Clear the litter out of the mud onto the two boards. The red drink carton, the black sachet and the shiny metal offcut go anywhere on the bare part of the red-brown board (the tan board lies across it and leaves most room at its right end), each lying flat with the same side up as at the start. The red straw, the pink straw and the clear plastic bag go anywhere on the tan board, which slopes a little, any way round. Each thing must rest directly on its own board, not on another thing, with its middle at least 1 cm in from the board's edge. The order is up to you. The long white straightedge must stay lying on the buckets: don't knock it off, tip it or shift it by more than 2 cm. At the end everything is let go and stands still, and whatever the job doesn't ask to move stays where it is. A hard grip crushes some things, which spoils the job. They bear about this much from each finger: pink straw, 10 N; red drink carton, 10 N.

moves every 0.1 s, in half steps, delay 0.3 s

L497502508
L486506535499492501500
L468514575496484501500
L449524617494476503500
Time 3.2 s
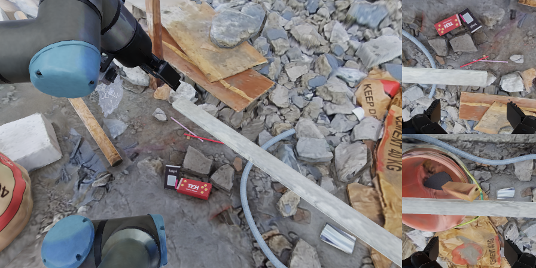C552 R610598250531588536425500566087 L472600370531589535424501565088

L432538648493470501500
L414556673493464501500
L396576689493458501500
L380598698491456502500
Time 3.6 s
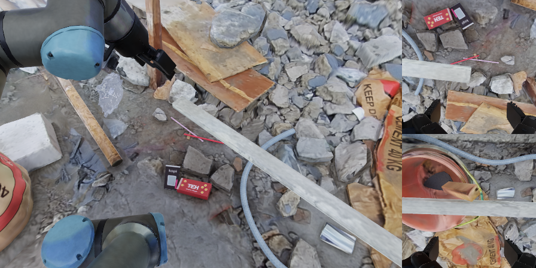C552 R610598250531588536425500566087 L466603384526590536418501557088

L368622699491452502500
L357644690491450502500
L352664676494448503500
L348678657494450503500
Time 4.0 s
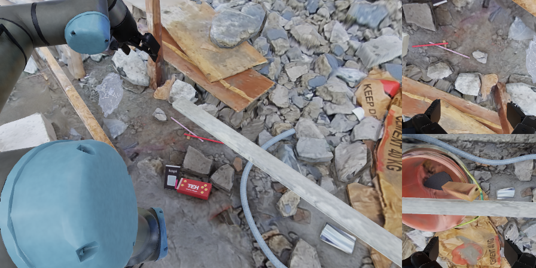C552 R610598250531588536425500566087 L447618419516592537406503533088

L351686633496452501500
L359686607497456503500
L373680583497458503500
L391664561497464503500
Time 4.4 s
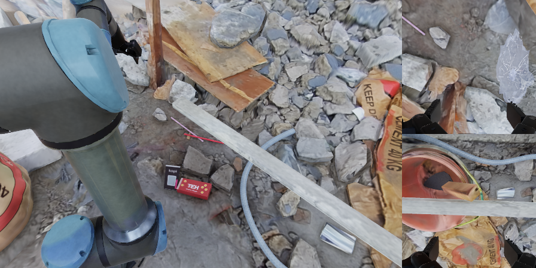C552 R610598250531588536425500566087 L420648450503593536400502502088

L410640541499470501500
L434606525499478501500
L458566514500486500500
L481528506500494500500
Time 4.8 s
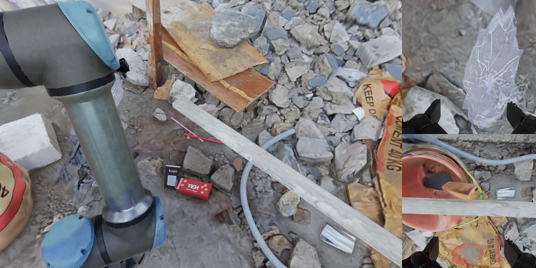C552 R610598250531588536425500566087 L398679465492594533403501477088

L494508500
hold
hold
hold
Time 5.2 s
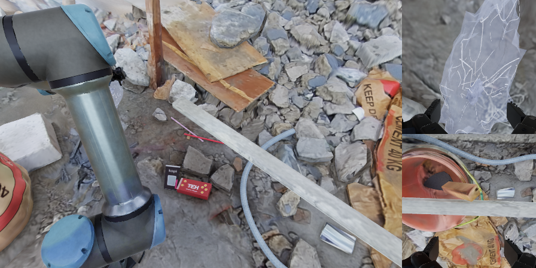C552 R610598250531588536425500566087 L390690467489594533405500469088

hold
L499504501
L499506501
L499506501
L499504501
L497504500
L497506500
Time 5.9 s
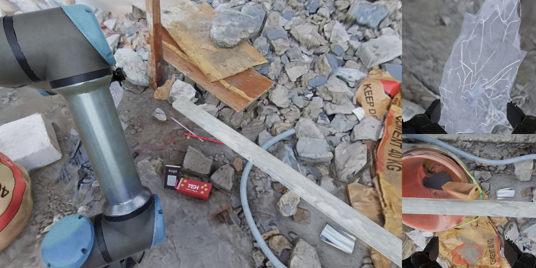C552 R610598250531588536425500566087 L391691467490594532405500469088

L497506500
L499508499
L499506499
L497506500
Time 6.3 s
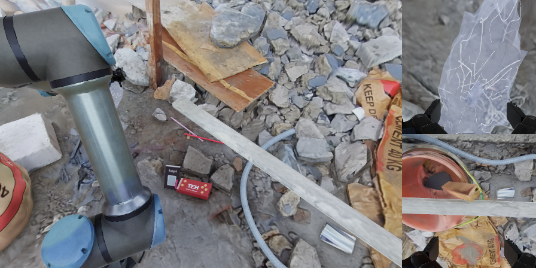C552 R610598250531588536425500566087 L390692467489594533405500469088

L499504501
L499506501
L499504501
L499506501
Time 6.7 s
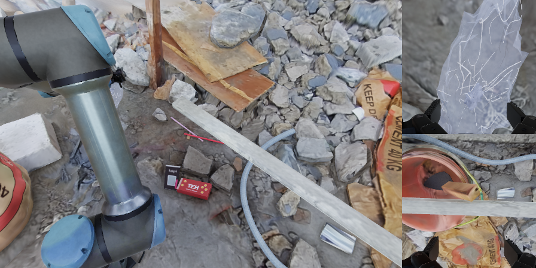C552 R610598250531588536425500566087 L390693467489594532405500469088

L499504501
L497506500
L497506500
L497506500
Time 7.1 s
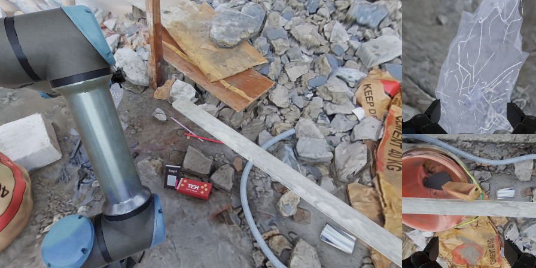C552 R610598250531588536425500566087 L390694467489594533405500469088

L500506500
L500506500
L499508499
L499506499
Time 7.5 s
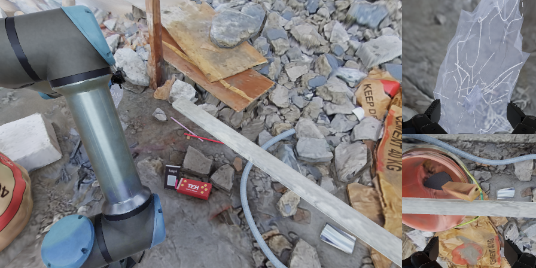C552 R610598250531588536425500566087 L389695467489594533405500469088

L499506499
L500506500
L500506500
L500506500
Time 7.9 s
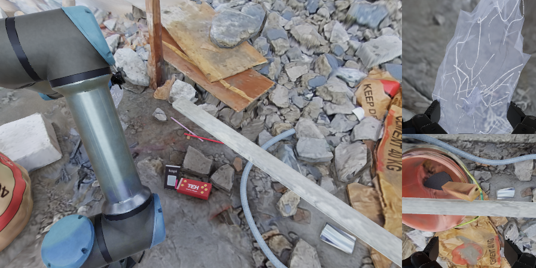C552 R610598250531588536425500566087 L389695467489594533405500469088

L500506500
L500508500
L500508500
L500508500
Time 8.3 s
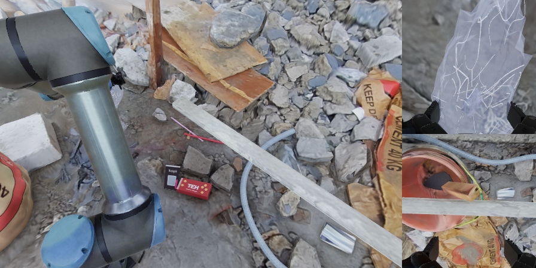C552 R610598250531588536425500566087 L389696467489594533405500469088

L500506500
L501506499
L501504499
L500506500
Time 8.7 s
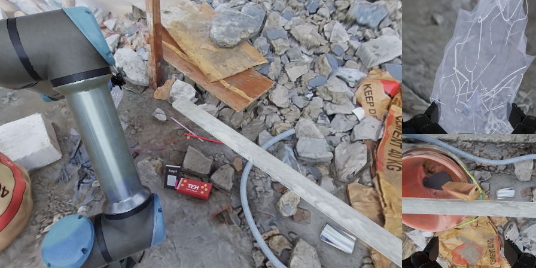C552 R610598250531588536425500566087 L389697467489594533405500469088

L500506500
L500506500
L500504500
L500506500
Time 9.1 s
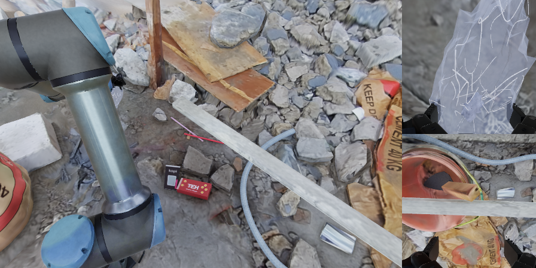C552 R610598250531588536425500566087 L389698467489594532405500469088

L500506500
L500504500
hold
hold
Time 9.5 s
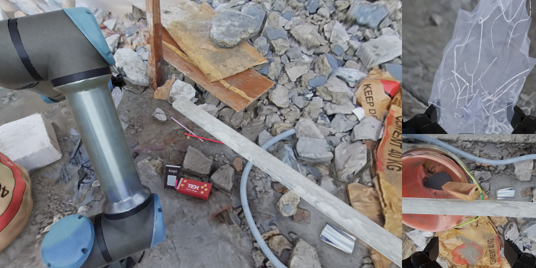C552 R610598250531588536425500566087 L389699467489594533405500469088

hold
L500502500500500500468
L500500500500500500468
L500500500500500500470
L500500500500500500486
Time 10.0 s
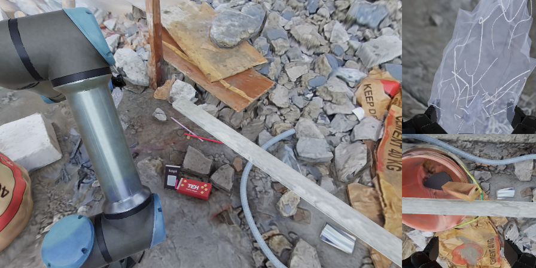C552 R610598250531588536425500566087 L389699467489594533405500469087

L500494500500500500492
L500488500500500500492
L501472499499502501492
L501456501
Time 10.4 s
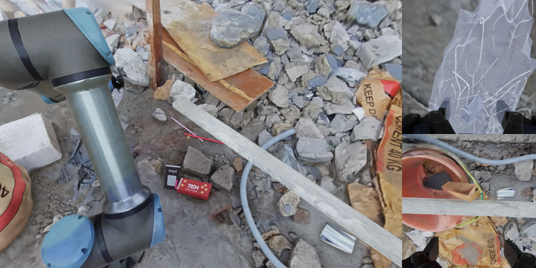C552 R610598250531588536425500566087 L389699467489594533405500469064

L519436497497504503490
L536424492497506503490
L557412483494508505490
L568410479491510508490
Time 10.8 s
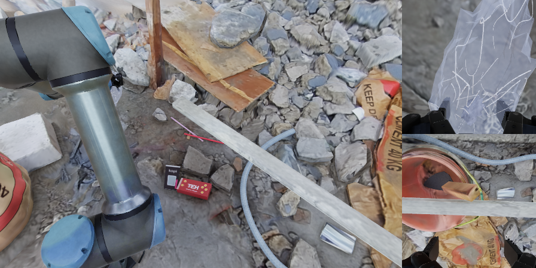C552 R610598250531588536425500566087 L390695466489594531405499470064

L579410474488512508490
L579410477488514508490
L579408477490514507490
L579408477491514508490
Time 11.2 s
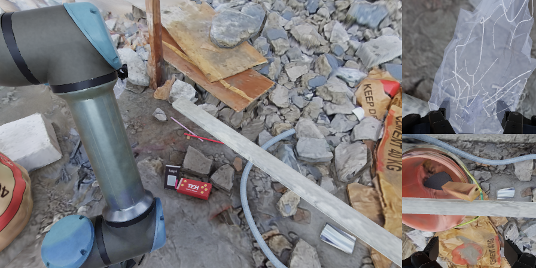C552 R610598250531588536425500566087 L400680463488595527403495475064

L578408475491512508490
L578410475490512509490
L578410475488512508490
L579410474488514508490
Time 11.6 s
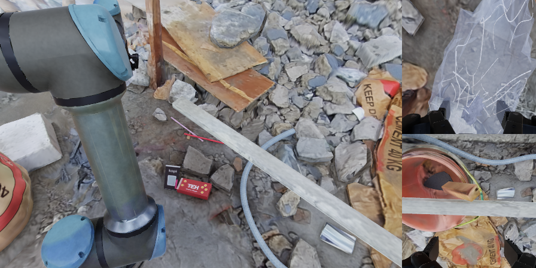C552 R610598250531588536425500566087 L414665458486597522402489484064

L578408475490512507490
L578408475491512508490
L578408475491512508490
L579410474491514508490
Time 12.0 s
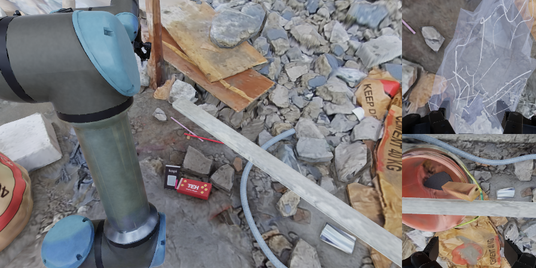C552 R610598250531588536425500566087 L428649453482597515402483493064

L566424478491510505490
L553438484494508505490
L527466491497504503490
L513486496
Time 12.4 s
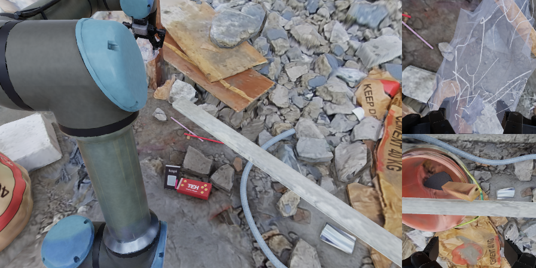C552 R610598250531588536425500566087 L442634449479597510402479502064

hold
hold
hold
L511500512500502500490
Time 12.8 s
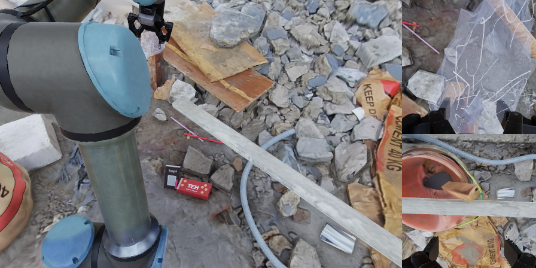C552 R610598250531588536425500566087 L447628447478597509403477505064

L540508544502510496490
L586522589505520490490
L634540627506532486490
L676558648509538483490
L711576654511544482490
L737594644512548481490
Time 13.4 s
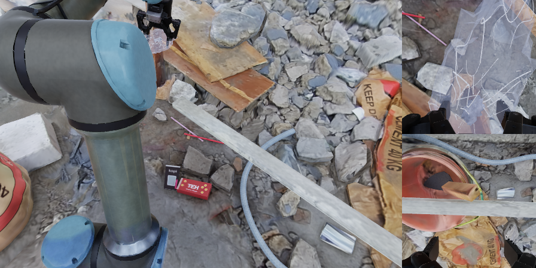C552 R610598250531588536425500566087 L457630457482598512403481512064

L752606622512550481490
L752614595512550481490
L736612566511546482490
L705602541509540483490
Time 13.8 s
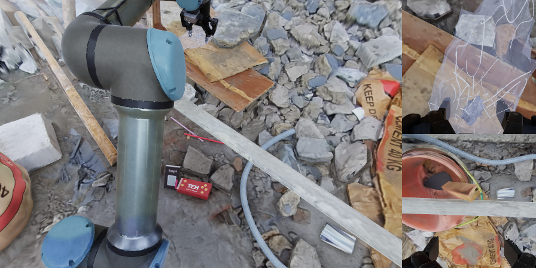C552 R610598250531588536425500566087 L495644484498598522408490538064

L658582519506530489490
L599552507505518493490
L545524502503508497490
L513508499
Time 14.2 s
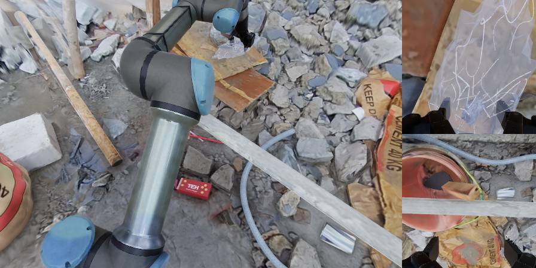C552 R610598250531588536425500566087 L536663496516595526421496561064

L503502500
hold
L503496500
hold
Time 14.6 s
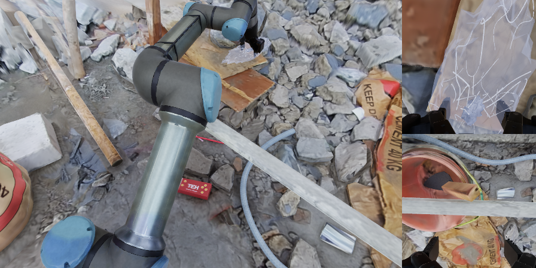C552 R610598250531588536425500566087 L544669496519594527425497565064

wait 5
L500502500
L500504500
L501506499
L501506499
L501506499
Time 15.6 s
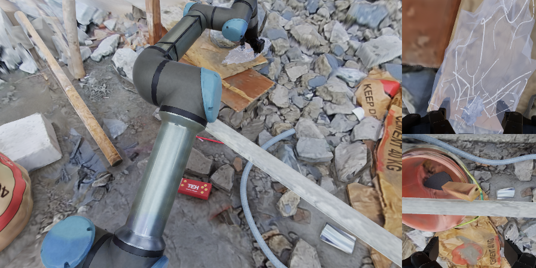C552 R610598250531588536425500566087 L545669496519594527425496566064

L500506500497500500490
L500506500
L500508500
L497510500
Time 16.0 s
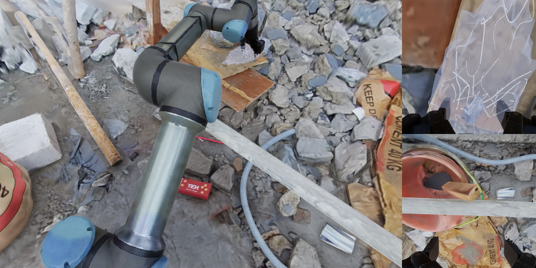C552 R610598250531588536425500566087 L545669496519594527425497566064

L497512500
L497512500
L499510501
L499510501
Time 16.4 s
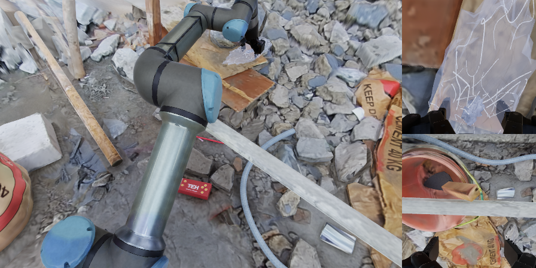C552 R610598250531588536425500566087 L545670496519595526425497566064

L499512501
L499510501
L497512500
L497510500
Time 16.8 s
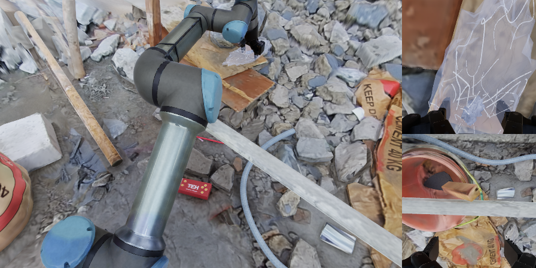C552 R610598250531588536425500566087 L545671496519595526425497566064

L497510500
L499506501
L499506501
L497508500
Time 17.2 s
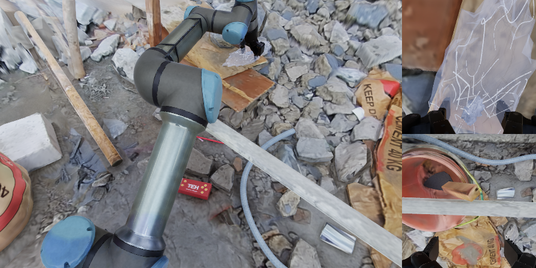C552 R610598250531588536425500566087 L545672496519595526425497566064

L497510500
L497508500
L499504501
L499506501
L499506501
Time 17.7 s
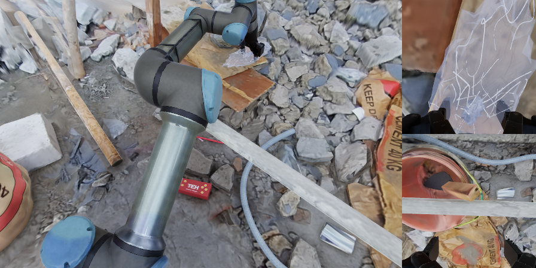C552 R610598250531588536425500566087 L545673496519595526425497566064

L499508501
L499506501
L499506501
L497506500
L497508500
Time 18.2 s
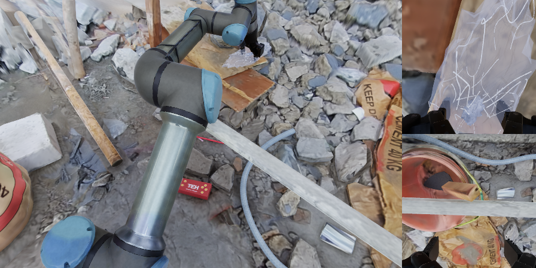C552 R610598250531588536425500566087 L545673496519595526425497566064

L497506500
L500500500
hold
hold
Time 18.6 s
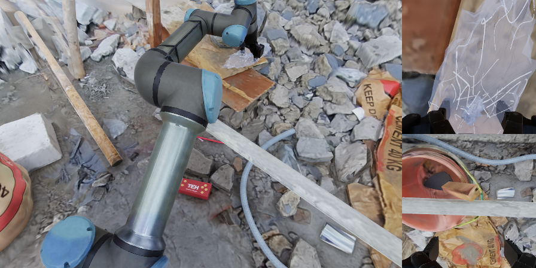C552 R610598250531588536425500566087 L545674496519595526425497566064

hold
hold
L500502500500500500515
L500502500500500500515
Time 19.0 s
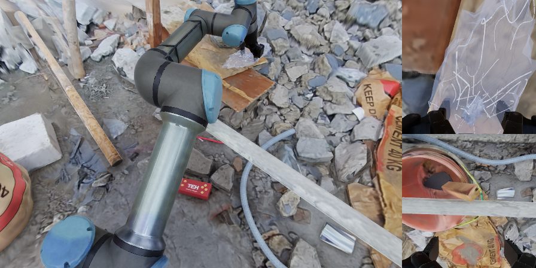C552 R610598250531588536425500566087 L545674496519595526425497566064

L500496500500500500515
L500490500500500500505
L499472499
L499456496501502501500
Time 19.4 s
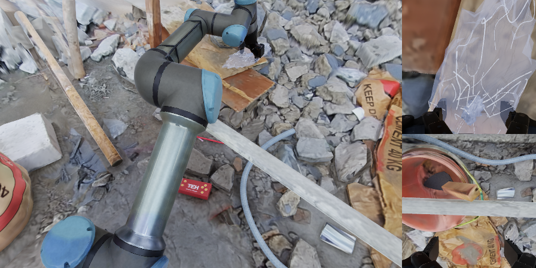C552 R610598250531588536425500566087 L545674496519595526425497566076

L494440478501510510500
L488432463502520517500
L488444454502522520500
L488458460502520517500
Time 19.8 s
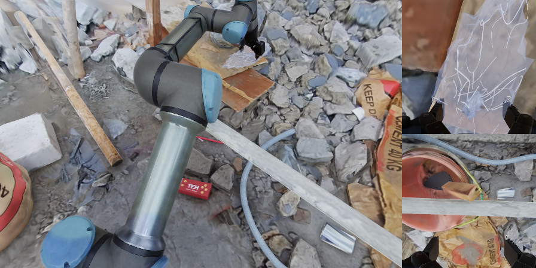C552 R610598250531588536425500566087 L545670495519595525425497566079

L494478476501512510500
L498486489500506503500
L501494499
L501494499
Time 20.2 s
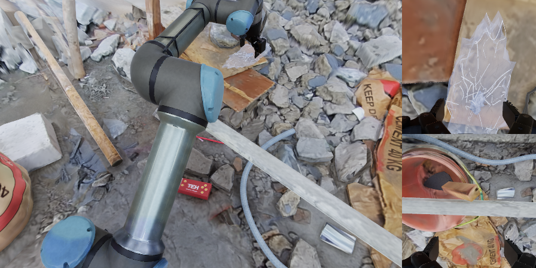C552 R610598250531588536425500566087 L543662488511596524435488575079

L500494500
L500496500
L500496500
hold
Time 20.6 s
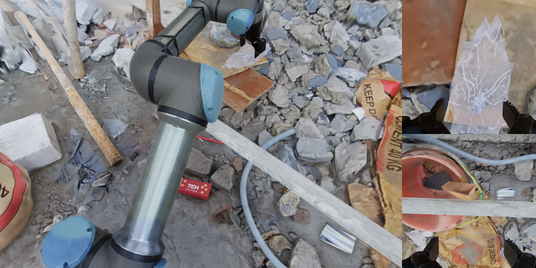C552 R610598250531588536425500566087 L543661487511596524436488576079

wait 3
L518502478497502503500
L565512414490512509500
L625522316481526520500
L666528219472540531500
L613520294481530523500
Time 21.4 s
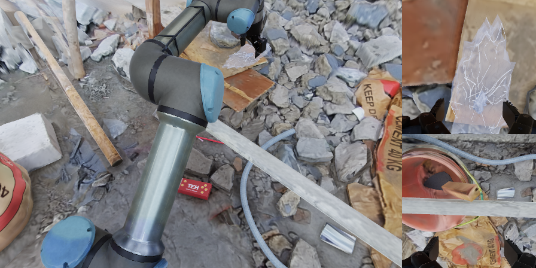C552 R610598250531588536425500566087 L545661485510597523437489577079

L605516253479536527500
L597514187477544537500
L584508221479540533500
L547502222481540536500
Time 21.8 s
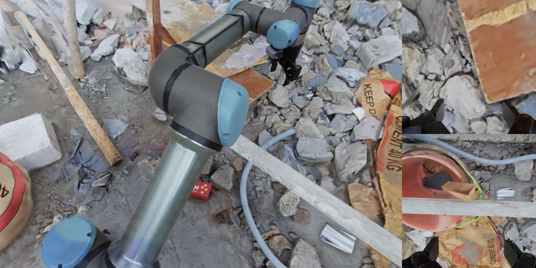C552 R610598250531588536425500566087 L568665446498600508454492589079

L518494196483546540500
L515494232486542535500
L488486273491538532500
L470484286493538534500
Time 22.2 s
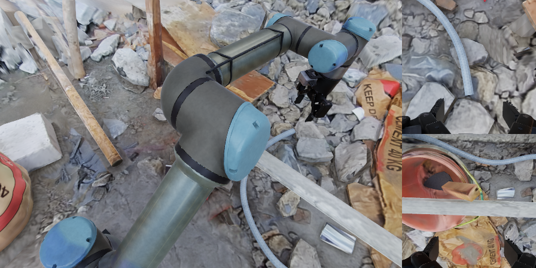C552 R610598250531588536425500566087 L580667394477597498480497598079

L458478252493544539500
L464482351495528524500
L482492435497512511500
L495498486
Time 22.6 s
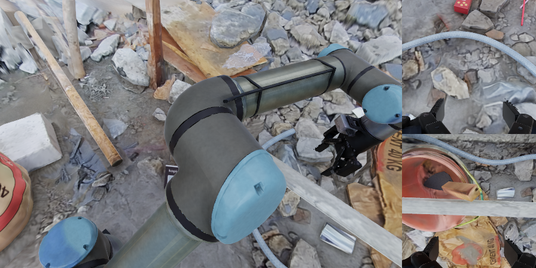C552 R610598250531588536425500566087 L578664346455589501507503600079

hold
hold
hold
L513520488499504501500
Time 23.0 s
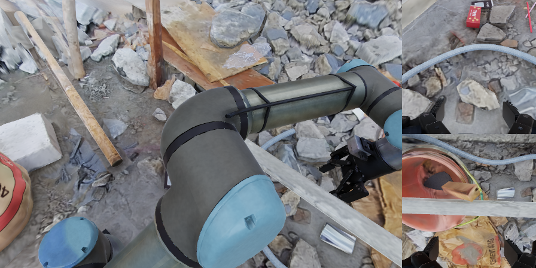C552 R610598250531588536425500566087 L575662333448586503515506599079

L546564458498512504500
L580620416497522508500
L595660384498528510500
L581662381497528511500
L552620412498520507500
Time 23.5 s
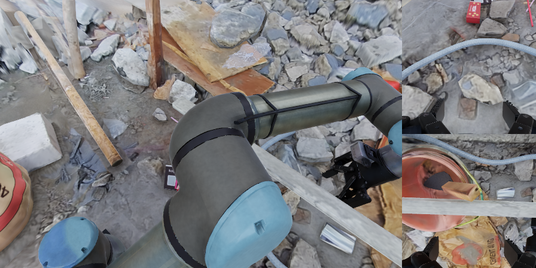C552 R610598250531588536425500566087 L580669329447585505519507598079

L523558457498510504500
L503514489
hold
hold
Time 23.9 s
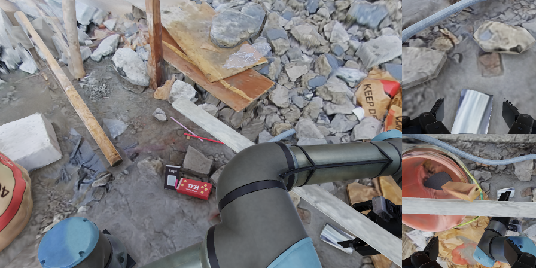C552 R610598250531588536425500566087 L593694310444582511533510594079

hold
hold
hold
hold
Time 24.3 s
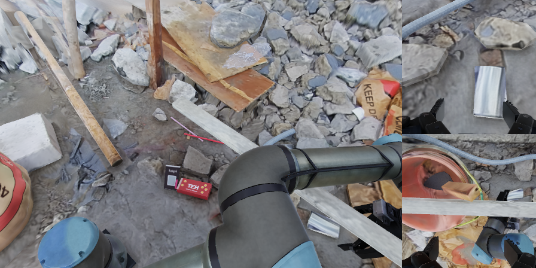C552 R610598250531588536425500566087 L593695310443582512533510594079

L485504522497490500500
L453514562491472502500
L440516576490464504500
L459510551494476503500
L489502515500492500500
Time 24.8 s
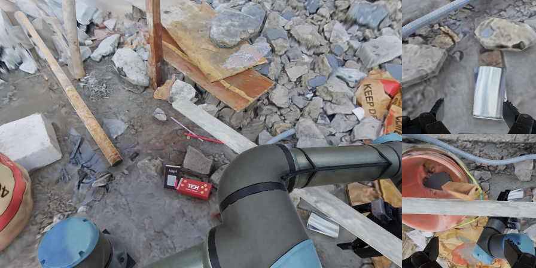C552 R610598250531588536425500566087 L591696312443582509530511595079

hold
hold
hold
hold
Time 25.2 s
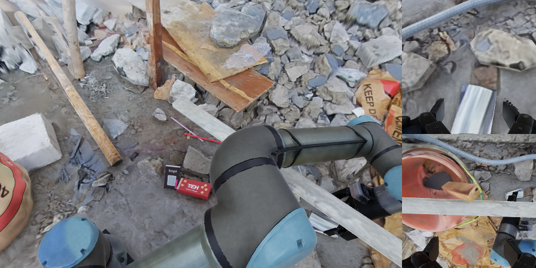C552 R610598250531588536425500566087 L585697320441581499517514597079

L500500500500502500494
L500502500500502500494
L501504499499504499494
L501506499500504497500
L500506500501506499500
L500506500
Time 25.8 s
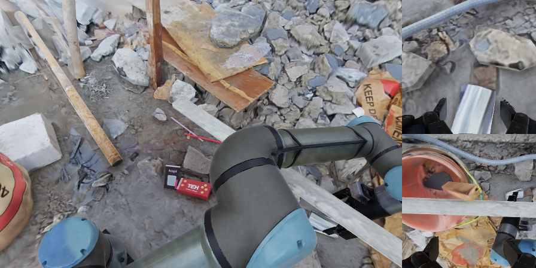C552 R610598250531588536425500566087 L585697320441581499518514597073

L500506500500504500500
L501508499500504500500
L500510500500506500500
L500508500
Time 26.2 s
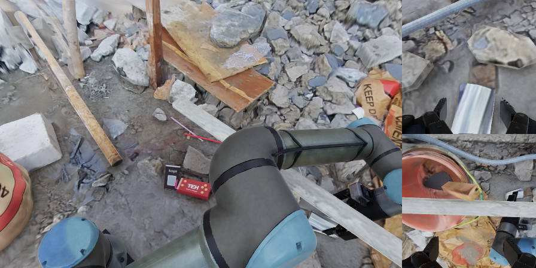C552 R610598250531588536425500566087 L585698320442582501521513597073

L499510499501506499500
L499510499
L499508499501506499500
L501506501
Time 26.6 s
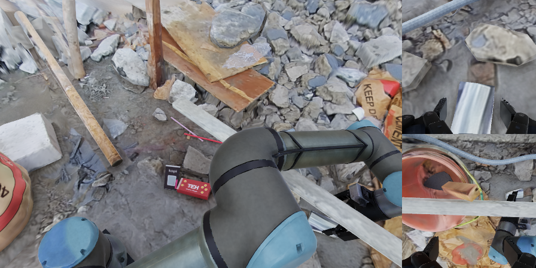C552 R610598250531588536425500566087 L585699320443582503524513596073

L500506500500506500500
L500506500
L499508499500506500500
L500508500
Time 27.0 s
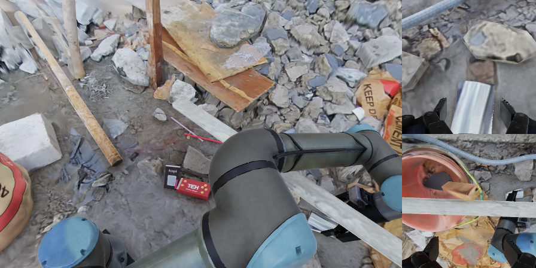C552 R610598250531588536425500566087 L585700320444582505526512596073

L500508500
L500506500
L500508500
L499508499
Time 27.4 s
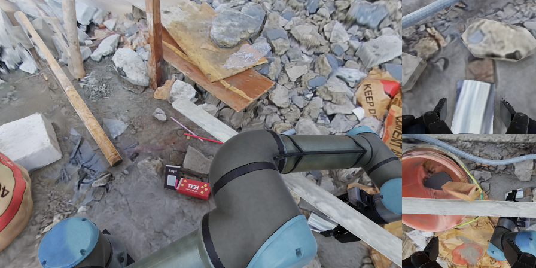C552 R610598250531588536425500566087 L585701320444582507529512595073

L499508499
L499508499
L497508500
L497506500
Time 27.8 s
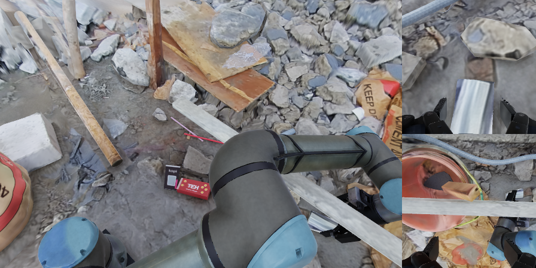C552 R610598250531588536425500566087 L585702320444583507529512595073

L497506500
L500504500
L500504500
hold
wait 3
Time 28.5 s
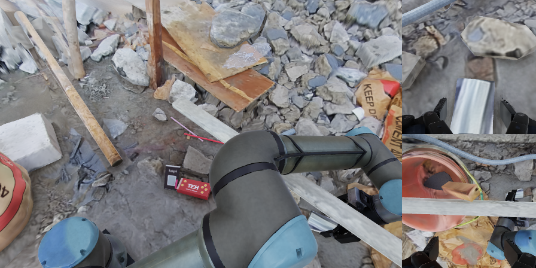C552 R610598250531588536425500566087 L585702320444582507529512595073

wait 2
L500500500501500499477
L500500500501500499477
L500500500500500500478
L500494500500500500493
L500490500500500500493
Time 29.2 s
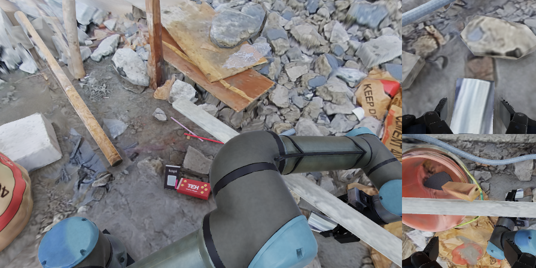C552 R610598250531588536425500566087 L585703320444582507529512595065

L497490500500500500493
L501472501
L501460501
L497438514504490496490
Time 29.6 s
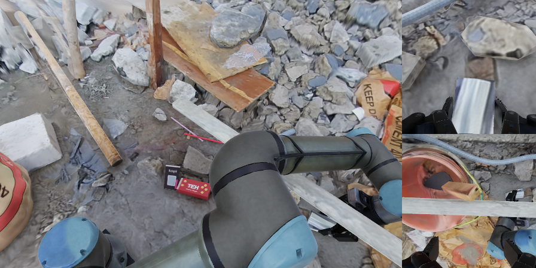C552 R610598250531588536425500566087 L585702320444582507529512595057

L489426524509482495490
L481418539515470492490
L478422541516468494490
L475422547517464492490
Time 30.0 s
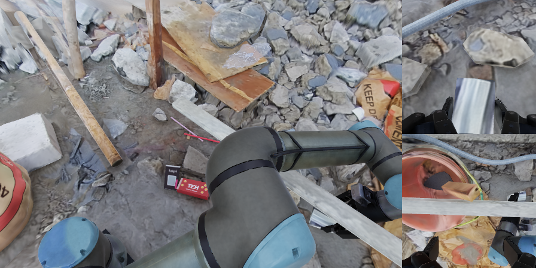C552 R610598250531588536425500566087 L585694321444583507527510596057

L475422544515464492490
L474422546516464491490
L475422547516464491490
L475422547517464492490
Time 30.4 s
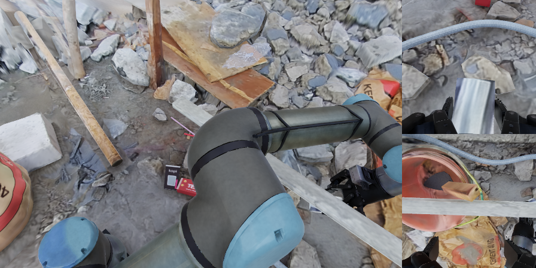C552 R610598250531588536425500566087 L581680328447585504507499600057

L475422547516464494490
L477422546517464492490
L478420547516464491490
L477420546516464491490
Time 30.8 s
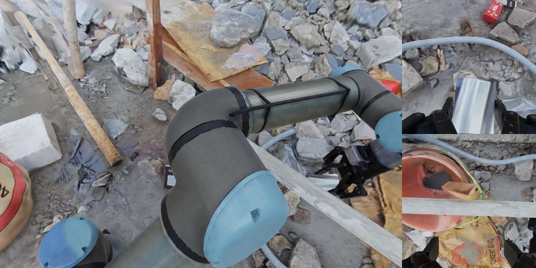C552 R610598250531588536425500566087 L576666337451587501484489598057

L475422547516464491490
L475420547517464492490
L477420548516464491490
L475422547516464491490
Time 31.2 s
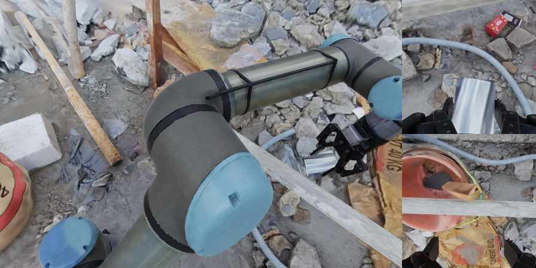C552 R610598250531588536425500566087 L572652345455590500461481590057

L477422548516464491490
L481434539515468492490
L486446532512476495490
L491470517506488497490
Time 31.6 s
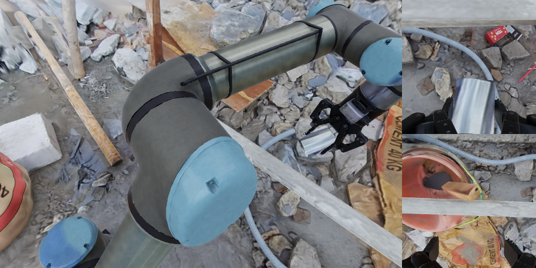C552 R610598250531588536425500566087 L568638354461592500441475577057

L494484508
L499496501
hold
hold
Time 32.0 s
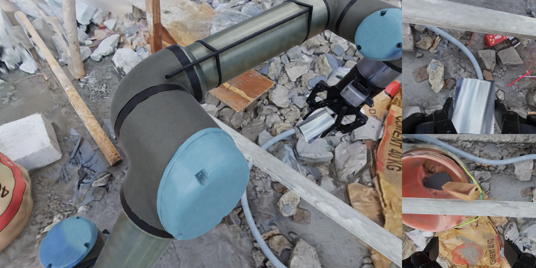C552 R610598250531588536425500566087 L566630358463593500431472567057

hold
L502508514500492497490
L509532549496470493490
L517566601491442484490
L521598657484414477490
L515614703482394471490
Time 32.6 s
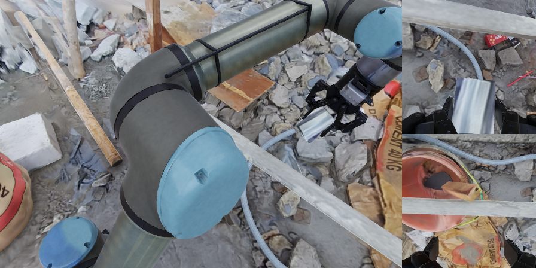C552 R610598250531588536425500566087 L566630360464593499428473564057

L499620739477382469490
L475618764473376470490
L449610774470378470490
L427598764472388472490
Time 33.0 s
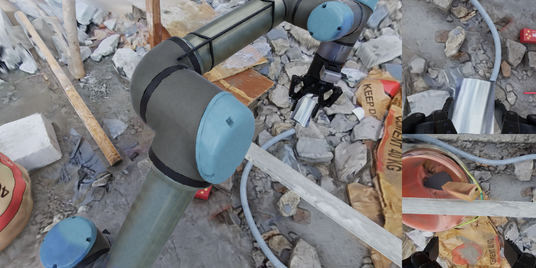C552 R610598250531588536425500566087 L569647389486596475402490518057

L413580731474404475490
L418560680478426479490
L441536613485454487490
L474518551493480493490
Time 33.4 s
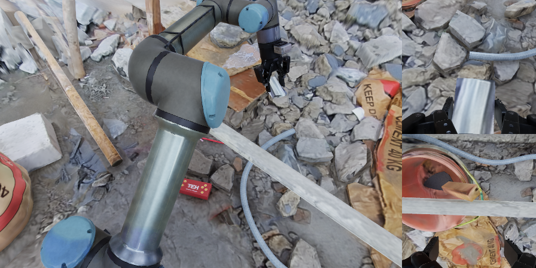C552 R610598250531588536425500566087 L559666437528589464416505446057

L495506513
L500504500
hold
hold
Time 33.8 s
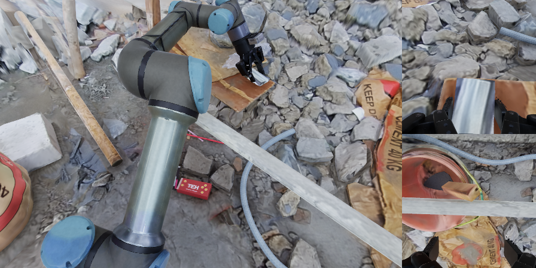C552 R610598250531588536425500566087 L550672457545583467434506425057

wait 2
L500504500
L500504500
L500506500
L501506499
L501508499
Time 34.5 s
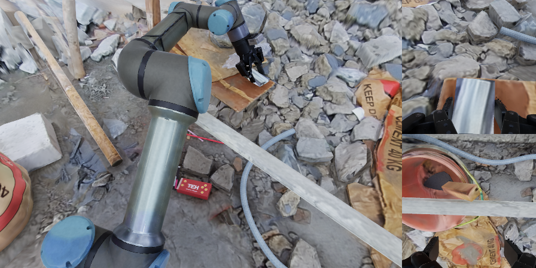C552 R610598250531588536425500566087 L550672457545583467434506425057

L501506499
L501508499
L500508500
L500508500
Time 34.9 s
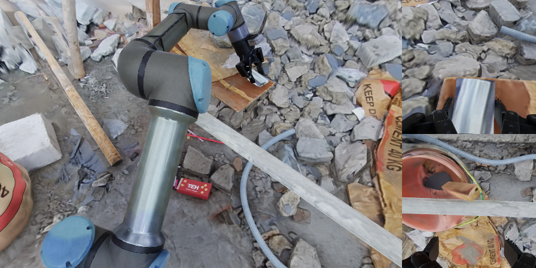C552 R610598250531588536425500566087 L550673457545583467434506425057

L501506499
L501506499
L501506499
L500504500
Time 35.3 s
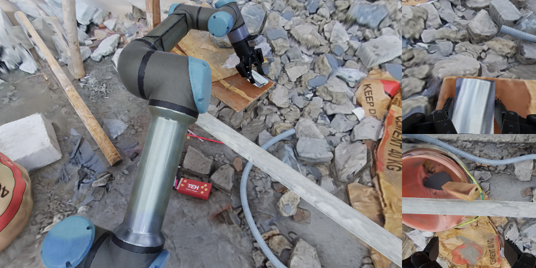C552 R610598250531588536425500566087 L550674457545583467434506425057

L500504500
hold
L501504499
L501504499
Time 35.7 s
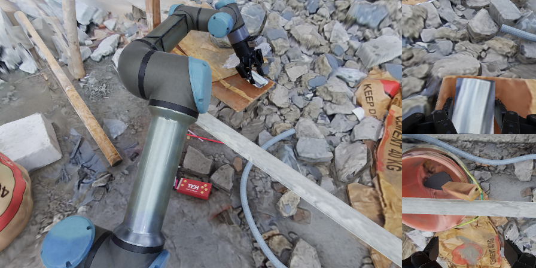C552 R610598250531588536425500566087 L550674457545583467434506425057

L500504500
L500504500
L500504500
L501504499
hold
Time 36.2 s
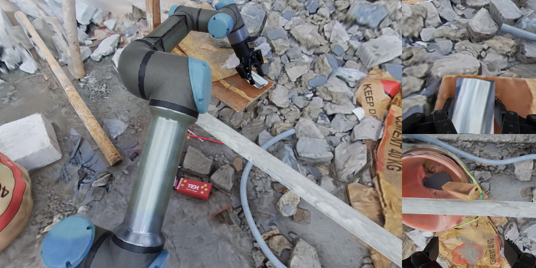C552 R610598250531588536425500566087 L550675457545583467434506425057

L500504500
hold
L500502500
L500502500
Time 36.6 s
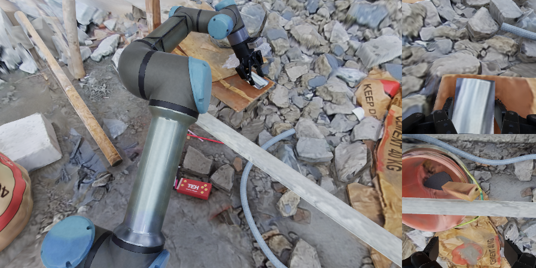C552 R610598250531588536425500566087 L550676457545583467434506425057

hold
L500500500
hold
hold
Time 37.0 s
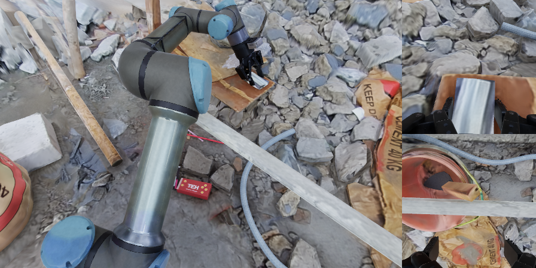C552 R610598250531588536425500566087 L550676457545583467434506425057

hold
L500500500500500500514
L500500500500500500513
L500494500500500500513
L500490500
L500476500
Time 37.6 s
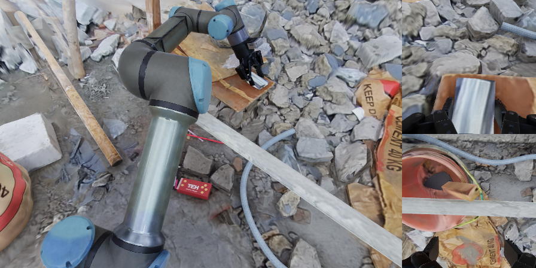C552 R610598250531588536425500566087 L550676457545583467434506425062

L500462500
L485442489506494500500
L473432479510490502500
L449430462517484504500
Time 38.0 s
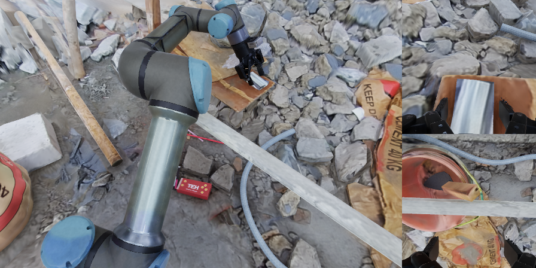C552 R610598250531588536425500566087 L549674457545583466434505425070

L440432455521480505500
L430434447524478505500
L433434447524478505500
L443446455520482504500
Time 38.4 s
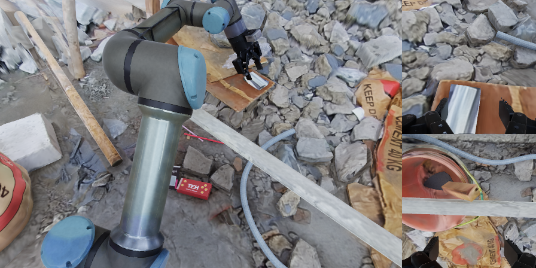C552 R610598250531588536425500566087 L544664452546585475439510421070

L454454464515484505500
L474474483508492503500
L489486494
hold
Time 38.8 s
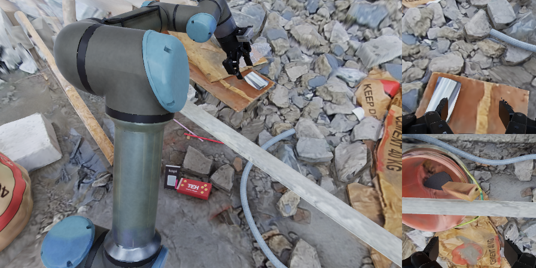C552 R610598250531588536425500566087 L533653443545589493449519416070

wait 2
L478512490496494501500
L420546459481484506500
L351588411463470512500
L308612364450460516500
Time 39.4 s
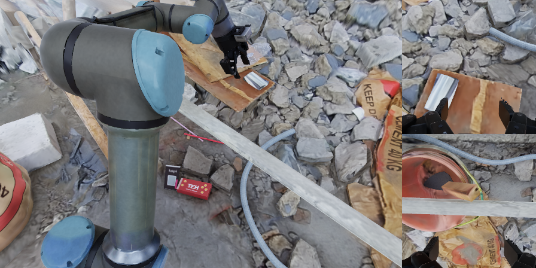C552 R610598250531588536425500566087 L530651441544590496451520415070

L311612334445458517500
L343594337451462515500
L401560379467474508500
L455526441486488505500
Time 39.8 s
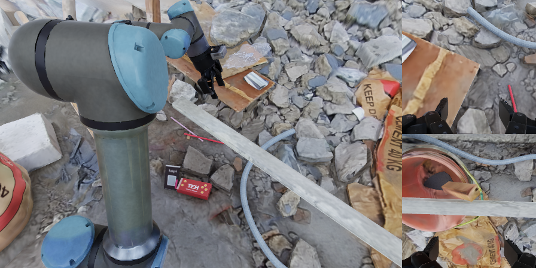C552 R610598250531588536425500566087 L504667424539590483468496405070

L489504485
L500500500
hold
hold
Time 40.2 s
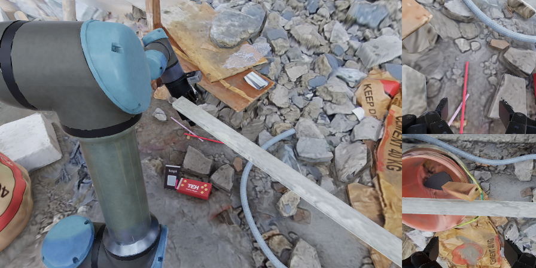C552 R610598250531588536425500566087 L487677405538588471483476404070

hold
L507514499503500494500
L520542498509504481500
L537574493516506464500
L546584488522508456500
L543572482525506459500
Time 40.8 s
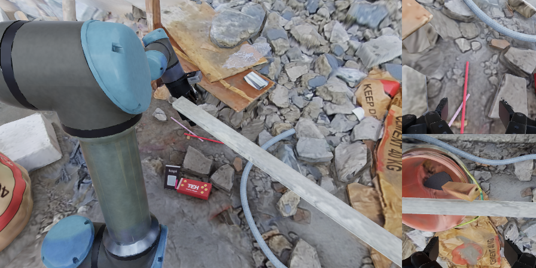C552 R610598250531588536425500566087 L488678405539588473482478404070

L529546484520504471500
L512520492509502486500
L503504497
hold
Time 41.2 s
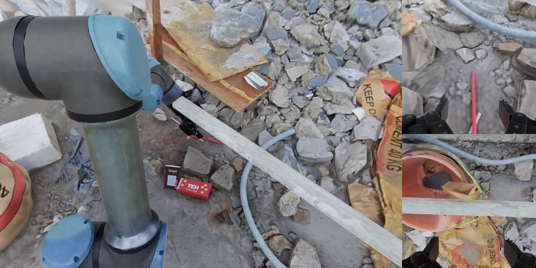C552 R610598250531588536425500566087 L496692403559579482474497403070

hold
hold
L500502500500500500460
L501504499500500497460
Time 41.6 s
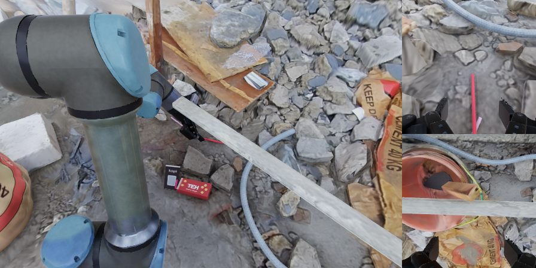C552 R610598250531588536425500566087 L497693402562577483474500404070

L503504497500500497460
L503504497499498499460
L504504499500498500476
L504506499500498500485
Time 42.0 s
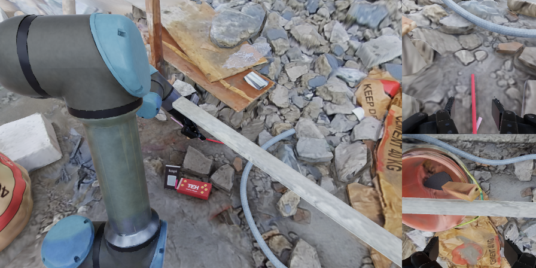C552 R610598250531588536425500566087 L497693402562576483474500404045

L503506497
L503504497
L504504496
L506504497
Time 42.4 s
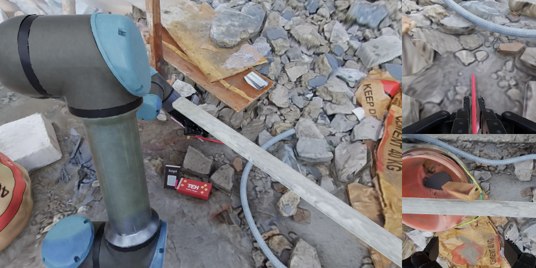C552 R610598250531588536425500566087 L497694402563576484475500403013

L504506496
L503506497499500499500
L503506497
L504504499
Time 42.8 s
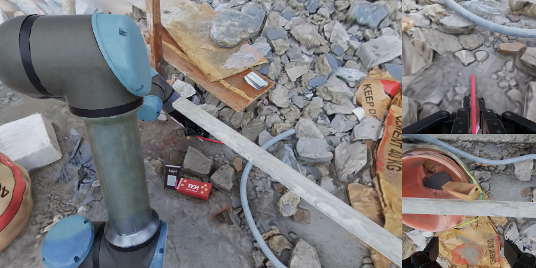C552 R610598250531588536425500566087 L498695402563576484475500403013

L504504499
L504504499500498497500
L504504499
L501506499
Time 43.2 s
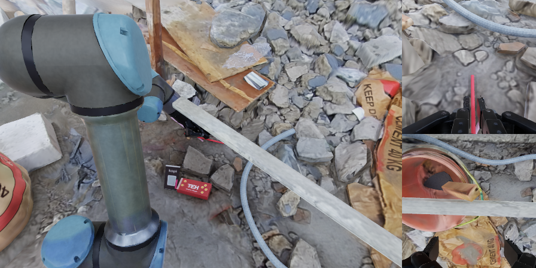C552 R610598250531588536425500566087 L498696401563576484475500403013

L500506500
L499506499
L500504497
L499506499
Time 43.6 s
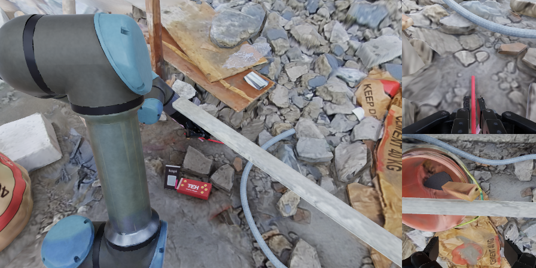C552 R610598250531588536425500566087 L499696401564575484476500403013

L500506500
L500506500
L500504500
L500504500
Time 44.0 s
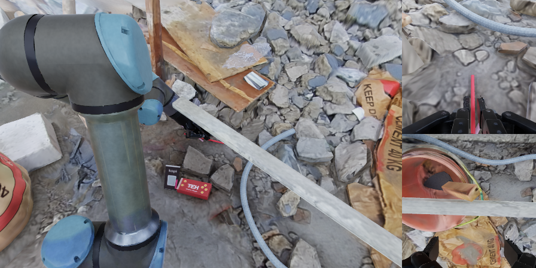C552 R610598250531588536425500566087 L499697401564575484476500403013

L500504500
L500504500
hold
L500504500
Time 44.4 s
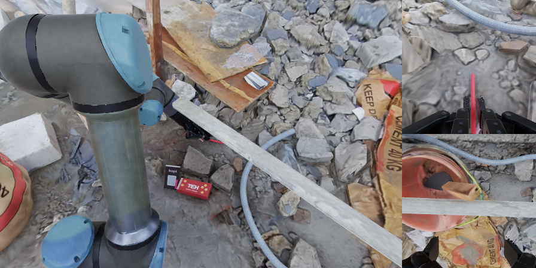C552 R610598250531588536425500566087 L499698401564575484476500403013

hold
L500504500
L501504499
L501504499
L500504497
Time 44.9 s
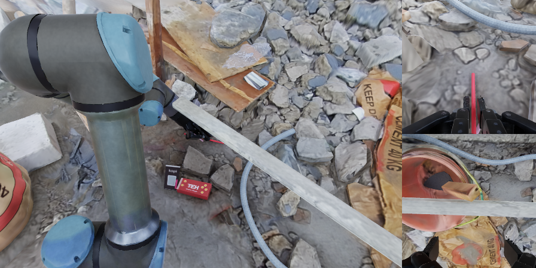C552 R610598250531588536425500566087 L499698401564575484476500403013

L500504497
L500504500
L500504500
hold
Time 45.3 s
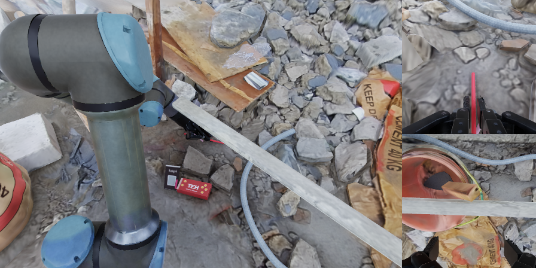C552 R610598250531588536425500566087 L499699401564575484476500403013

L500502500
L500504500
L500504500
L500504500
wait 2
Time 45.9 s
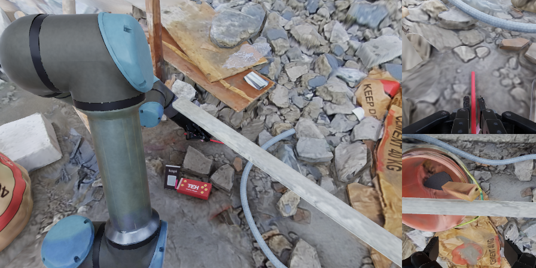C552 R610598250531588536425500566087 L499700401564575484476500403013

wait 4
L500500500500500500487
L500500500500500500487
L500500500500500500488
L500500500500500500495
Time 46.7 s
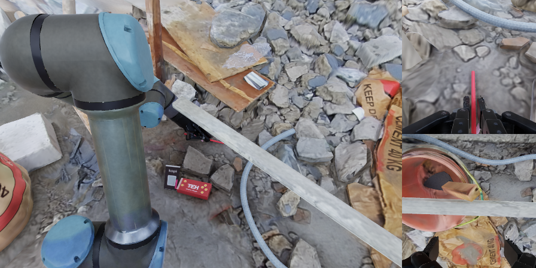C552 R610598250531588536425500566087 L499700401564575484476500403013

L500500500500500500495
L500500500500500500495
L500496500
L500490500
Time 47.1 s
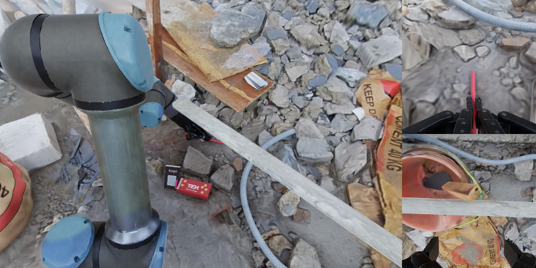C552 R610598250531588536425500566087 L499700401564575484476500403005

L500474500
L500458503
L500436521494494503495
L500424538490488507495
L499412561481480512495
L498410569477476513495
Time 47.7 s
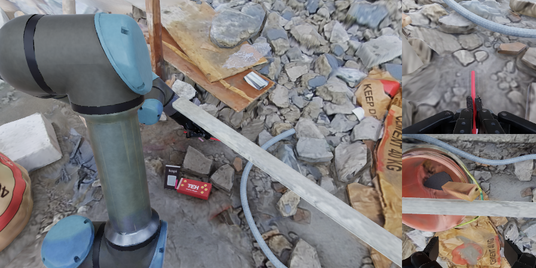C552 R610598250531588536425500566087 L499695401564575484476499403005

L498408578474472513495
L496410576474472513495
L498410575474472513495
L499412576474472513495
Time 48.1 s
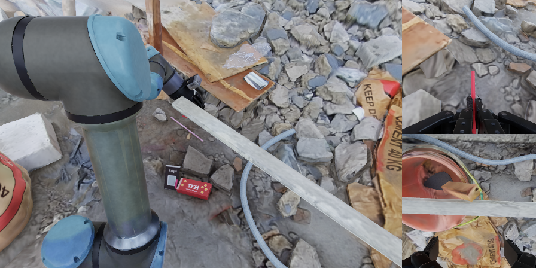C552 R610598250531588536425500566087 L498680412561577482489486402005

L499412576474472513495
L496412576475472514495
L497426562478476512495
L499442550484482509495
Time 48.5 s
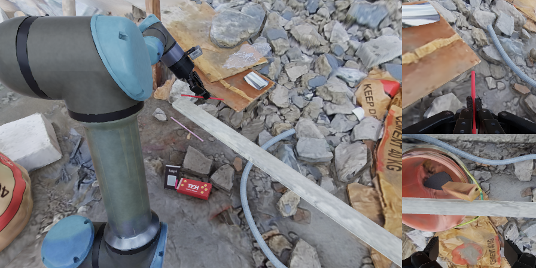C552 R610598250531588536425500566087 L498664426559579480508470405005

L502470526490490504495
L501486513
hold
hold
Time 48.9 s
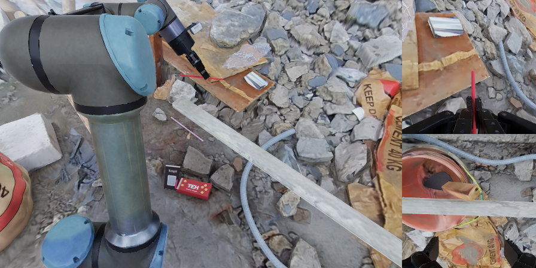C552 R610598250531588536425500566087 L498651436556580478524459412005

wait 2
L503504521506500500495
L513516580514500498495
L528536656529500496495
L542552716540500491495
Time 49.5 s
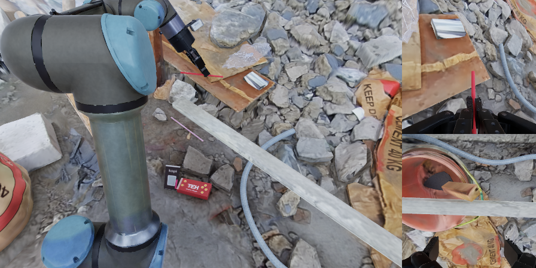C552 R610598250531588536425500566087 L498651438556580478525458413005

L551566740547500489495
L554572735549500488495
L553570703546500488495
L545560654539500489495
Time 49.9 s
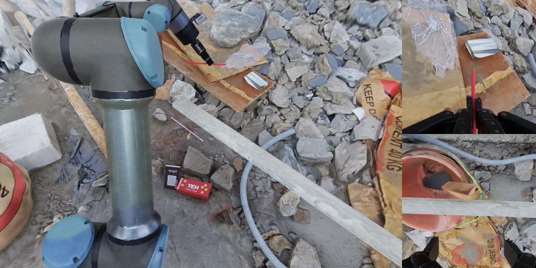C552 R610598250531588536425500566087 L503657467559580493524475406005

L530540595526500493495
L515520540511500498495
L505504509
hold
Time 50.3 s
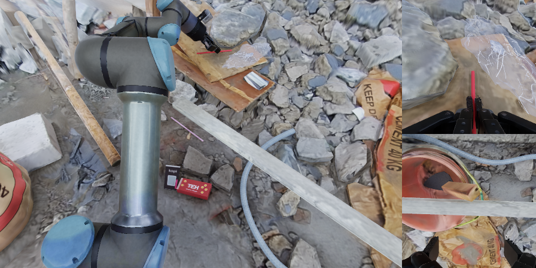C552 R610598250531588536425500566087 L511669501565575515523499403005

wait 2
L500502500
L500504500
L500504500
L500506500
L499508499499502499495
L499508499
L500506500
L499506501
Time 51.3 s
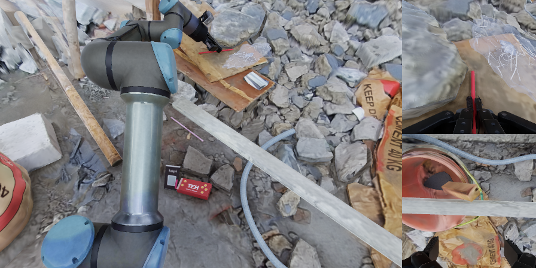C552 R610598250531588536425500566087 L513671504565574517523502403005

L499506501
L500500500
hold
hold
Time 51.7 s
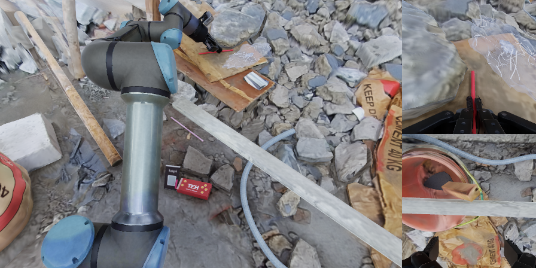C552 R610598250531588536425500566087 L513671504566574516522502402005

hold
hold
L500500500500500500514
L500500500500500500513
L500494500500500500513
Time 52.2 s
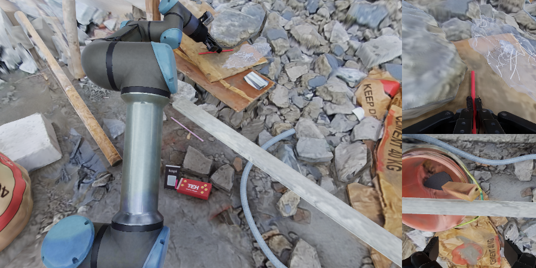C552 R610598250531588536425500566087 L513671504566574516522502402005

L500490500
L499472499
L497454497
L486432475507506507500
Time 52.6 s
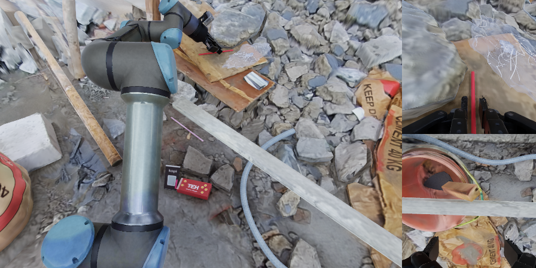C552 R610598250531588536425500566087 L513671504566574516522501402018

L474426453512510513500
L458422424517516522500
L453426413517518525500
L448424407520520528500
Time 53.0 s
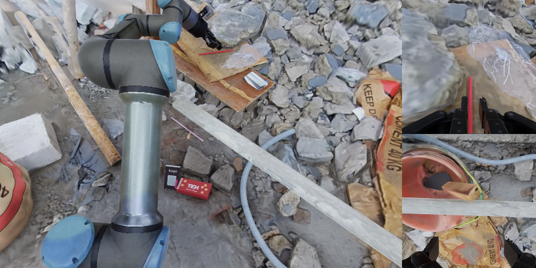C552 R610598250531588536425500566087 L512664502564575516520504402018

L449426406520518528500
L449424406521518526500
L451426404521520526500
L451426404519520526500
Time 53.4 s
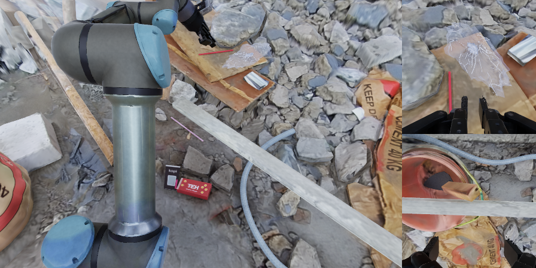C552 R610598250531588536425500566087 L503651486554582518507517402018

L449426406519520526500
L451426404519518526500
L451426404521520526500
L458438419517516522500
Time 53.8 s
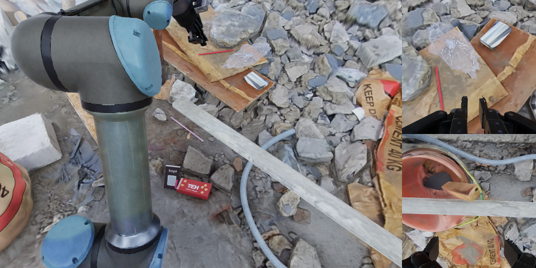C552 R610598250531588536425500566087 L494638469541588523492529405018

L466450436515514519500
L483474467507506510500
L494488484504502504500
hold
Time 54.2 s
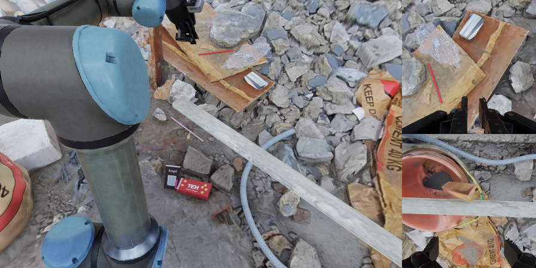C552 R610598250531588536425500566087 L486626453531591529476537410018

hold
hold
hold
hold
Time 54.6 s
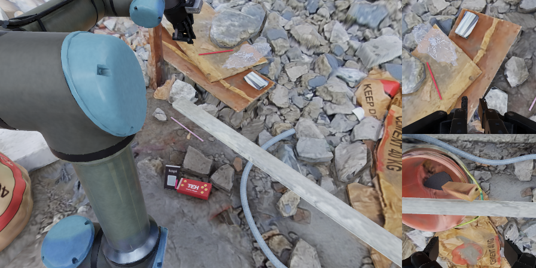C552 R610598250531588536425500566087 L484624450528591531473538411018

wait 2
L499522496496504501500
L494584484486514505500
L488670460474526510500
L481738428464538511500
L478766396459544508500
L476760373456546505500
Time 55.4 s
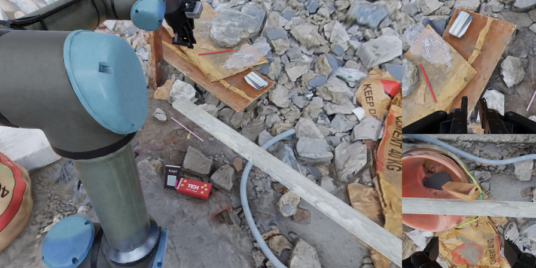C552 R610598250531588536425500566087 L484632448528593525468533411018

L478730363457544501500
L482678376465536497500
L487612412478524496500
L495550459490510498500
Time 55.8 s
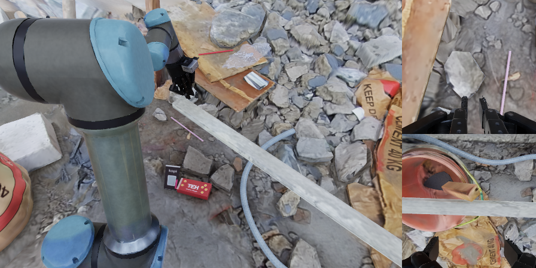C552 R610598250531588536425500566087 L480677429526596493443510418018

L498514489
L497502500
hold
hold
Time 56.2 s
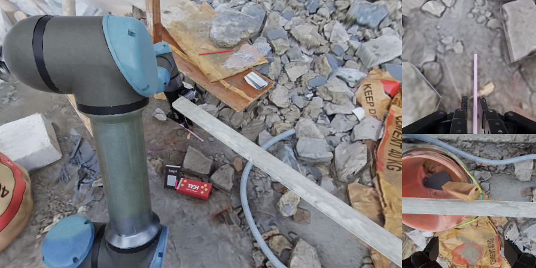C552 R610598250531588536425500566087 L479696415525594477432501426018

L499504501499500501494
L497506500499500501494
L497506500500500500494
L499506499
L499506499
L499504499
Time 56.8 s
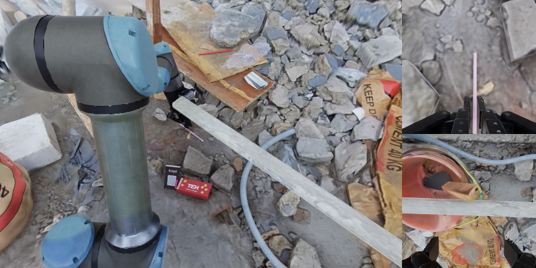C552 R610598250531588536425500566087 L478697415525594477432500426012

L499506499
L497506500
L497506500
L499506499
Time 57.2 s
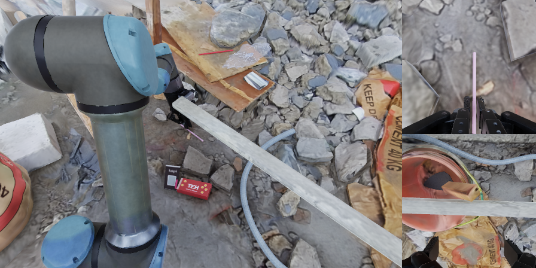C552 R610598250531588536425500566087 L478697415525594477432500426012

L499508499
L499508499
L499506499
L499506499
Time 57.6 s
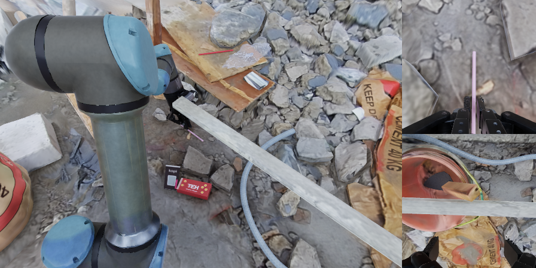C552 R610598250531588536425500566087 L478698415525594477432500426012

L500506500
L500506500
L500506500
L500504500
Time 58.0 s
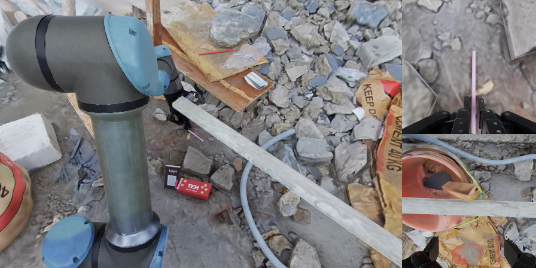C552 R610598250531588536425500566087 L478699414525594477432500426012

L500504500
L499504499
L499506499
L499504499
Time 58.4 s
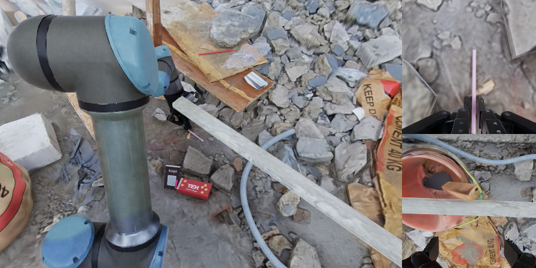C552 R610598250531588536425500566087 L478700415525594477432500426012

L500504500
hold
L500504500
L500504500
L500504500
L500504500
hold
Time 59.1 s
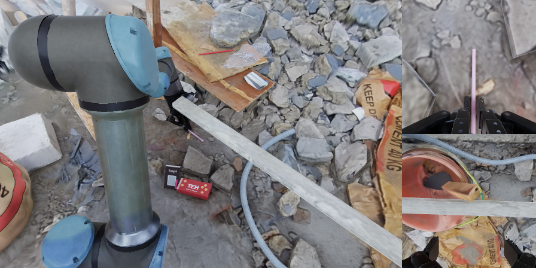C552 R610598250531588536425500566087 L478701414525594477432500426012

L500500500
hold
L500498500
L500496500
L500494500
L499494501
L500494503
L500496503
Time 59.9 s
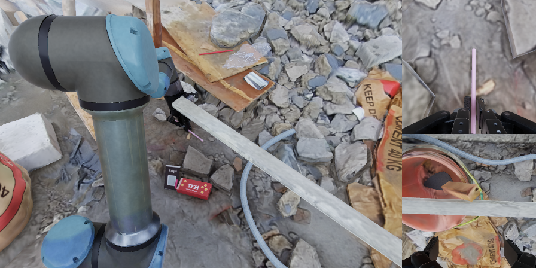C552 R610598250531588536425500566087 L478701414525594477432500426012

L500496503
hold
hold
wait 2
L500500500500500500493
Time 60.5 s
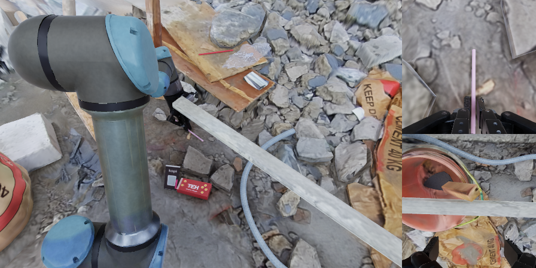C552 R610598250531588536425500566087 L478700414525594477432500426012

L500500500500500500493
L500502500500500500494
L500502500
L500500500
L499500499
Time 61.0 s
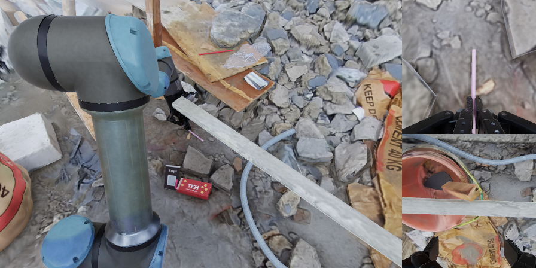C552 R610598250531588536425500566087 L478700414525594477432500426005

L499500499500500500514
L499498499500500500506
L500498500500500500505
L500498500500500500493
hold
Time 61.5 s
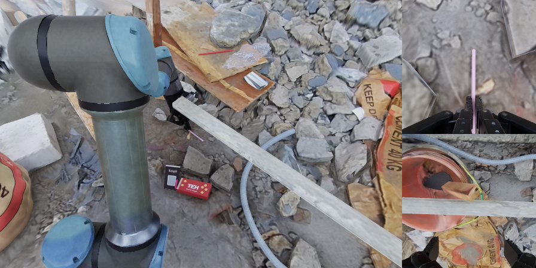C552 R610598250531588536425500566087 L478700414525594477432500426012

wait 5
L500502500
hold
hold
hold
hold
L500504500
L500504500
L500504500
hold
hold
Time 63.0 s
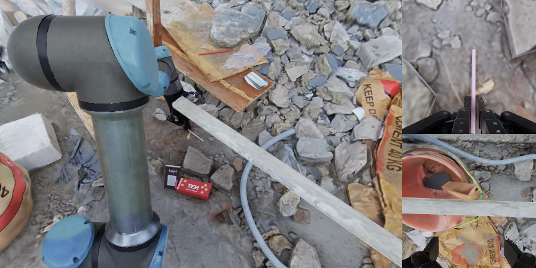C552 R610598250531588536425500566087 L478700415525594477432500426011

L500502500
hold
L500502500
L500502500
hold
L500502500
hold
L500502500
L500502500
L500500500
hold
L500498500
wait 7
L500498500500500500494
L500498500500500500494
L500498500500500500494
hold
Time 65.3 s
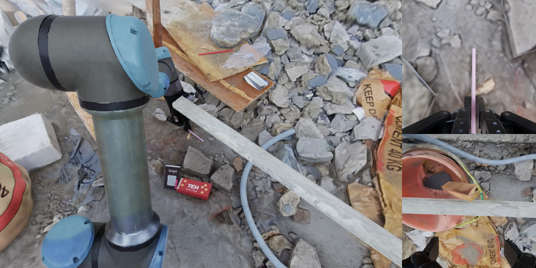C552 R610598250531588536425500566087 L478701415525594477432500426011

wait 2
L500494500
L500488500
L500474500
L500462503
L501440516
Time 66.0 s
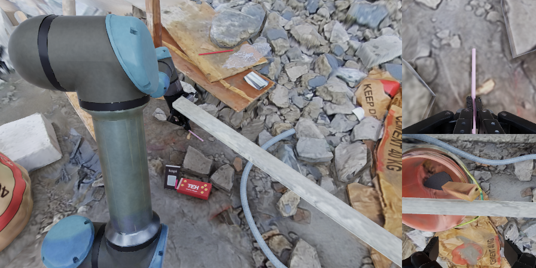C552 R610598250531588536425500566087 L478700414525594477432500426005

L502428528
L503414548
L504410558
L505406565
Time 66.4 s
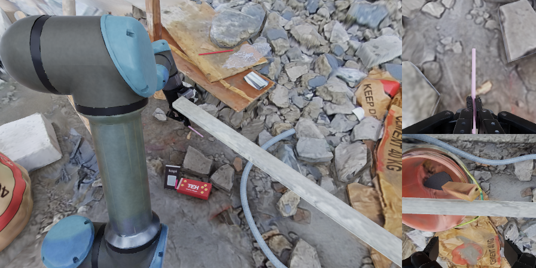C552 R610598250531588536425500566087 L478693416525594477432500426005

L504408564
L504410564
L504412564
L505410565
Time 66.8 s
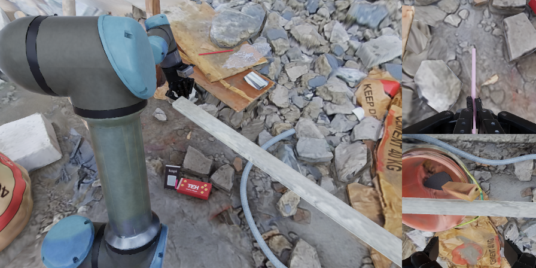C552 R610598250531588536425500566087 L478676426525594477432500426005

L505410565
L506426554
L505442541
L503472521
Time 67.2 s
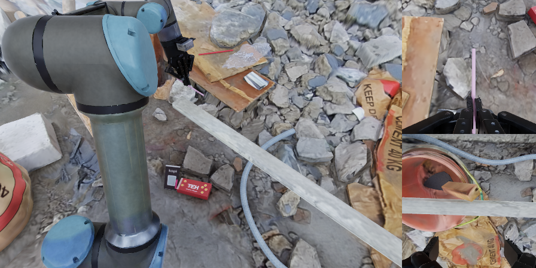C552 R610598250531588536425500566087 L478659438525594477432500426005

L502490509
L503504500
L503504500
hold
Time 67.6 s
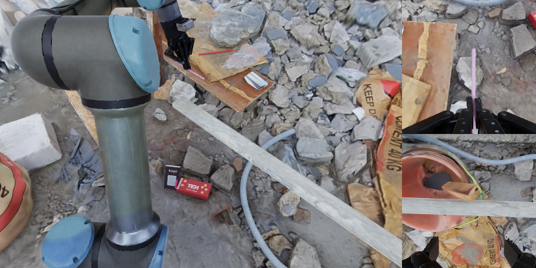C552 R610598250531588536425500566087 L479649445525594477432500426005

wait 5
L504502510
L517510539
L535520577
L553536606
L568550619
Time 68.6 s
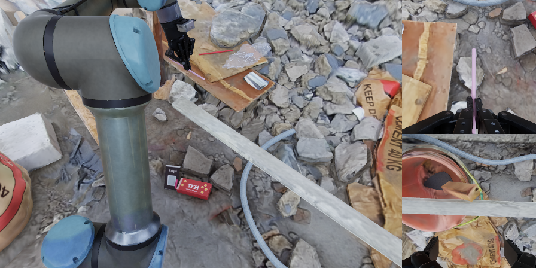C552 R610598250531588536425500566087 L480650446525594477432500426005

L575564618
L577572606
L572572585
L561562561
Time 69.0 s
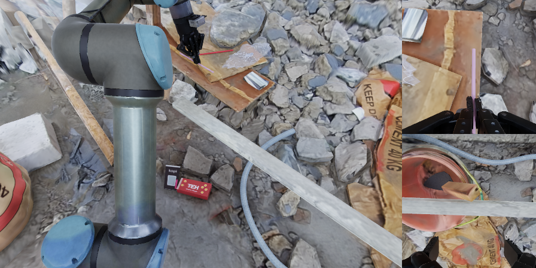C552 R610598250531588536425500566087 L490657465525594477432500426005

L538542536
L516520515
L504504504
hold
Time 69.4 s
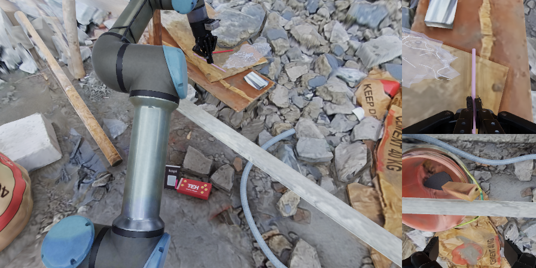C552 R610598250531588536425500566087 L502669479525594477432500426005

hold
hold
hold
L500502500
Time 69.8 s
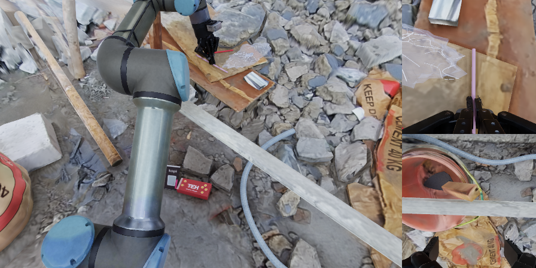C552 R610598250531588536425500566087 L503671481525594477432500426005

L500504500
L500506500
L499506499
L499506499
L499504499
L500500500
L500500500
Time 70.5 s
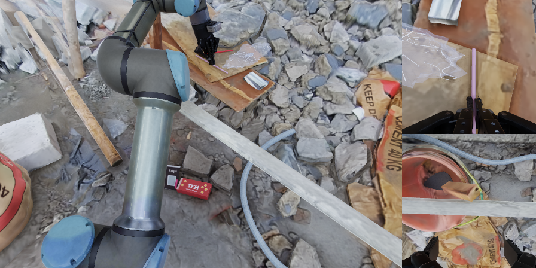C552 R610598250531588536425500566087 L503672481525594477432500426005

L500500500
hold
L500500500
L500500500
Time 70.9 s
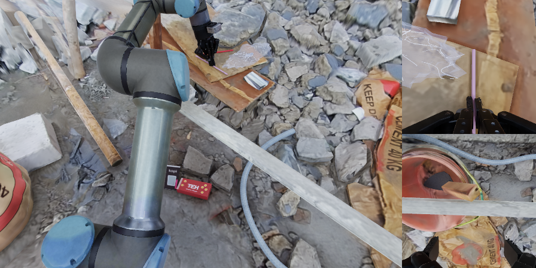C552 R610598250531588536425500566087 L503672480525594477432500426005

hold
L500498500
L499496499
L499494499
L497492497
L499494499
L497494500
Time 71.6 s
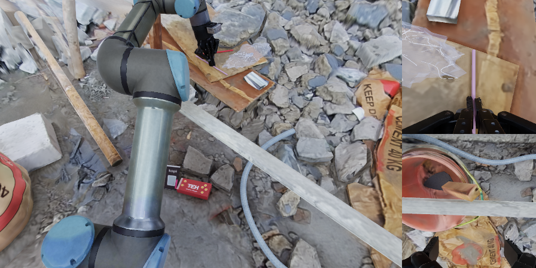C552 R610598250531588536425500566087 L503673480525594477432500426005

L499496501
L499496501
L499496501500500500540
L499494501500500500540
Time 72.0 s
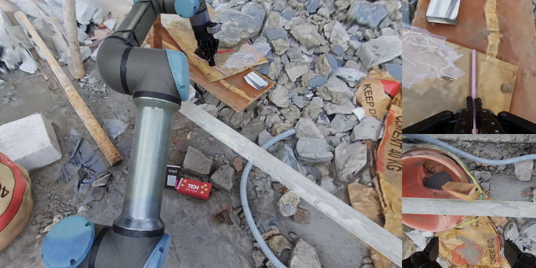C552 R610598250531588536425500566087 L503672480525594477432500426005

L499492501500500500540
L499494499500500500540
L499482499500500500530
L499472499500500500518
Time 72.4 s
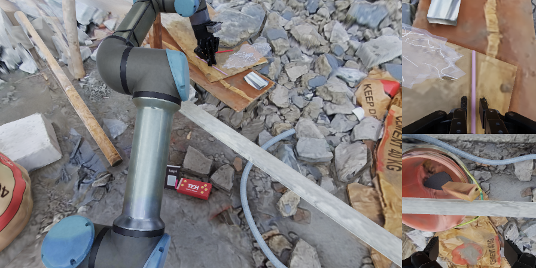C552 R610598250531588536425500566087 L503672480525594477432500426025

L493456493503506497505
L487448485505512493500
L479450474506520489500
L476460471508524488500
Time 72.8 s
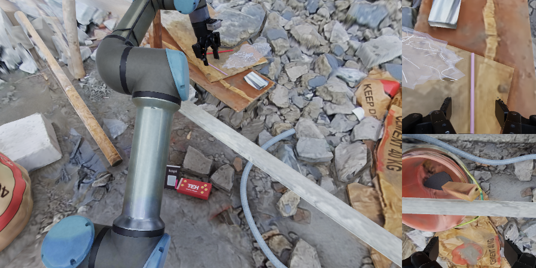C552 R610598250531588536425500566087 L503668480525594477432500427062

L479472471506522489500
L483478478506518492500
L492490488502508496500
L496496496
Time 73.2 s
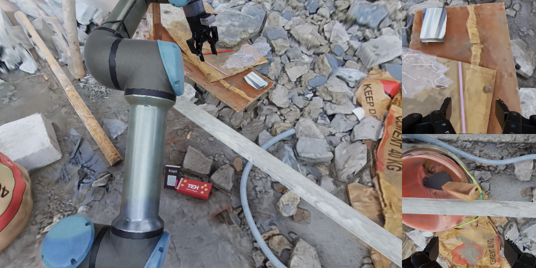C552 R610598250531588536425500566087 L499660475528593477424508436062

hold
hold
hold
hold
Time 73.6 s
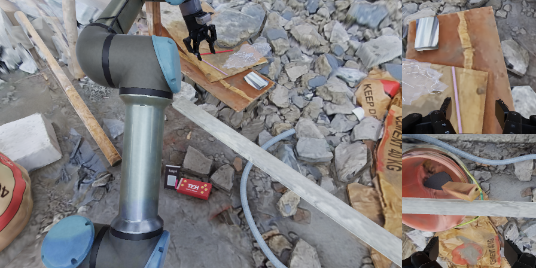C552 R610598250531588536425500566087 L497658473530593478421511440062

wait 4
L497498497501502499500
L488492492504504499500
L475480485506510497500
L460466477507514496500
L446458465509520495500
L434452452513522494500
L428448439516526494500
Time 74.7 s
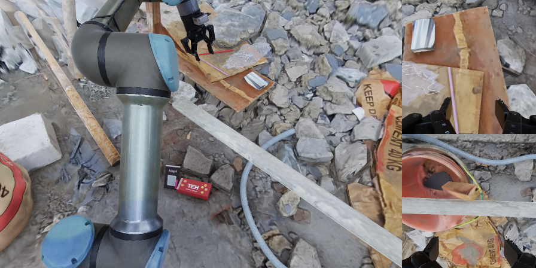C552 R610598250531588536425500566087 L495656472530593478419513443062

L423450427517530492500
L419452414517534492500
L417456400520536492500
L419462384520536492500
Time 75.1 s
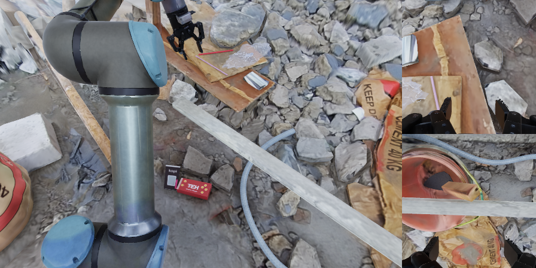C552 R610598250531588536425500566087 L483649463531593481412520457062

L422472373522538494500
L429484362522540494500
L436494355524542494500
L443506349524542494500
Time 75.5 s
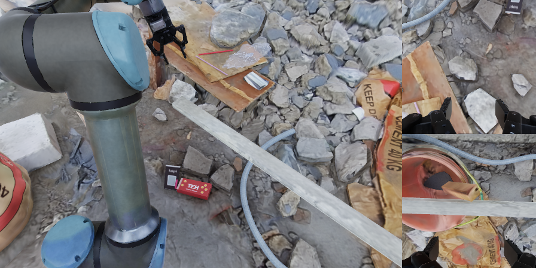C552 R610598250531588536425500566087 L468641444532594485406529480062

L452518346523540495500
L462532348521540497500
L470542351520538498500
L478550357520538498500
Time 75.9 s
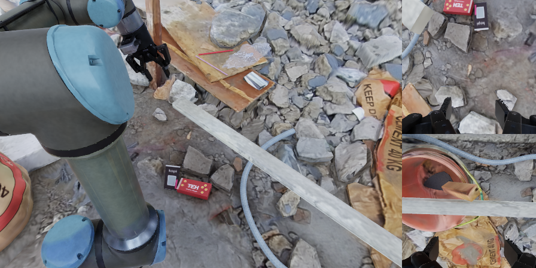C552 R610598250531588536425500566087 L457641417532594490406533510062

L488556365520536498500
L494560378518534499500
L498562391516530499500
L500560405514526501500
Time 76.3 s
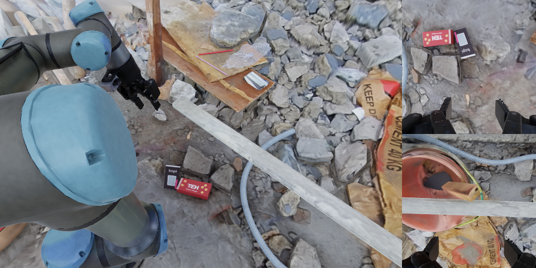C552 R610598250531588536425500566087 L452649390532595494412532536062

L502556419511522501500
L504548436511518501500
L502536455508512500500
L503522473506508500500
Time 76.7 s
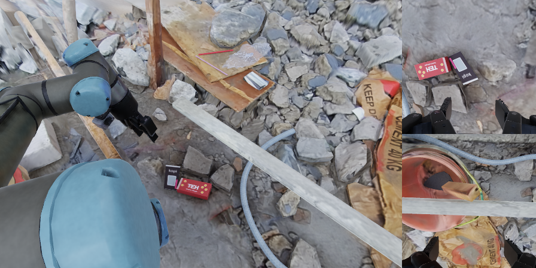C552 R610598250531588536425500566087 L451660371532595497421528555062

L502510487
L502502496
hold
hold
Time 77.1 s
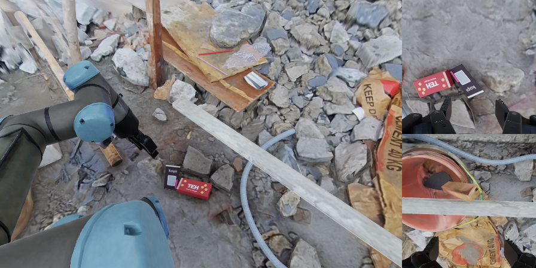C552 R610598250531588536425500566087 L452666363532595499425525561062

hold
L507508499501510501500
L533526497507534502500
L568552492514566503500
L603574479520596504500
L622588462522612504500
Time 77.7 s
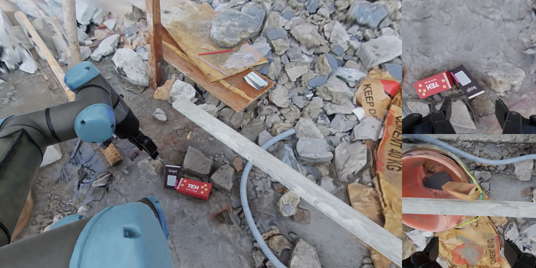C552 R610598250531588536425500566087 L453667363531595499428524565062

L627590444521618502500
L616584432520608501500
L594568434517590501500
L559546452511560501500
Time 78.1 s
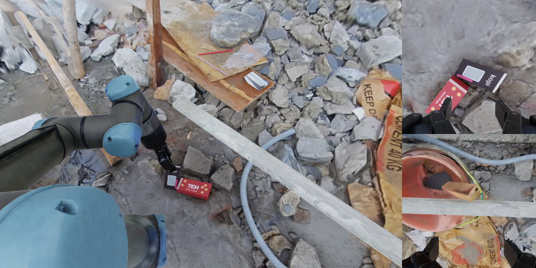C552 R610598250531588536425500566087 L471680359527596493477513596062

L525520477506528500500
L505506493500506500500
hold
hold
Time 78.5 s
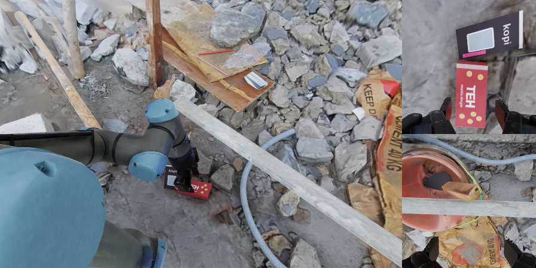C552 R610598250531588536425500566087 L486691349522597490528504596062

hold
hold
L500502500
L500504500
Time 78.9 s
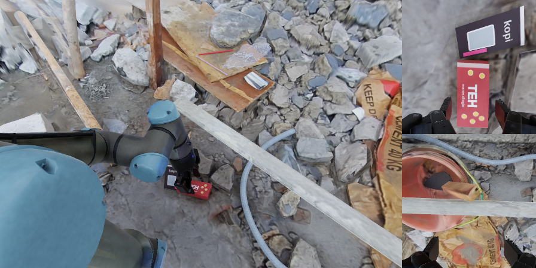C552 R610598250531588536425500566087 L487691348522597490529504596062

L500506500
L500506500
L500506500
L499506499
L500506497
L500506497
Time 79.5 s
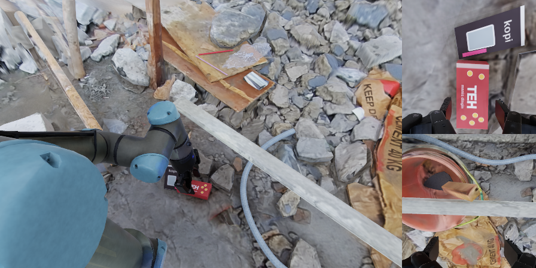C552 R610598250531588536425500566087 L487692348522597490529504596062

L501506499
L499506499
L499506499
L499506499
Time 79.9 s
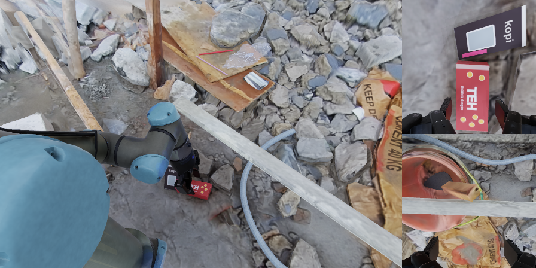C552 R610598250531588536425500566087 L487693348522597490529504596062

L501506499
L501506499
L500506497499502499500
L500506497
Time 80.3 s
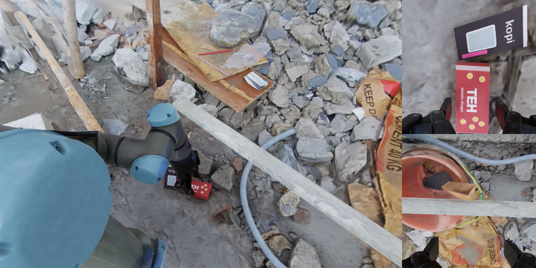C552 R610598250531588536425500566087 L487694348522597490529504596062

L499506499
L499506499
L499506499
L499506499
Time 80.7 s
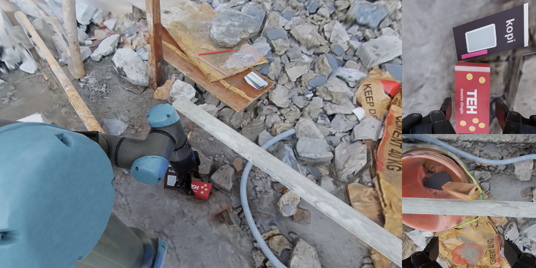C552 R610598250531588536425500566087 L487695348522597489529504595062

L500506500
L500506500
L501506499
L500504497
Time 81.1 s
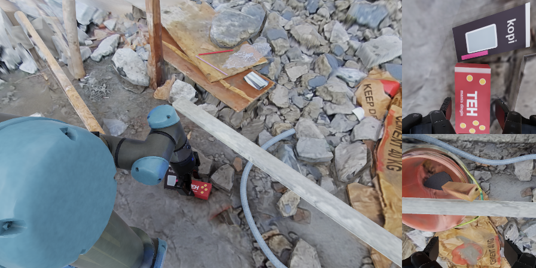C552 R610598250531588536425500566087 L487696348522597489529504595062

L500504497
L500504497
L500504500
L499504499
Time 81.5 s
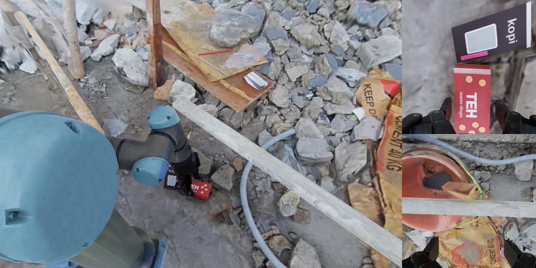C552 R610598250531588536425500566087 L487697348522597489529504596062

L499504499
hold
L501504499
L501502499
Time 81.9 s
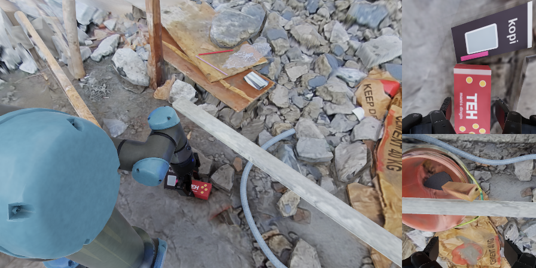C552 R610598250531588536425500566087 L487697348522597489529504595062

hold
hold
hold
L499500499500500500485
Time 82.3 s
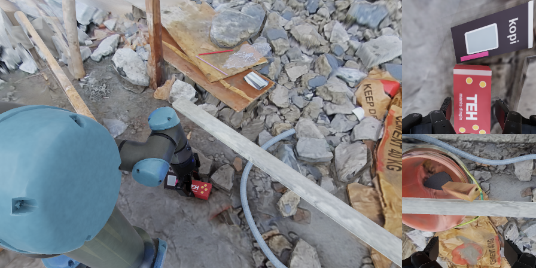C552 R610598250531588536425500566087 L487698348522597489529504596062

L499500499500500500485
L500500500500500500485
hold
hold
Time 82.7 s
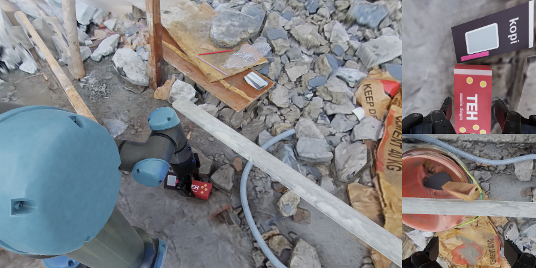C552 R610598250531588536425500566087 L487698348522597489529504595054

hold
L500494500
L500488500
L499472501
L497460506
L481442523501490499500
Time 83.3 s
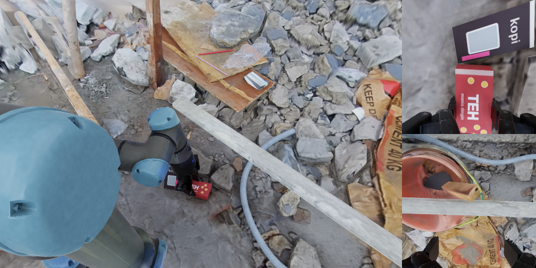C552 R610598250531588536425500566087 L487697348522597489529504595047

L464434538503482500500
L444430557503470500500
L433432563503468500500
L424432572501464499500
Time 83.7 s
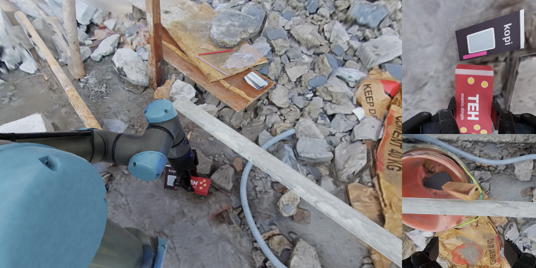C552 R610598250531588536425500566087 L485690350523597490527504596047

L424430572501464499500
L424432572501462499500
L426432570503462500500
L426432570503464500500
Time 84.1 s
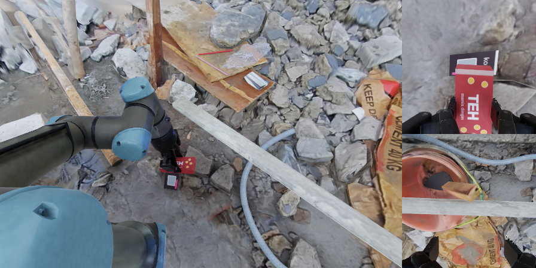C552 R610598250531588536425500566087 L473677361525597496506503600047

L426430570503464500500
L436442561503470500500
L450454549503476500500
L475476526501488499500
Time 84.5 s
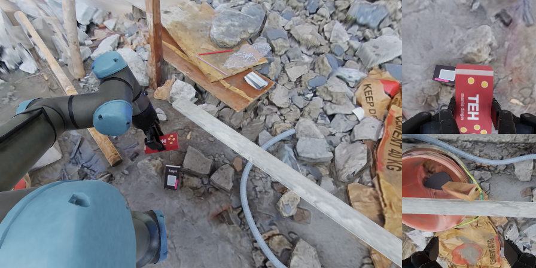C552 R610598250531588536425500566087 L459665374525597503483502599047

L488490511
hold
hold
hold
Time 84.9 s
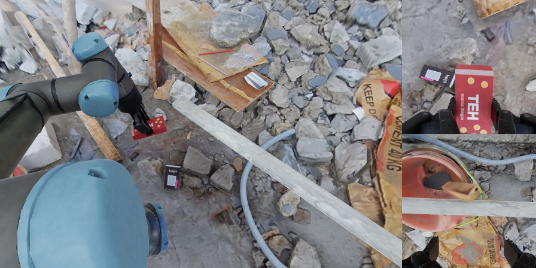C552 R610598250531588536425500566087 L451658381525597507470501595047

hold
L502498509
L507490531499496501500
L517480566497492503500
L531474602495488507500
L552478631495486507500
L576486652497484508500
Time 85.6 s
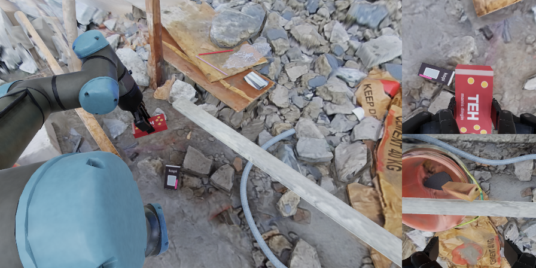C552 R610598250531588536425500566087 L452657385524597507469501595047

L603502666497482508500
L628518670497480508500
L652538664498478507500
L670554648501480507500
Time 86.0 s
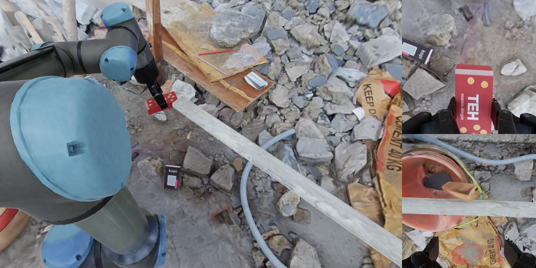C552 R610598250531588536425500566087 L462653409520598506460502592047

L678568624503480506500
L674572599503484503500
L655570569501484501500
L624558547501490501500
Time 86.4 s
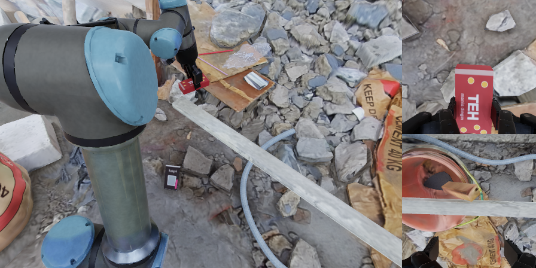C552 R610598250531588536425500566087 L490660438514599508448501585047

L578540526501492501500
L535518512
L510506502
hold
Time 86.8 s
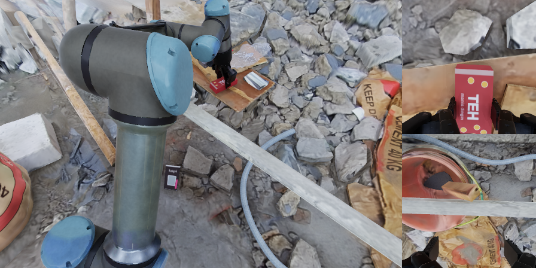C552 R610598250531588536425500566087 L516672450512599510441499581047

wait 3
L500504500
L500506500
L500506500
L500504500
L500504500
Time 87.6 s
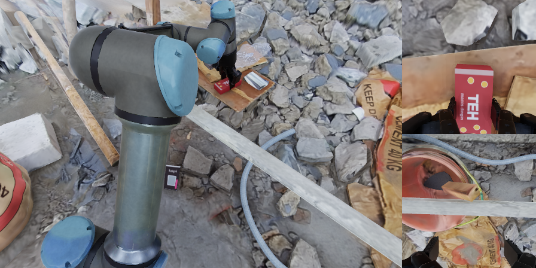C552 R610598250531588536425500566087 L519673451512599511440499580047

L500504500
L500500500
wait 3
L500500500500500500512
L500500500500500500512
L500494500500500500511
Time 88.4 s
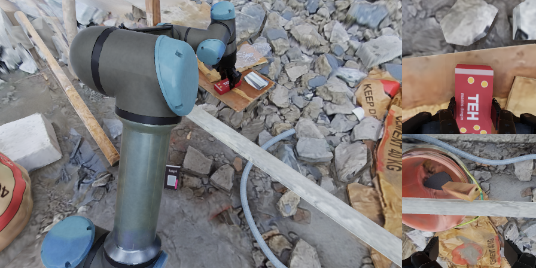C552 R610598250531588536425500566087 L519674451512599511440499580047

L500488500
L500470500
L500454500503500497500
L488438487508496488500
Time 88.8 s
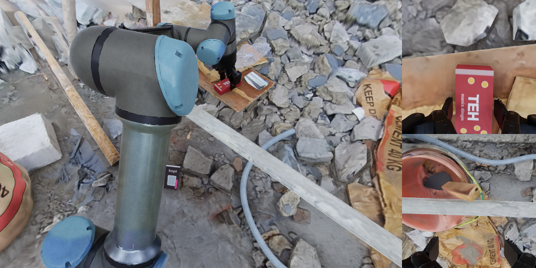C552 R610598250531588536425500566087 L519674451512599510440499580058

L477434472514492479500
L469444466514488477500
L473458470512490481500
L484478485506494489500
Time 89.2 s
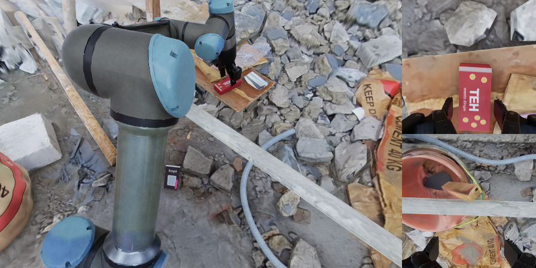C552 R610598250531588536425500566087 L518667449515598513439499579058

L492488494503498494500
L500494503
L499496501
L499496501
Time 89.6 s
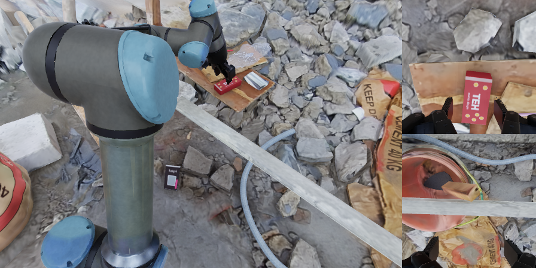C552 R610598250531588536425500566087 L514661444525595520435501576058

L499496501
hold
hold
hold
hold
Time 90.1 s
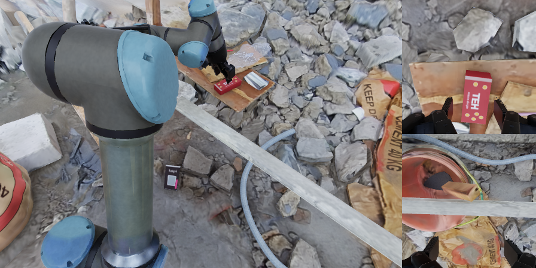C552 R610598250531588536425500566087 L514660445525595520435502576058

hold
L485498495500496500500
L438494483498486504500
L374492460495470507500
L318492431494456511500
L284498399490444512500
L272506369489438515500
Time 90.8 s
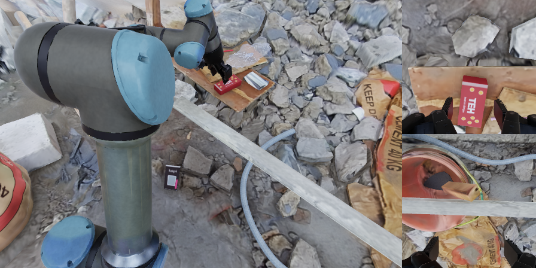C552 R610598250531588536425500566087 L507660443523595521431501572058

L276520344489434515500
L299534326491434514500
L330540328492438512500
L367544342491446511500
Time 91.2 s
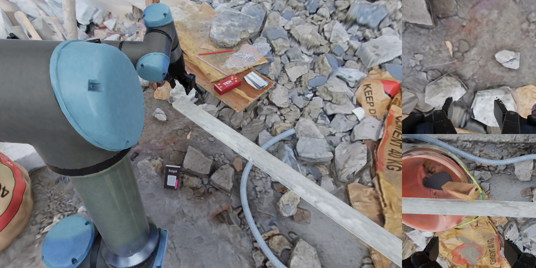C552 R610598250531588536425500566087 L469660423508598520410498544058

L405540372492460510500
L446528417494474505500
L478512464497488503500
L495504491
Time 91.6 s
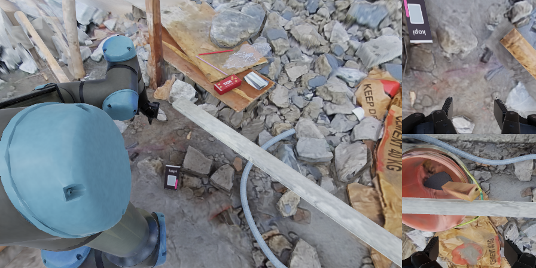C552 R610598250531588536425500566087 L439667393494599515401492509058

hold
hold
hold
L522520491500502500500
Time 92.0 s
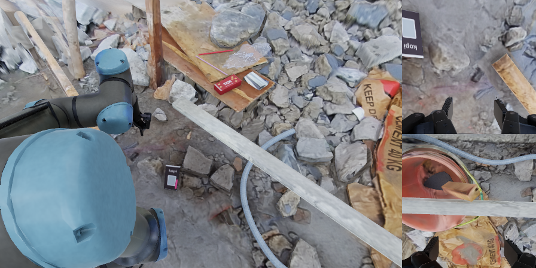C552 R610598250531588536425500566087 L434669386491599513400491501058

L575566470500504497500
L636620427499506496500
L665646384496506493500
L646632364496506496500
L596590391497504497500
L544542444
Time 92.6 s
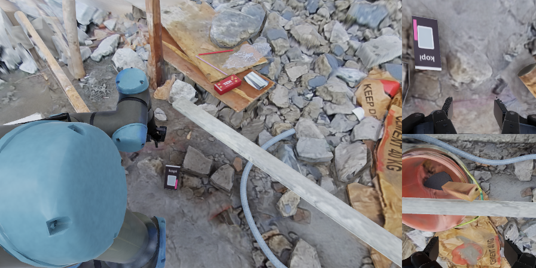C552 R610598250531588536425500566087 L450683378493599513400492503058

L509510486
hold
hold
hold
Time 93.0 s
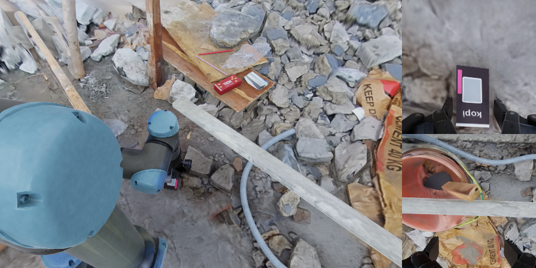C552 R610598250531588536425500566087 L466698361495599512400494505058

hold
L500502500
hold
L500504500
L499504499
L499504499
L500504500
L500504500
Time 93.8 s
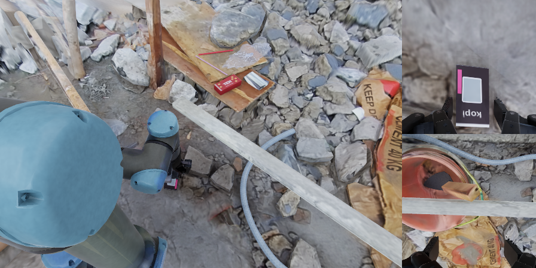C552 R610598250531588536425500566087 L466698361495599512400494505058

L500504500
L500504500
L500504500
L500504500
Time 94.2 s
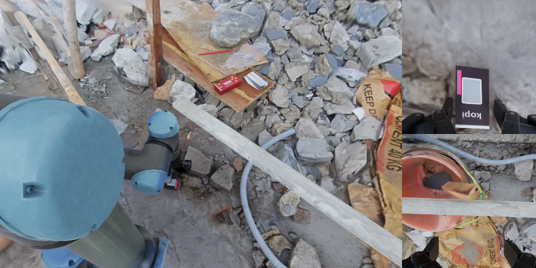C552 R610598250531588536425500566087 L466699361495599511400494505058

L500504500
L500504500
L500504500
L500504500
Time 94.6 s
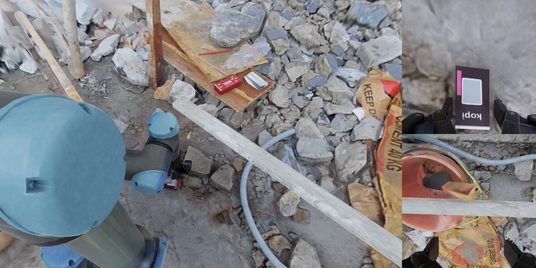C552 R610598250531588536425500566087 L466699361495599511400494505058

L500504500
L500504500
hold
L499504499
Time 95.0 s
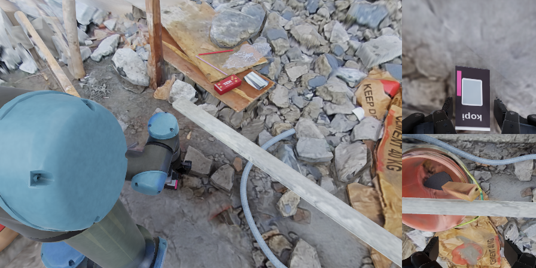C552 R610598250531588536425500566087 L466700361495599511400494505058

hold
hold
L501502501
hold
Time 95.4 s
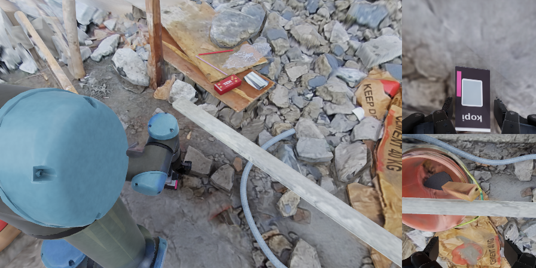C552 R610598250531588536425500566087 L466700361495599511400494505058

hold
L501500501
hold
L500502500
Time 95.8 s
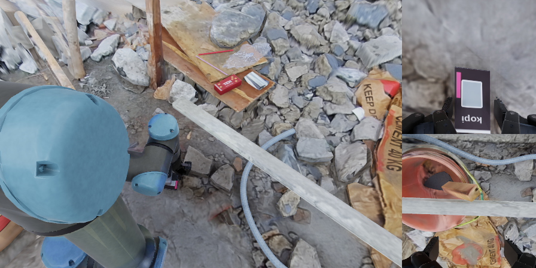C552 R610598250531588536425500566087 L465701361495599511400494505058

hold
hold
hold
L500502497
L501504499
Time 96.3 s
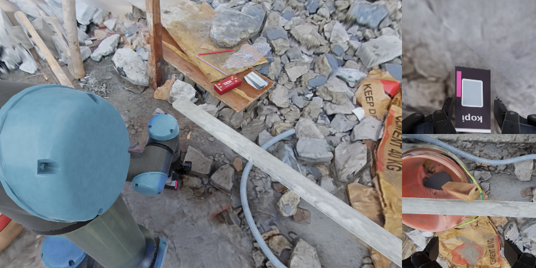C552 R610598250531588536425500566087 L466701361495599512400494505058

L500502500
L500502500
hold
hold
L500502500
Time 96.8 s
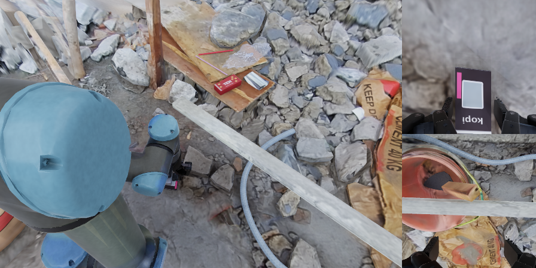C552 R610598250531588536425500566087 L466701361495599511400494505058

hold
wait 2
L500502500
hold
hold
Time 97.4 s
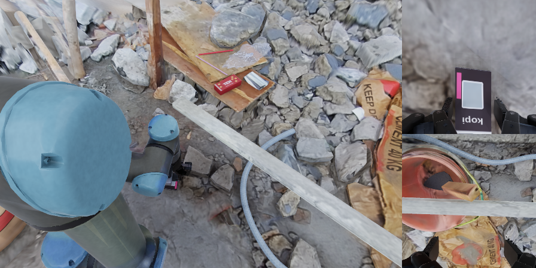C552 R610598250531588536425500566087 L466702361495599511400494505058

L500502500
hold
hold
hold
L500502500
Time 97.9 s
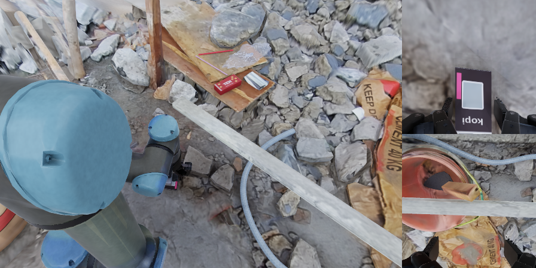C552 R610598250531588536425500566087 L466702361495599511400494505058

hold
hold
L500500500
L500500500
hold
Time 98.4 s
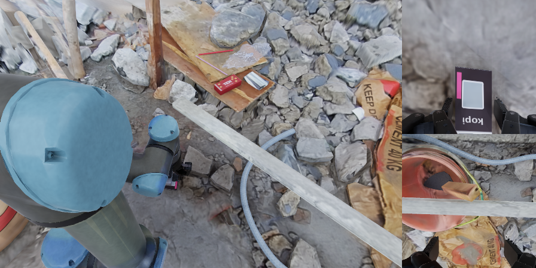C552 R610598250531588536425500566087 L466702361495599512400494505058

hold
hold
hold
hold
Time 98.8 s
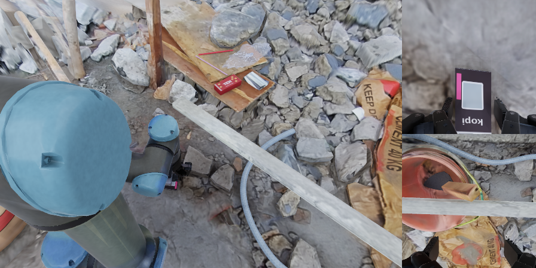C552 R610598250531588536425500566087 L466702361495599511400494505058

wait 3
L500500500500500500489
L500500500500500500489
L500500500500500500490
hold
hold
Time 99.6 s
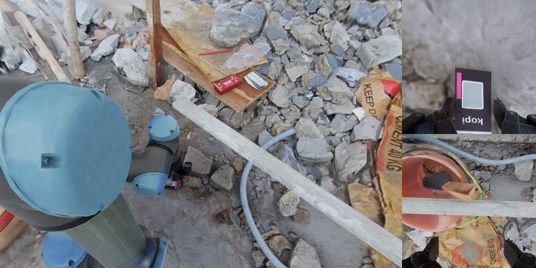C552 R610598250531588536425500566087 L466702361495599511400494505053

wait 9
L500494500
L500490500
L499474501
L499464501
L488446516495498491500
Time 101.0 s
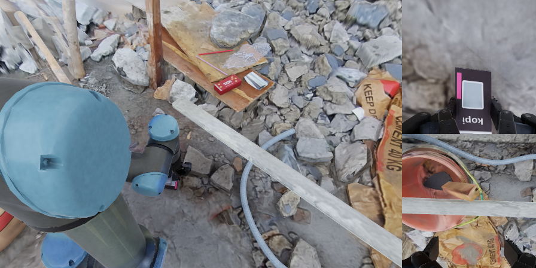C552 R610598250531588536425500566087 L466701361495599511400494505048

L479438530489498485500
L464436549481496476500
L459440556477496475500
L452444563474494472500
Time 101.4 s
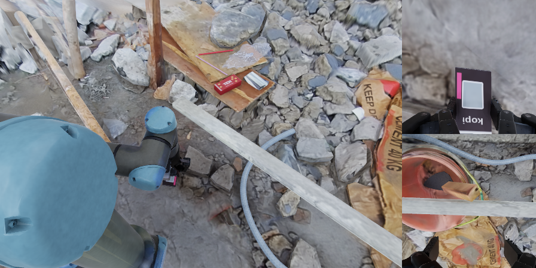C552 R610598250531588536425500566087 L464694362497600509400497505048

L453442562476494473500
L453444562476494473500
L455444560476494473500
L462454551478496476500
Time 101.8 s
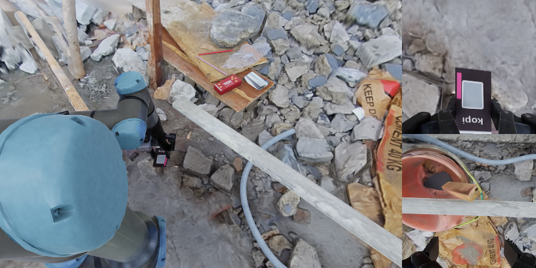C552 R610598250531588536425500566087 L457683373513599495401513501048

L470464541482496481500
L485482522491498490500
L492494510
hold
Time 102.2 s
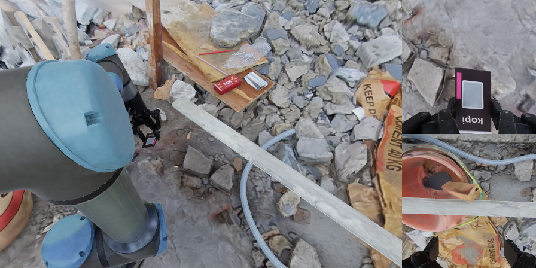C552 R610598250531588536425500566087 L449673383529594482404529495048

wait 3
L504498510503504500500
L521490541508514503500
L549476583517528509500
L586466622523540514500
L631458643530550516500
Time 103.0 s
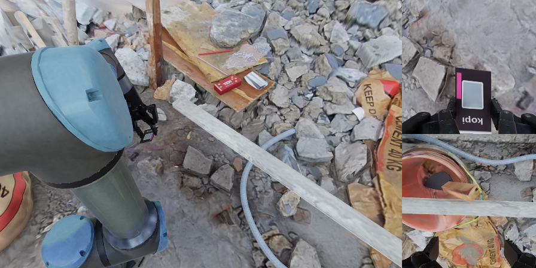C552 R610598250531588536425500566087 L448672386532593480405531495048

L676454651536554513500
L719452642539558510500
L746454619538556506500
L756456588534552504500
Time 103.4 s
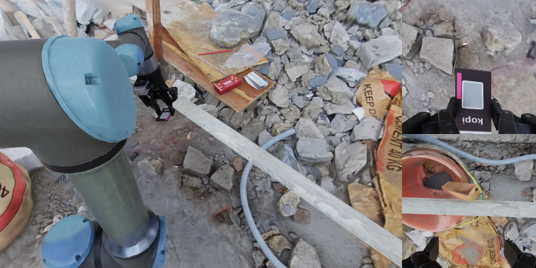C552 R610598250531588536425500566087 L466665408520597488405522524048

L740462555531544501500
L698470528525536501500
L630482509516524499500
L559492503507510499500
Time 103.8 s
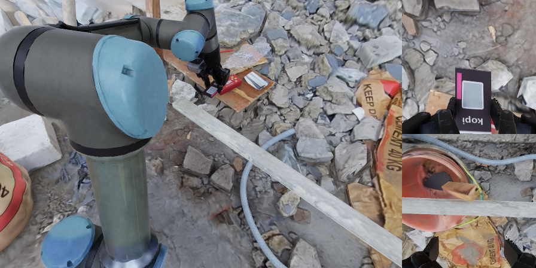C552 R610598250531588536425500566087 L509657428515599505419509558048

L514498501
hold
hold
hold
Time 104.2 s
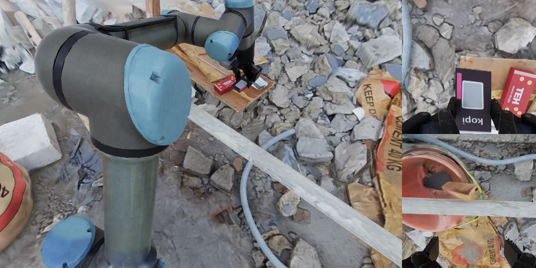C552 R610598250531588536425500566087 L531654431516598513428503569048

L505542506500498506500
L513626518501494513500
L515662519501490516500
L508610509500494508500
L501534501
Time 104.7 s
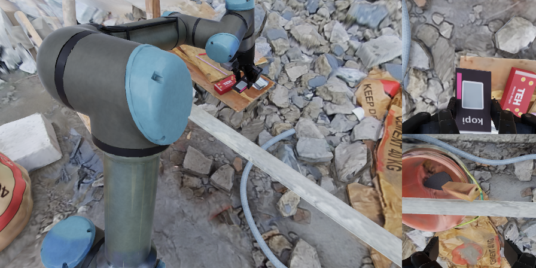C552 R610598250531588536425500566087 L531659431515598513427502568048

hold
hold
hold
hold
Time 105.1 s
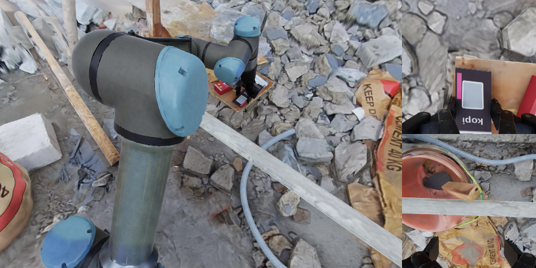C552 R610598250531588536425500566087 L533675433509599513425498566048

L497504500
L497506500
L499506499
L500506500
L500508500501498501500
L500506500
L500506500
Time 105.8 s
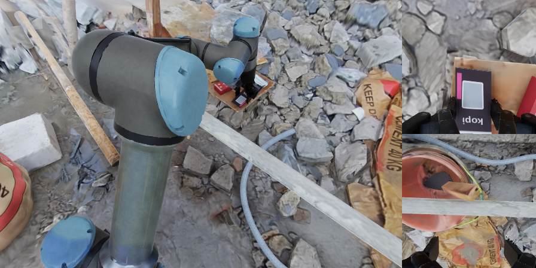C552 R610598250531588536425500566087 L533676433509599513425498566048

L501504499
L501504499
L500504497
L501504499
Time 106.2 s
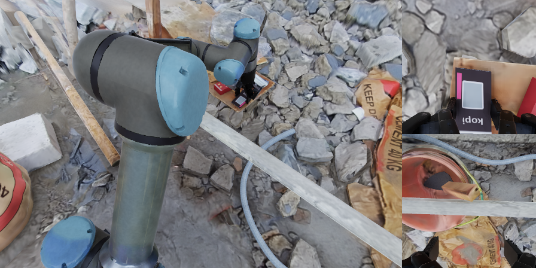C552 R610598250531588536425500566087 L532677433509599514424497565048

L500506500
hold
L500500500
hold
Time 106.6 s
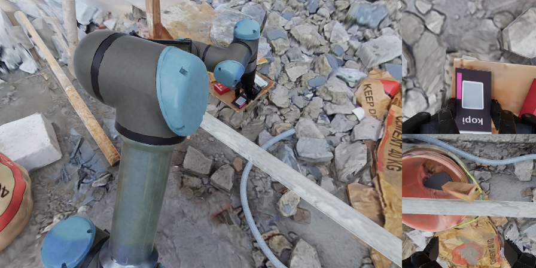C552 R610598250531588536425500566087 L533677433509599514424497565048

L500498500
L500496500
L500494500
L500494500
L500494500
L501496501501500499512
L501494501500500500512
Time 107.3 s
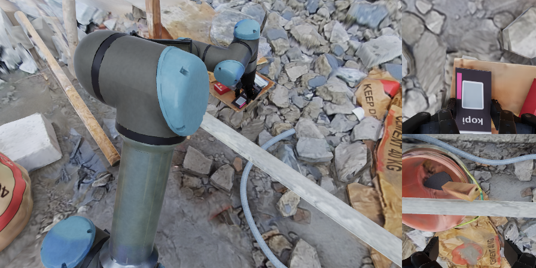C552 R610598250531588536425500566087 L533677433508599514424497565048

L500490500500500500511
L500486500
L500472500
L500460500
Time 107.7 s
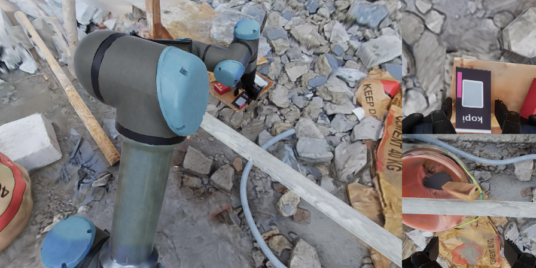C552 R610598250531588536425500566087 L533677433508599514424497565060

L493434490
L485420481
L472402466
L465400459
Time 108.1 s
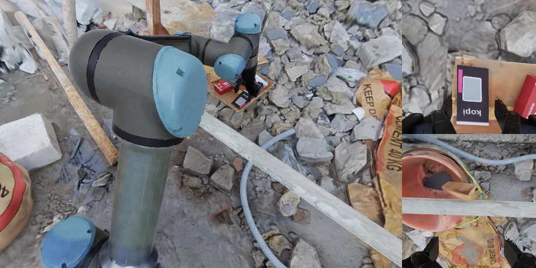C552 R610598250531588536425500566087 L532672433508599513424497565060

L461398451
L463398453
L468416459
L475432469
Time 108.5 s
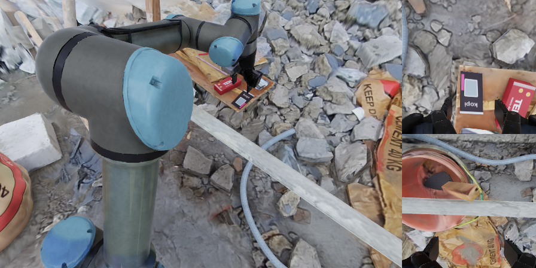C552 R610598250531588536425500566087 L528655427508599514424497565060

L485466484
L493484495
hold
hold
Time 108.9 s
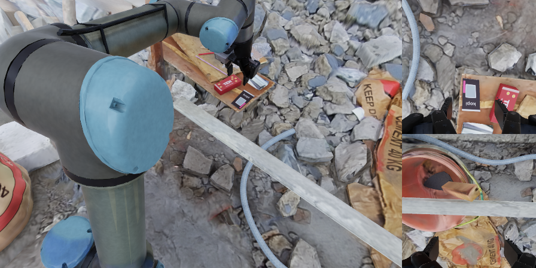C552 R610598250531588536425500566087 L523640420508599514424497565060

hold
hold
hold
hold
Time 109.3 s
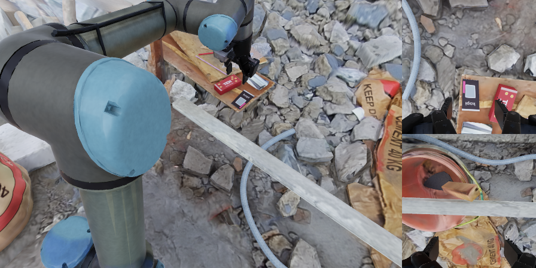C552 R610598250531588536425500566087 L522639419508599514424497565060

hold
hold
hold
hold
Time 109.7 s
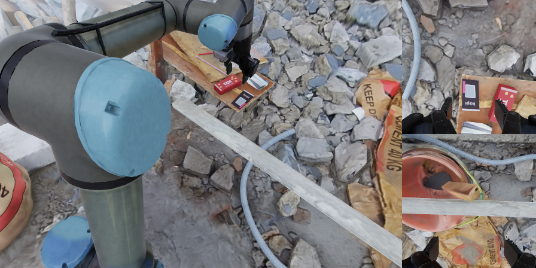C552 R610598250531588536425500566087 L522639419508599514424497565060

hold
hold
hold
hold
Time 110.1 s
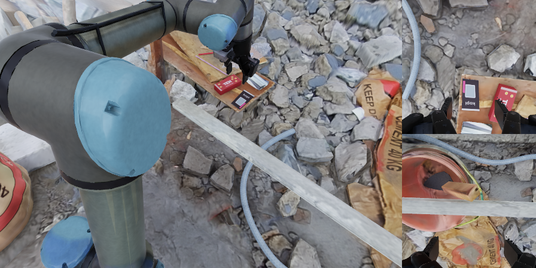C552 R610598250531588536425500566087 L522639419508599514424497565060

done
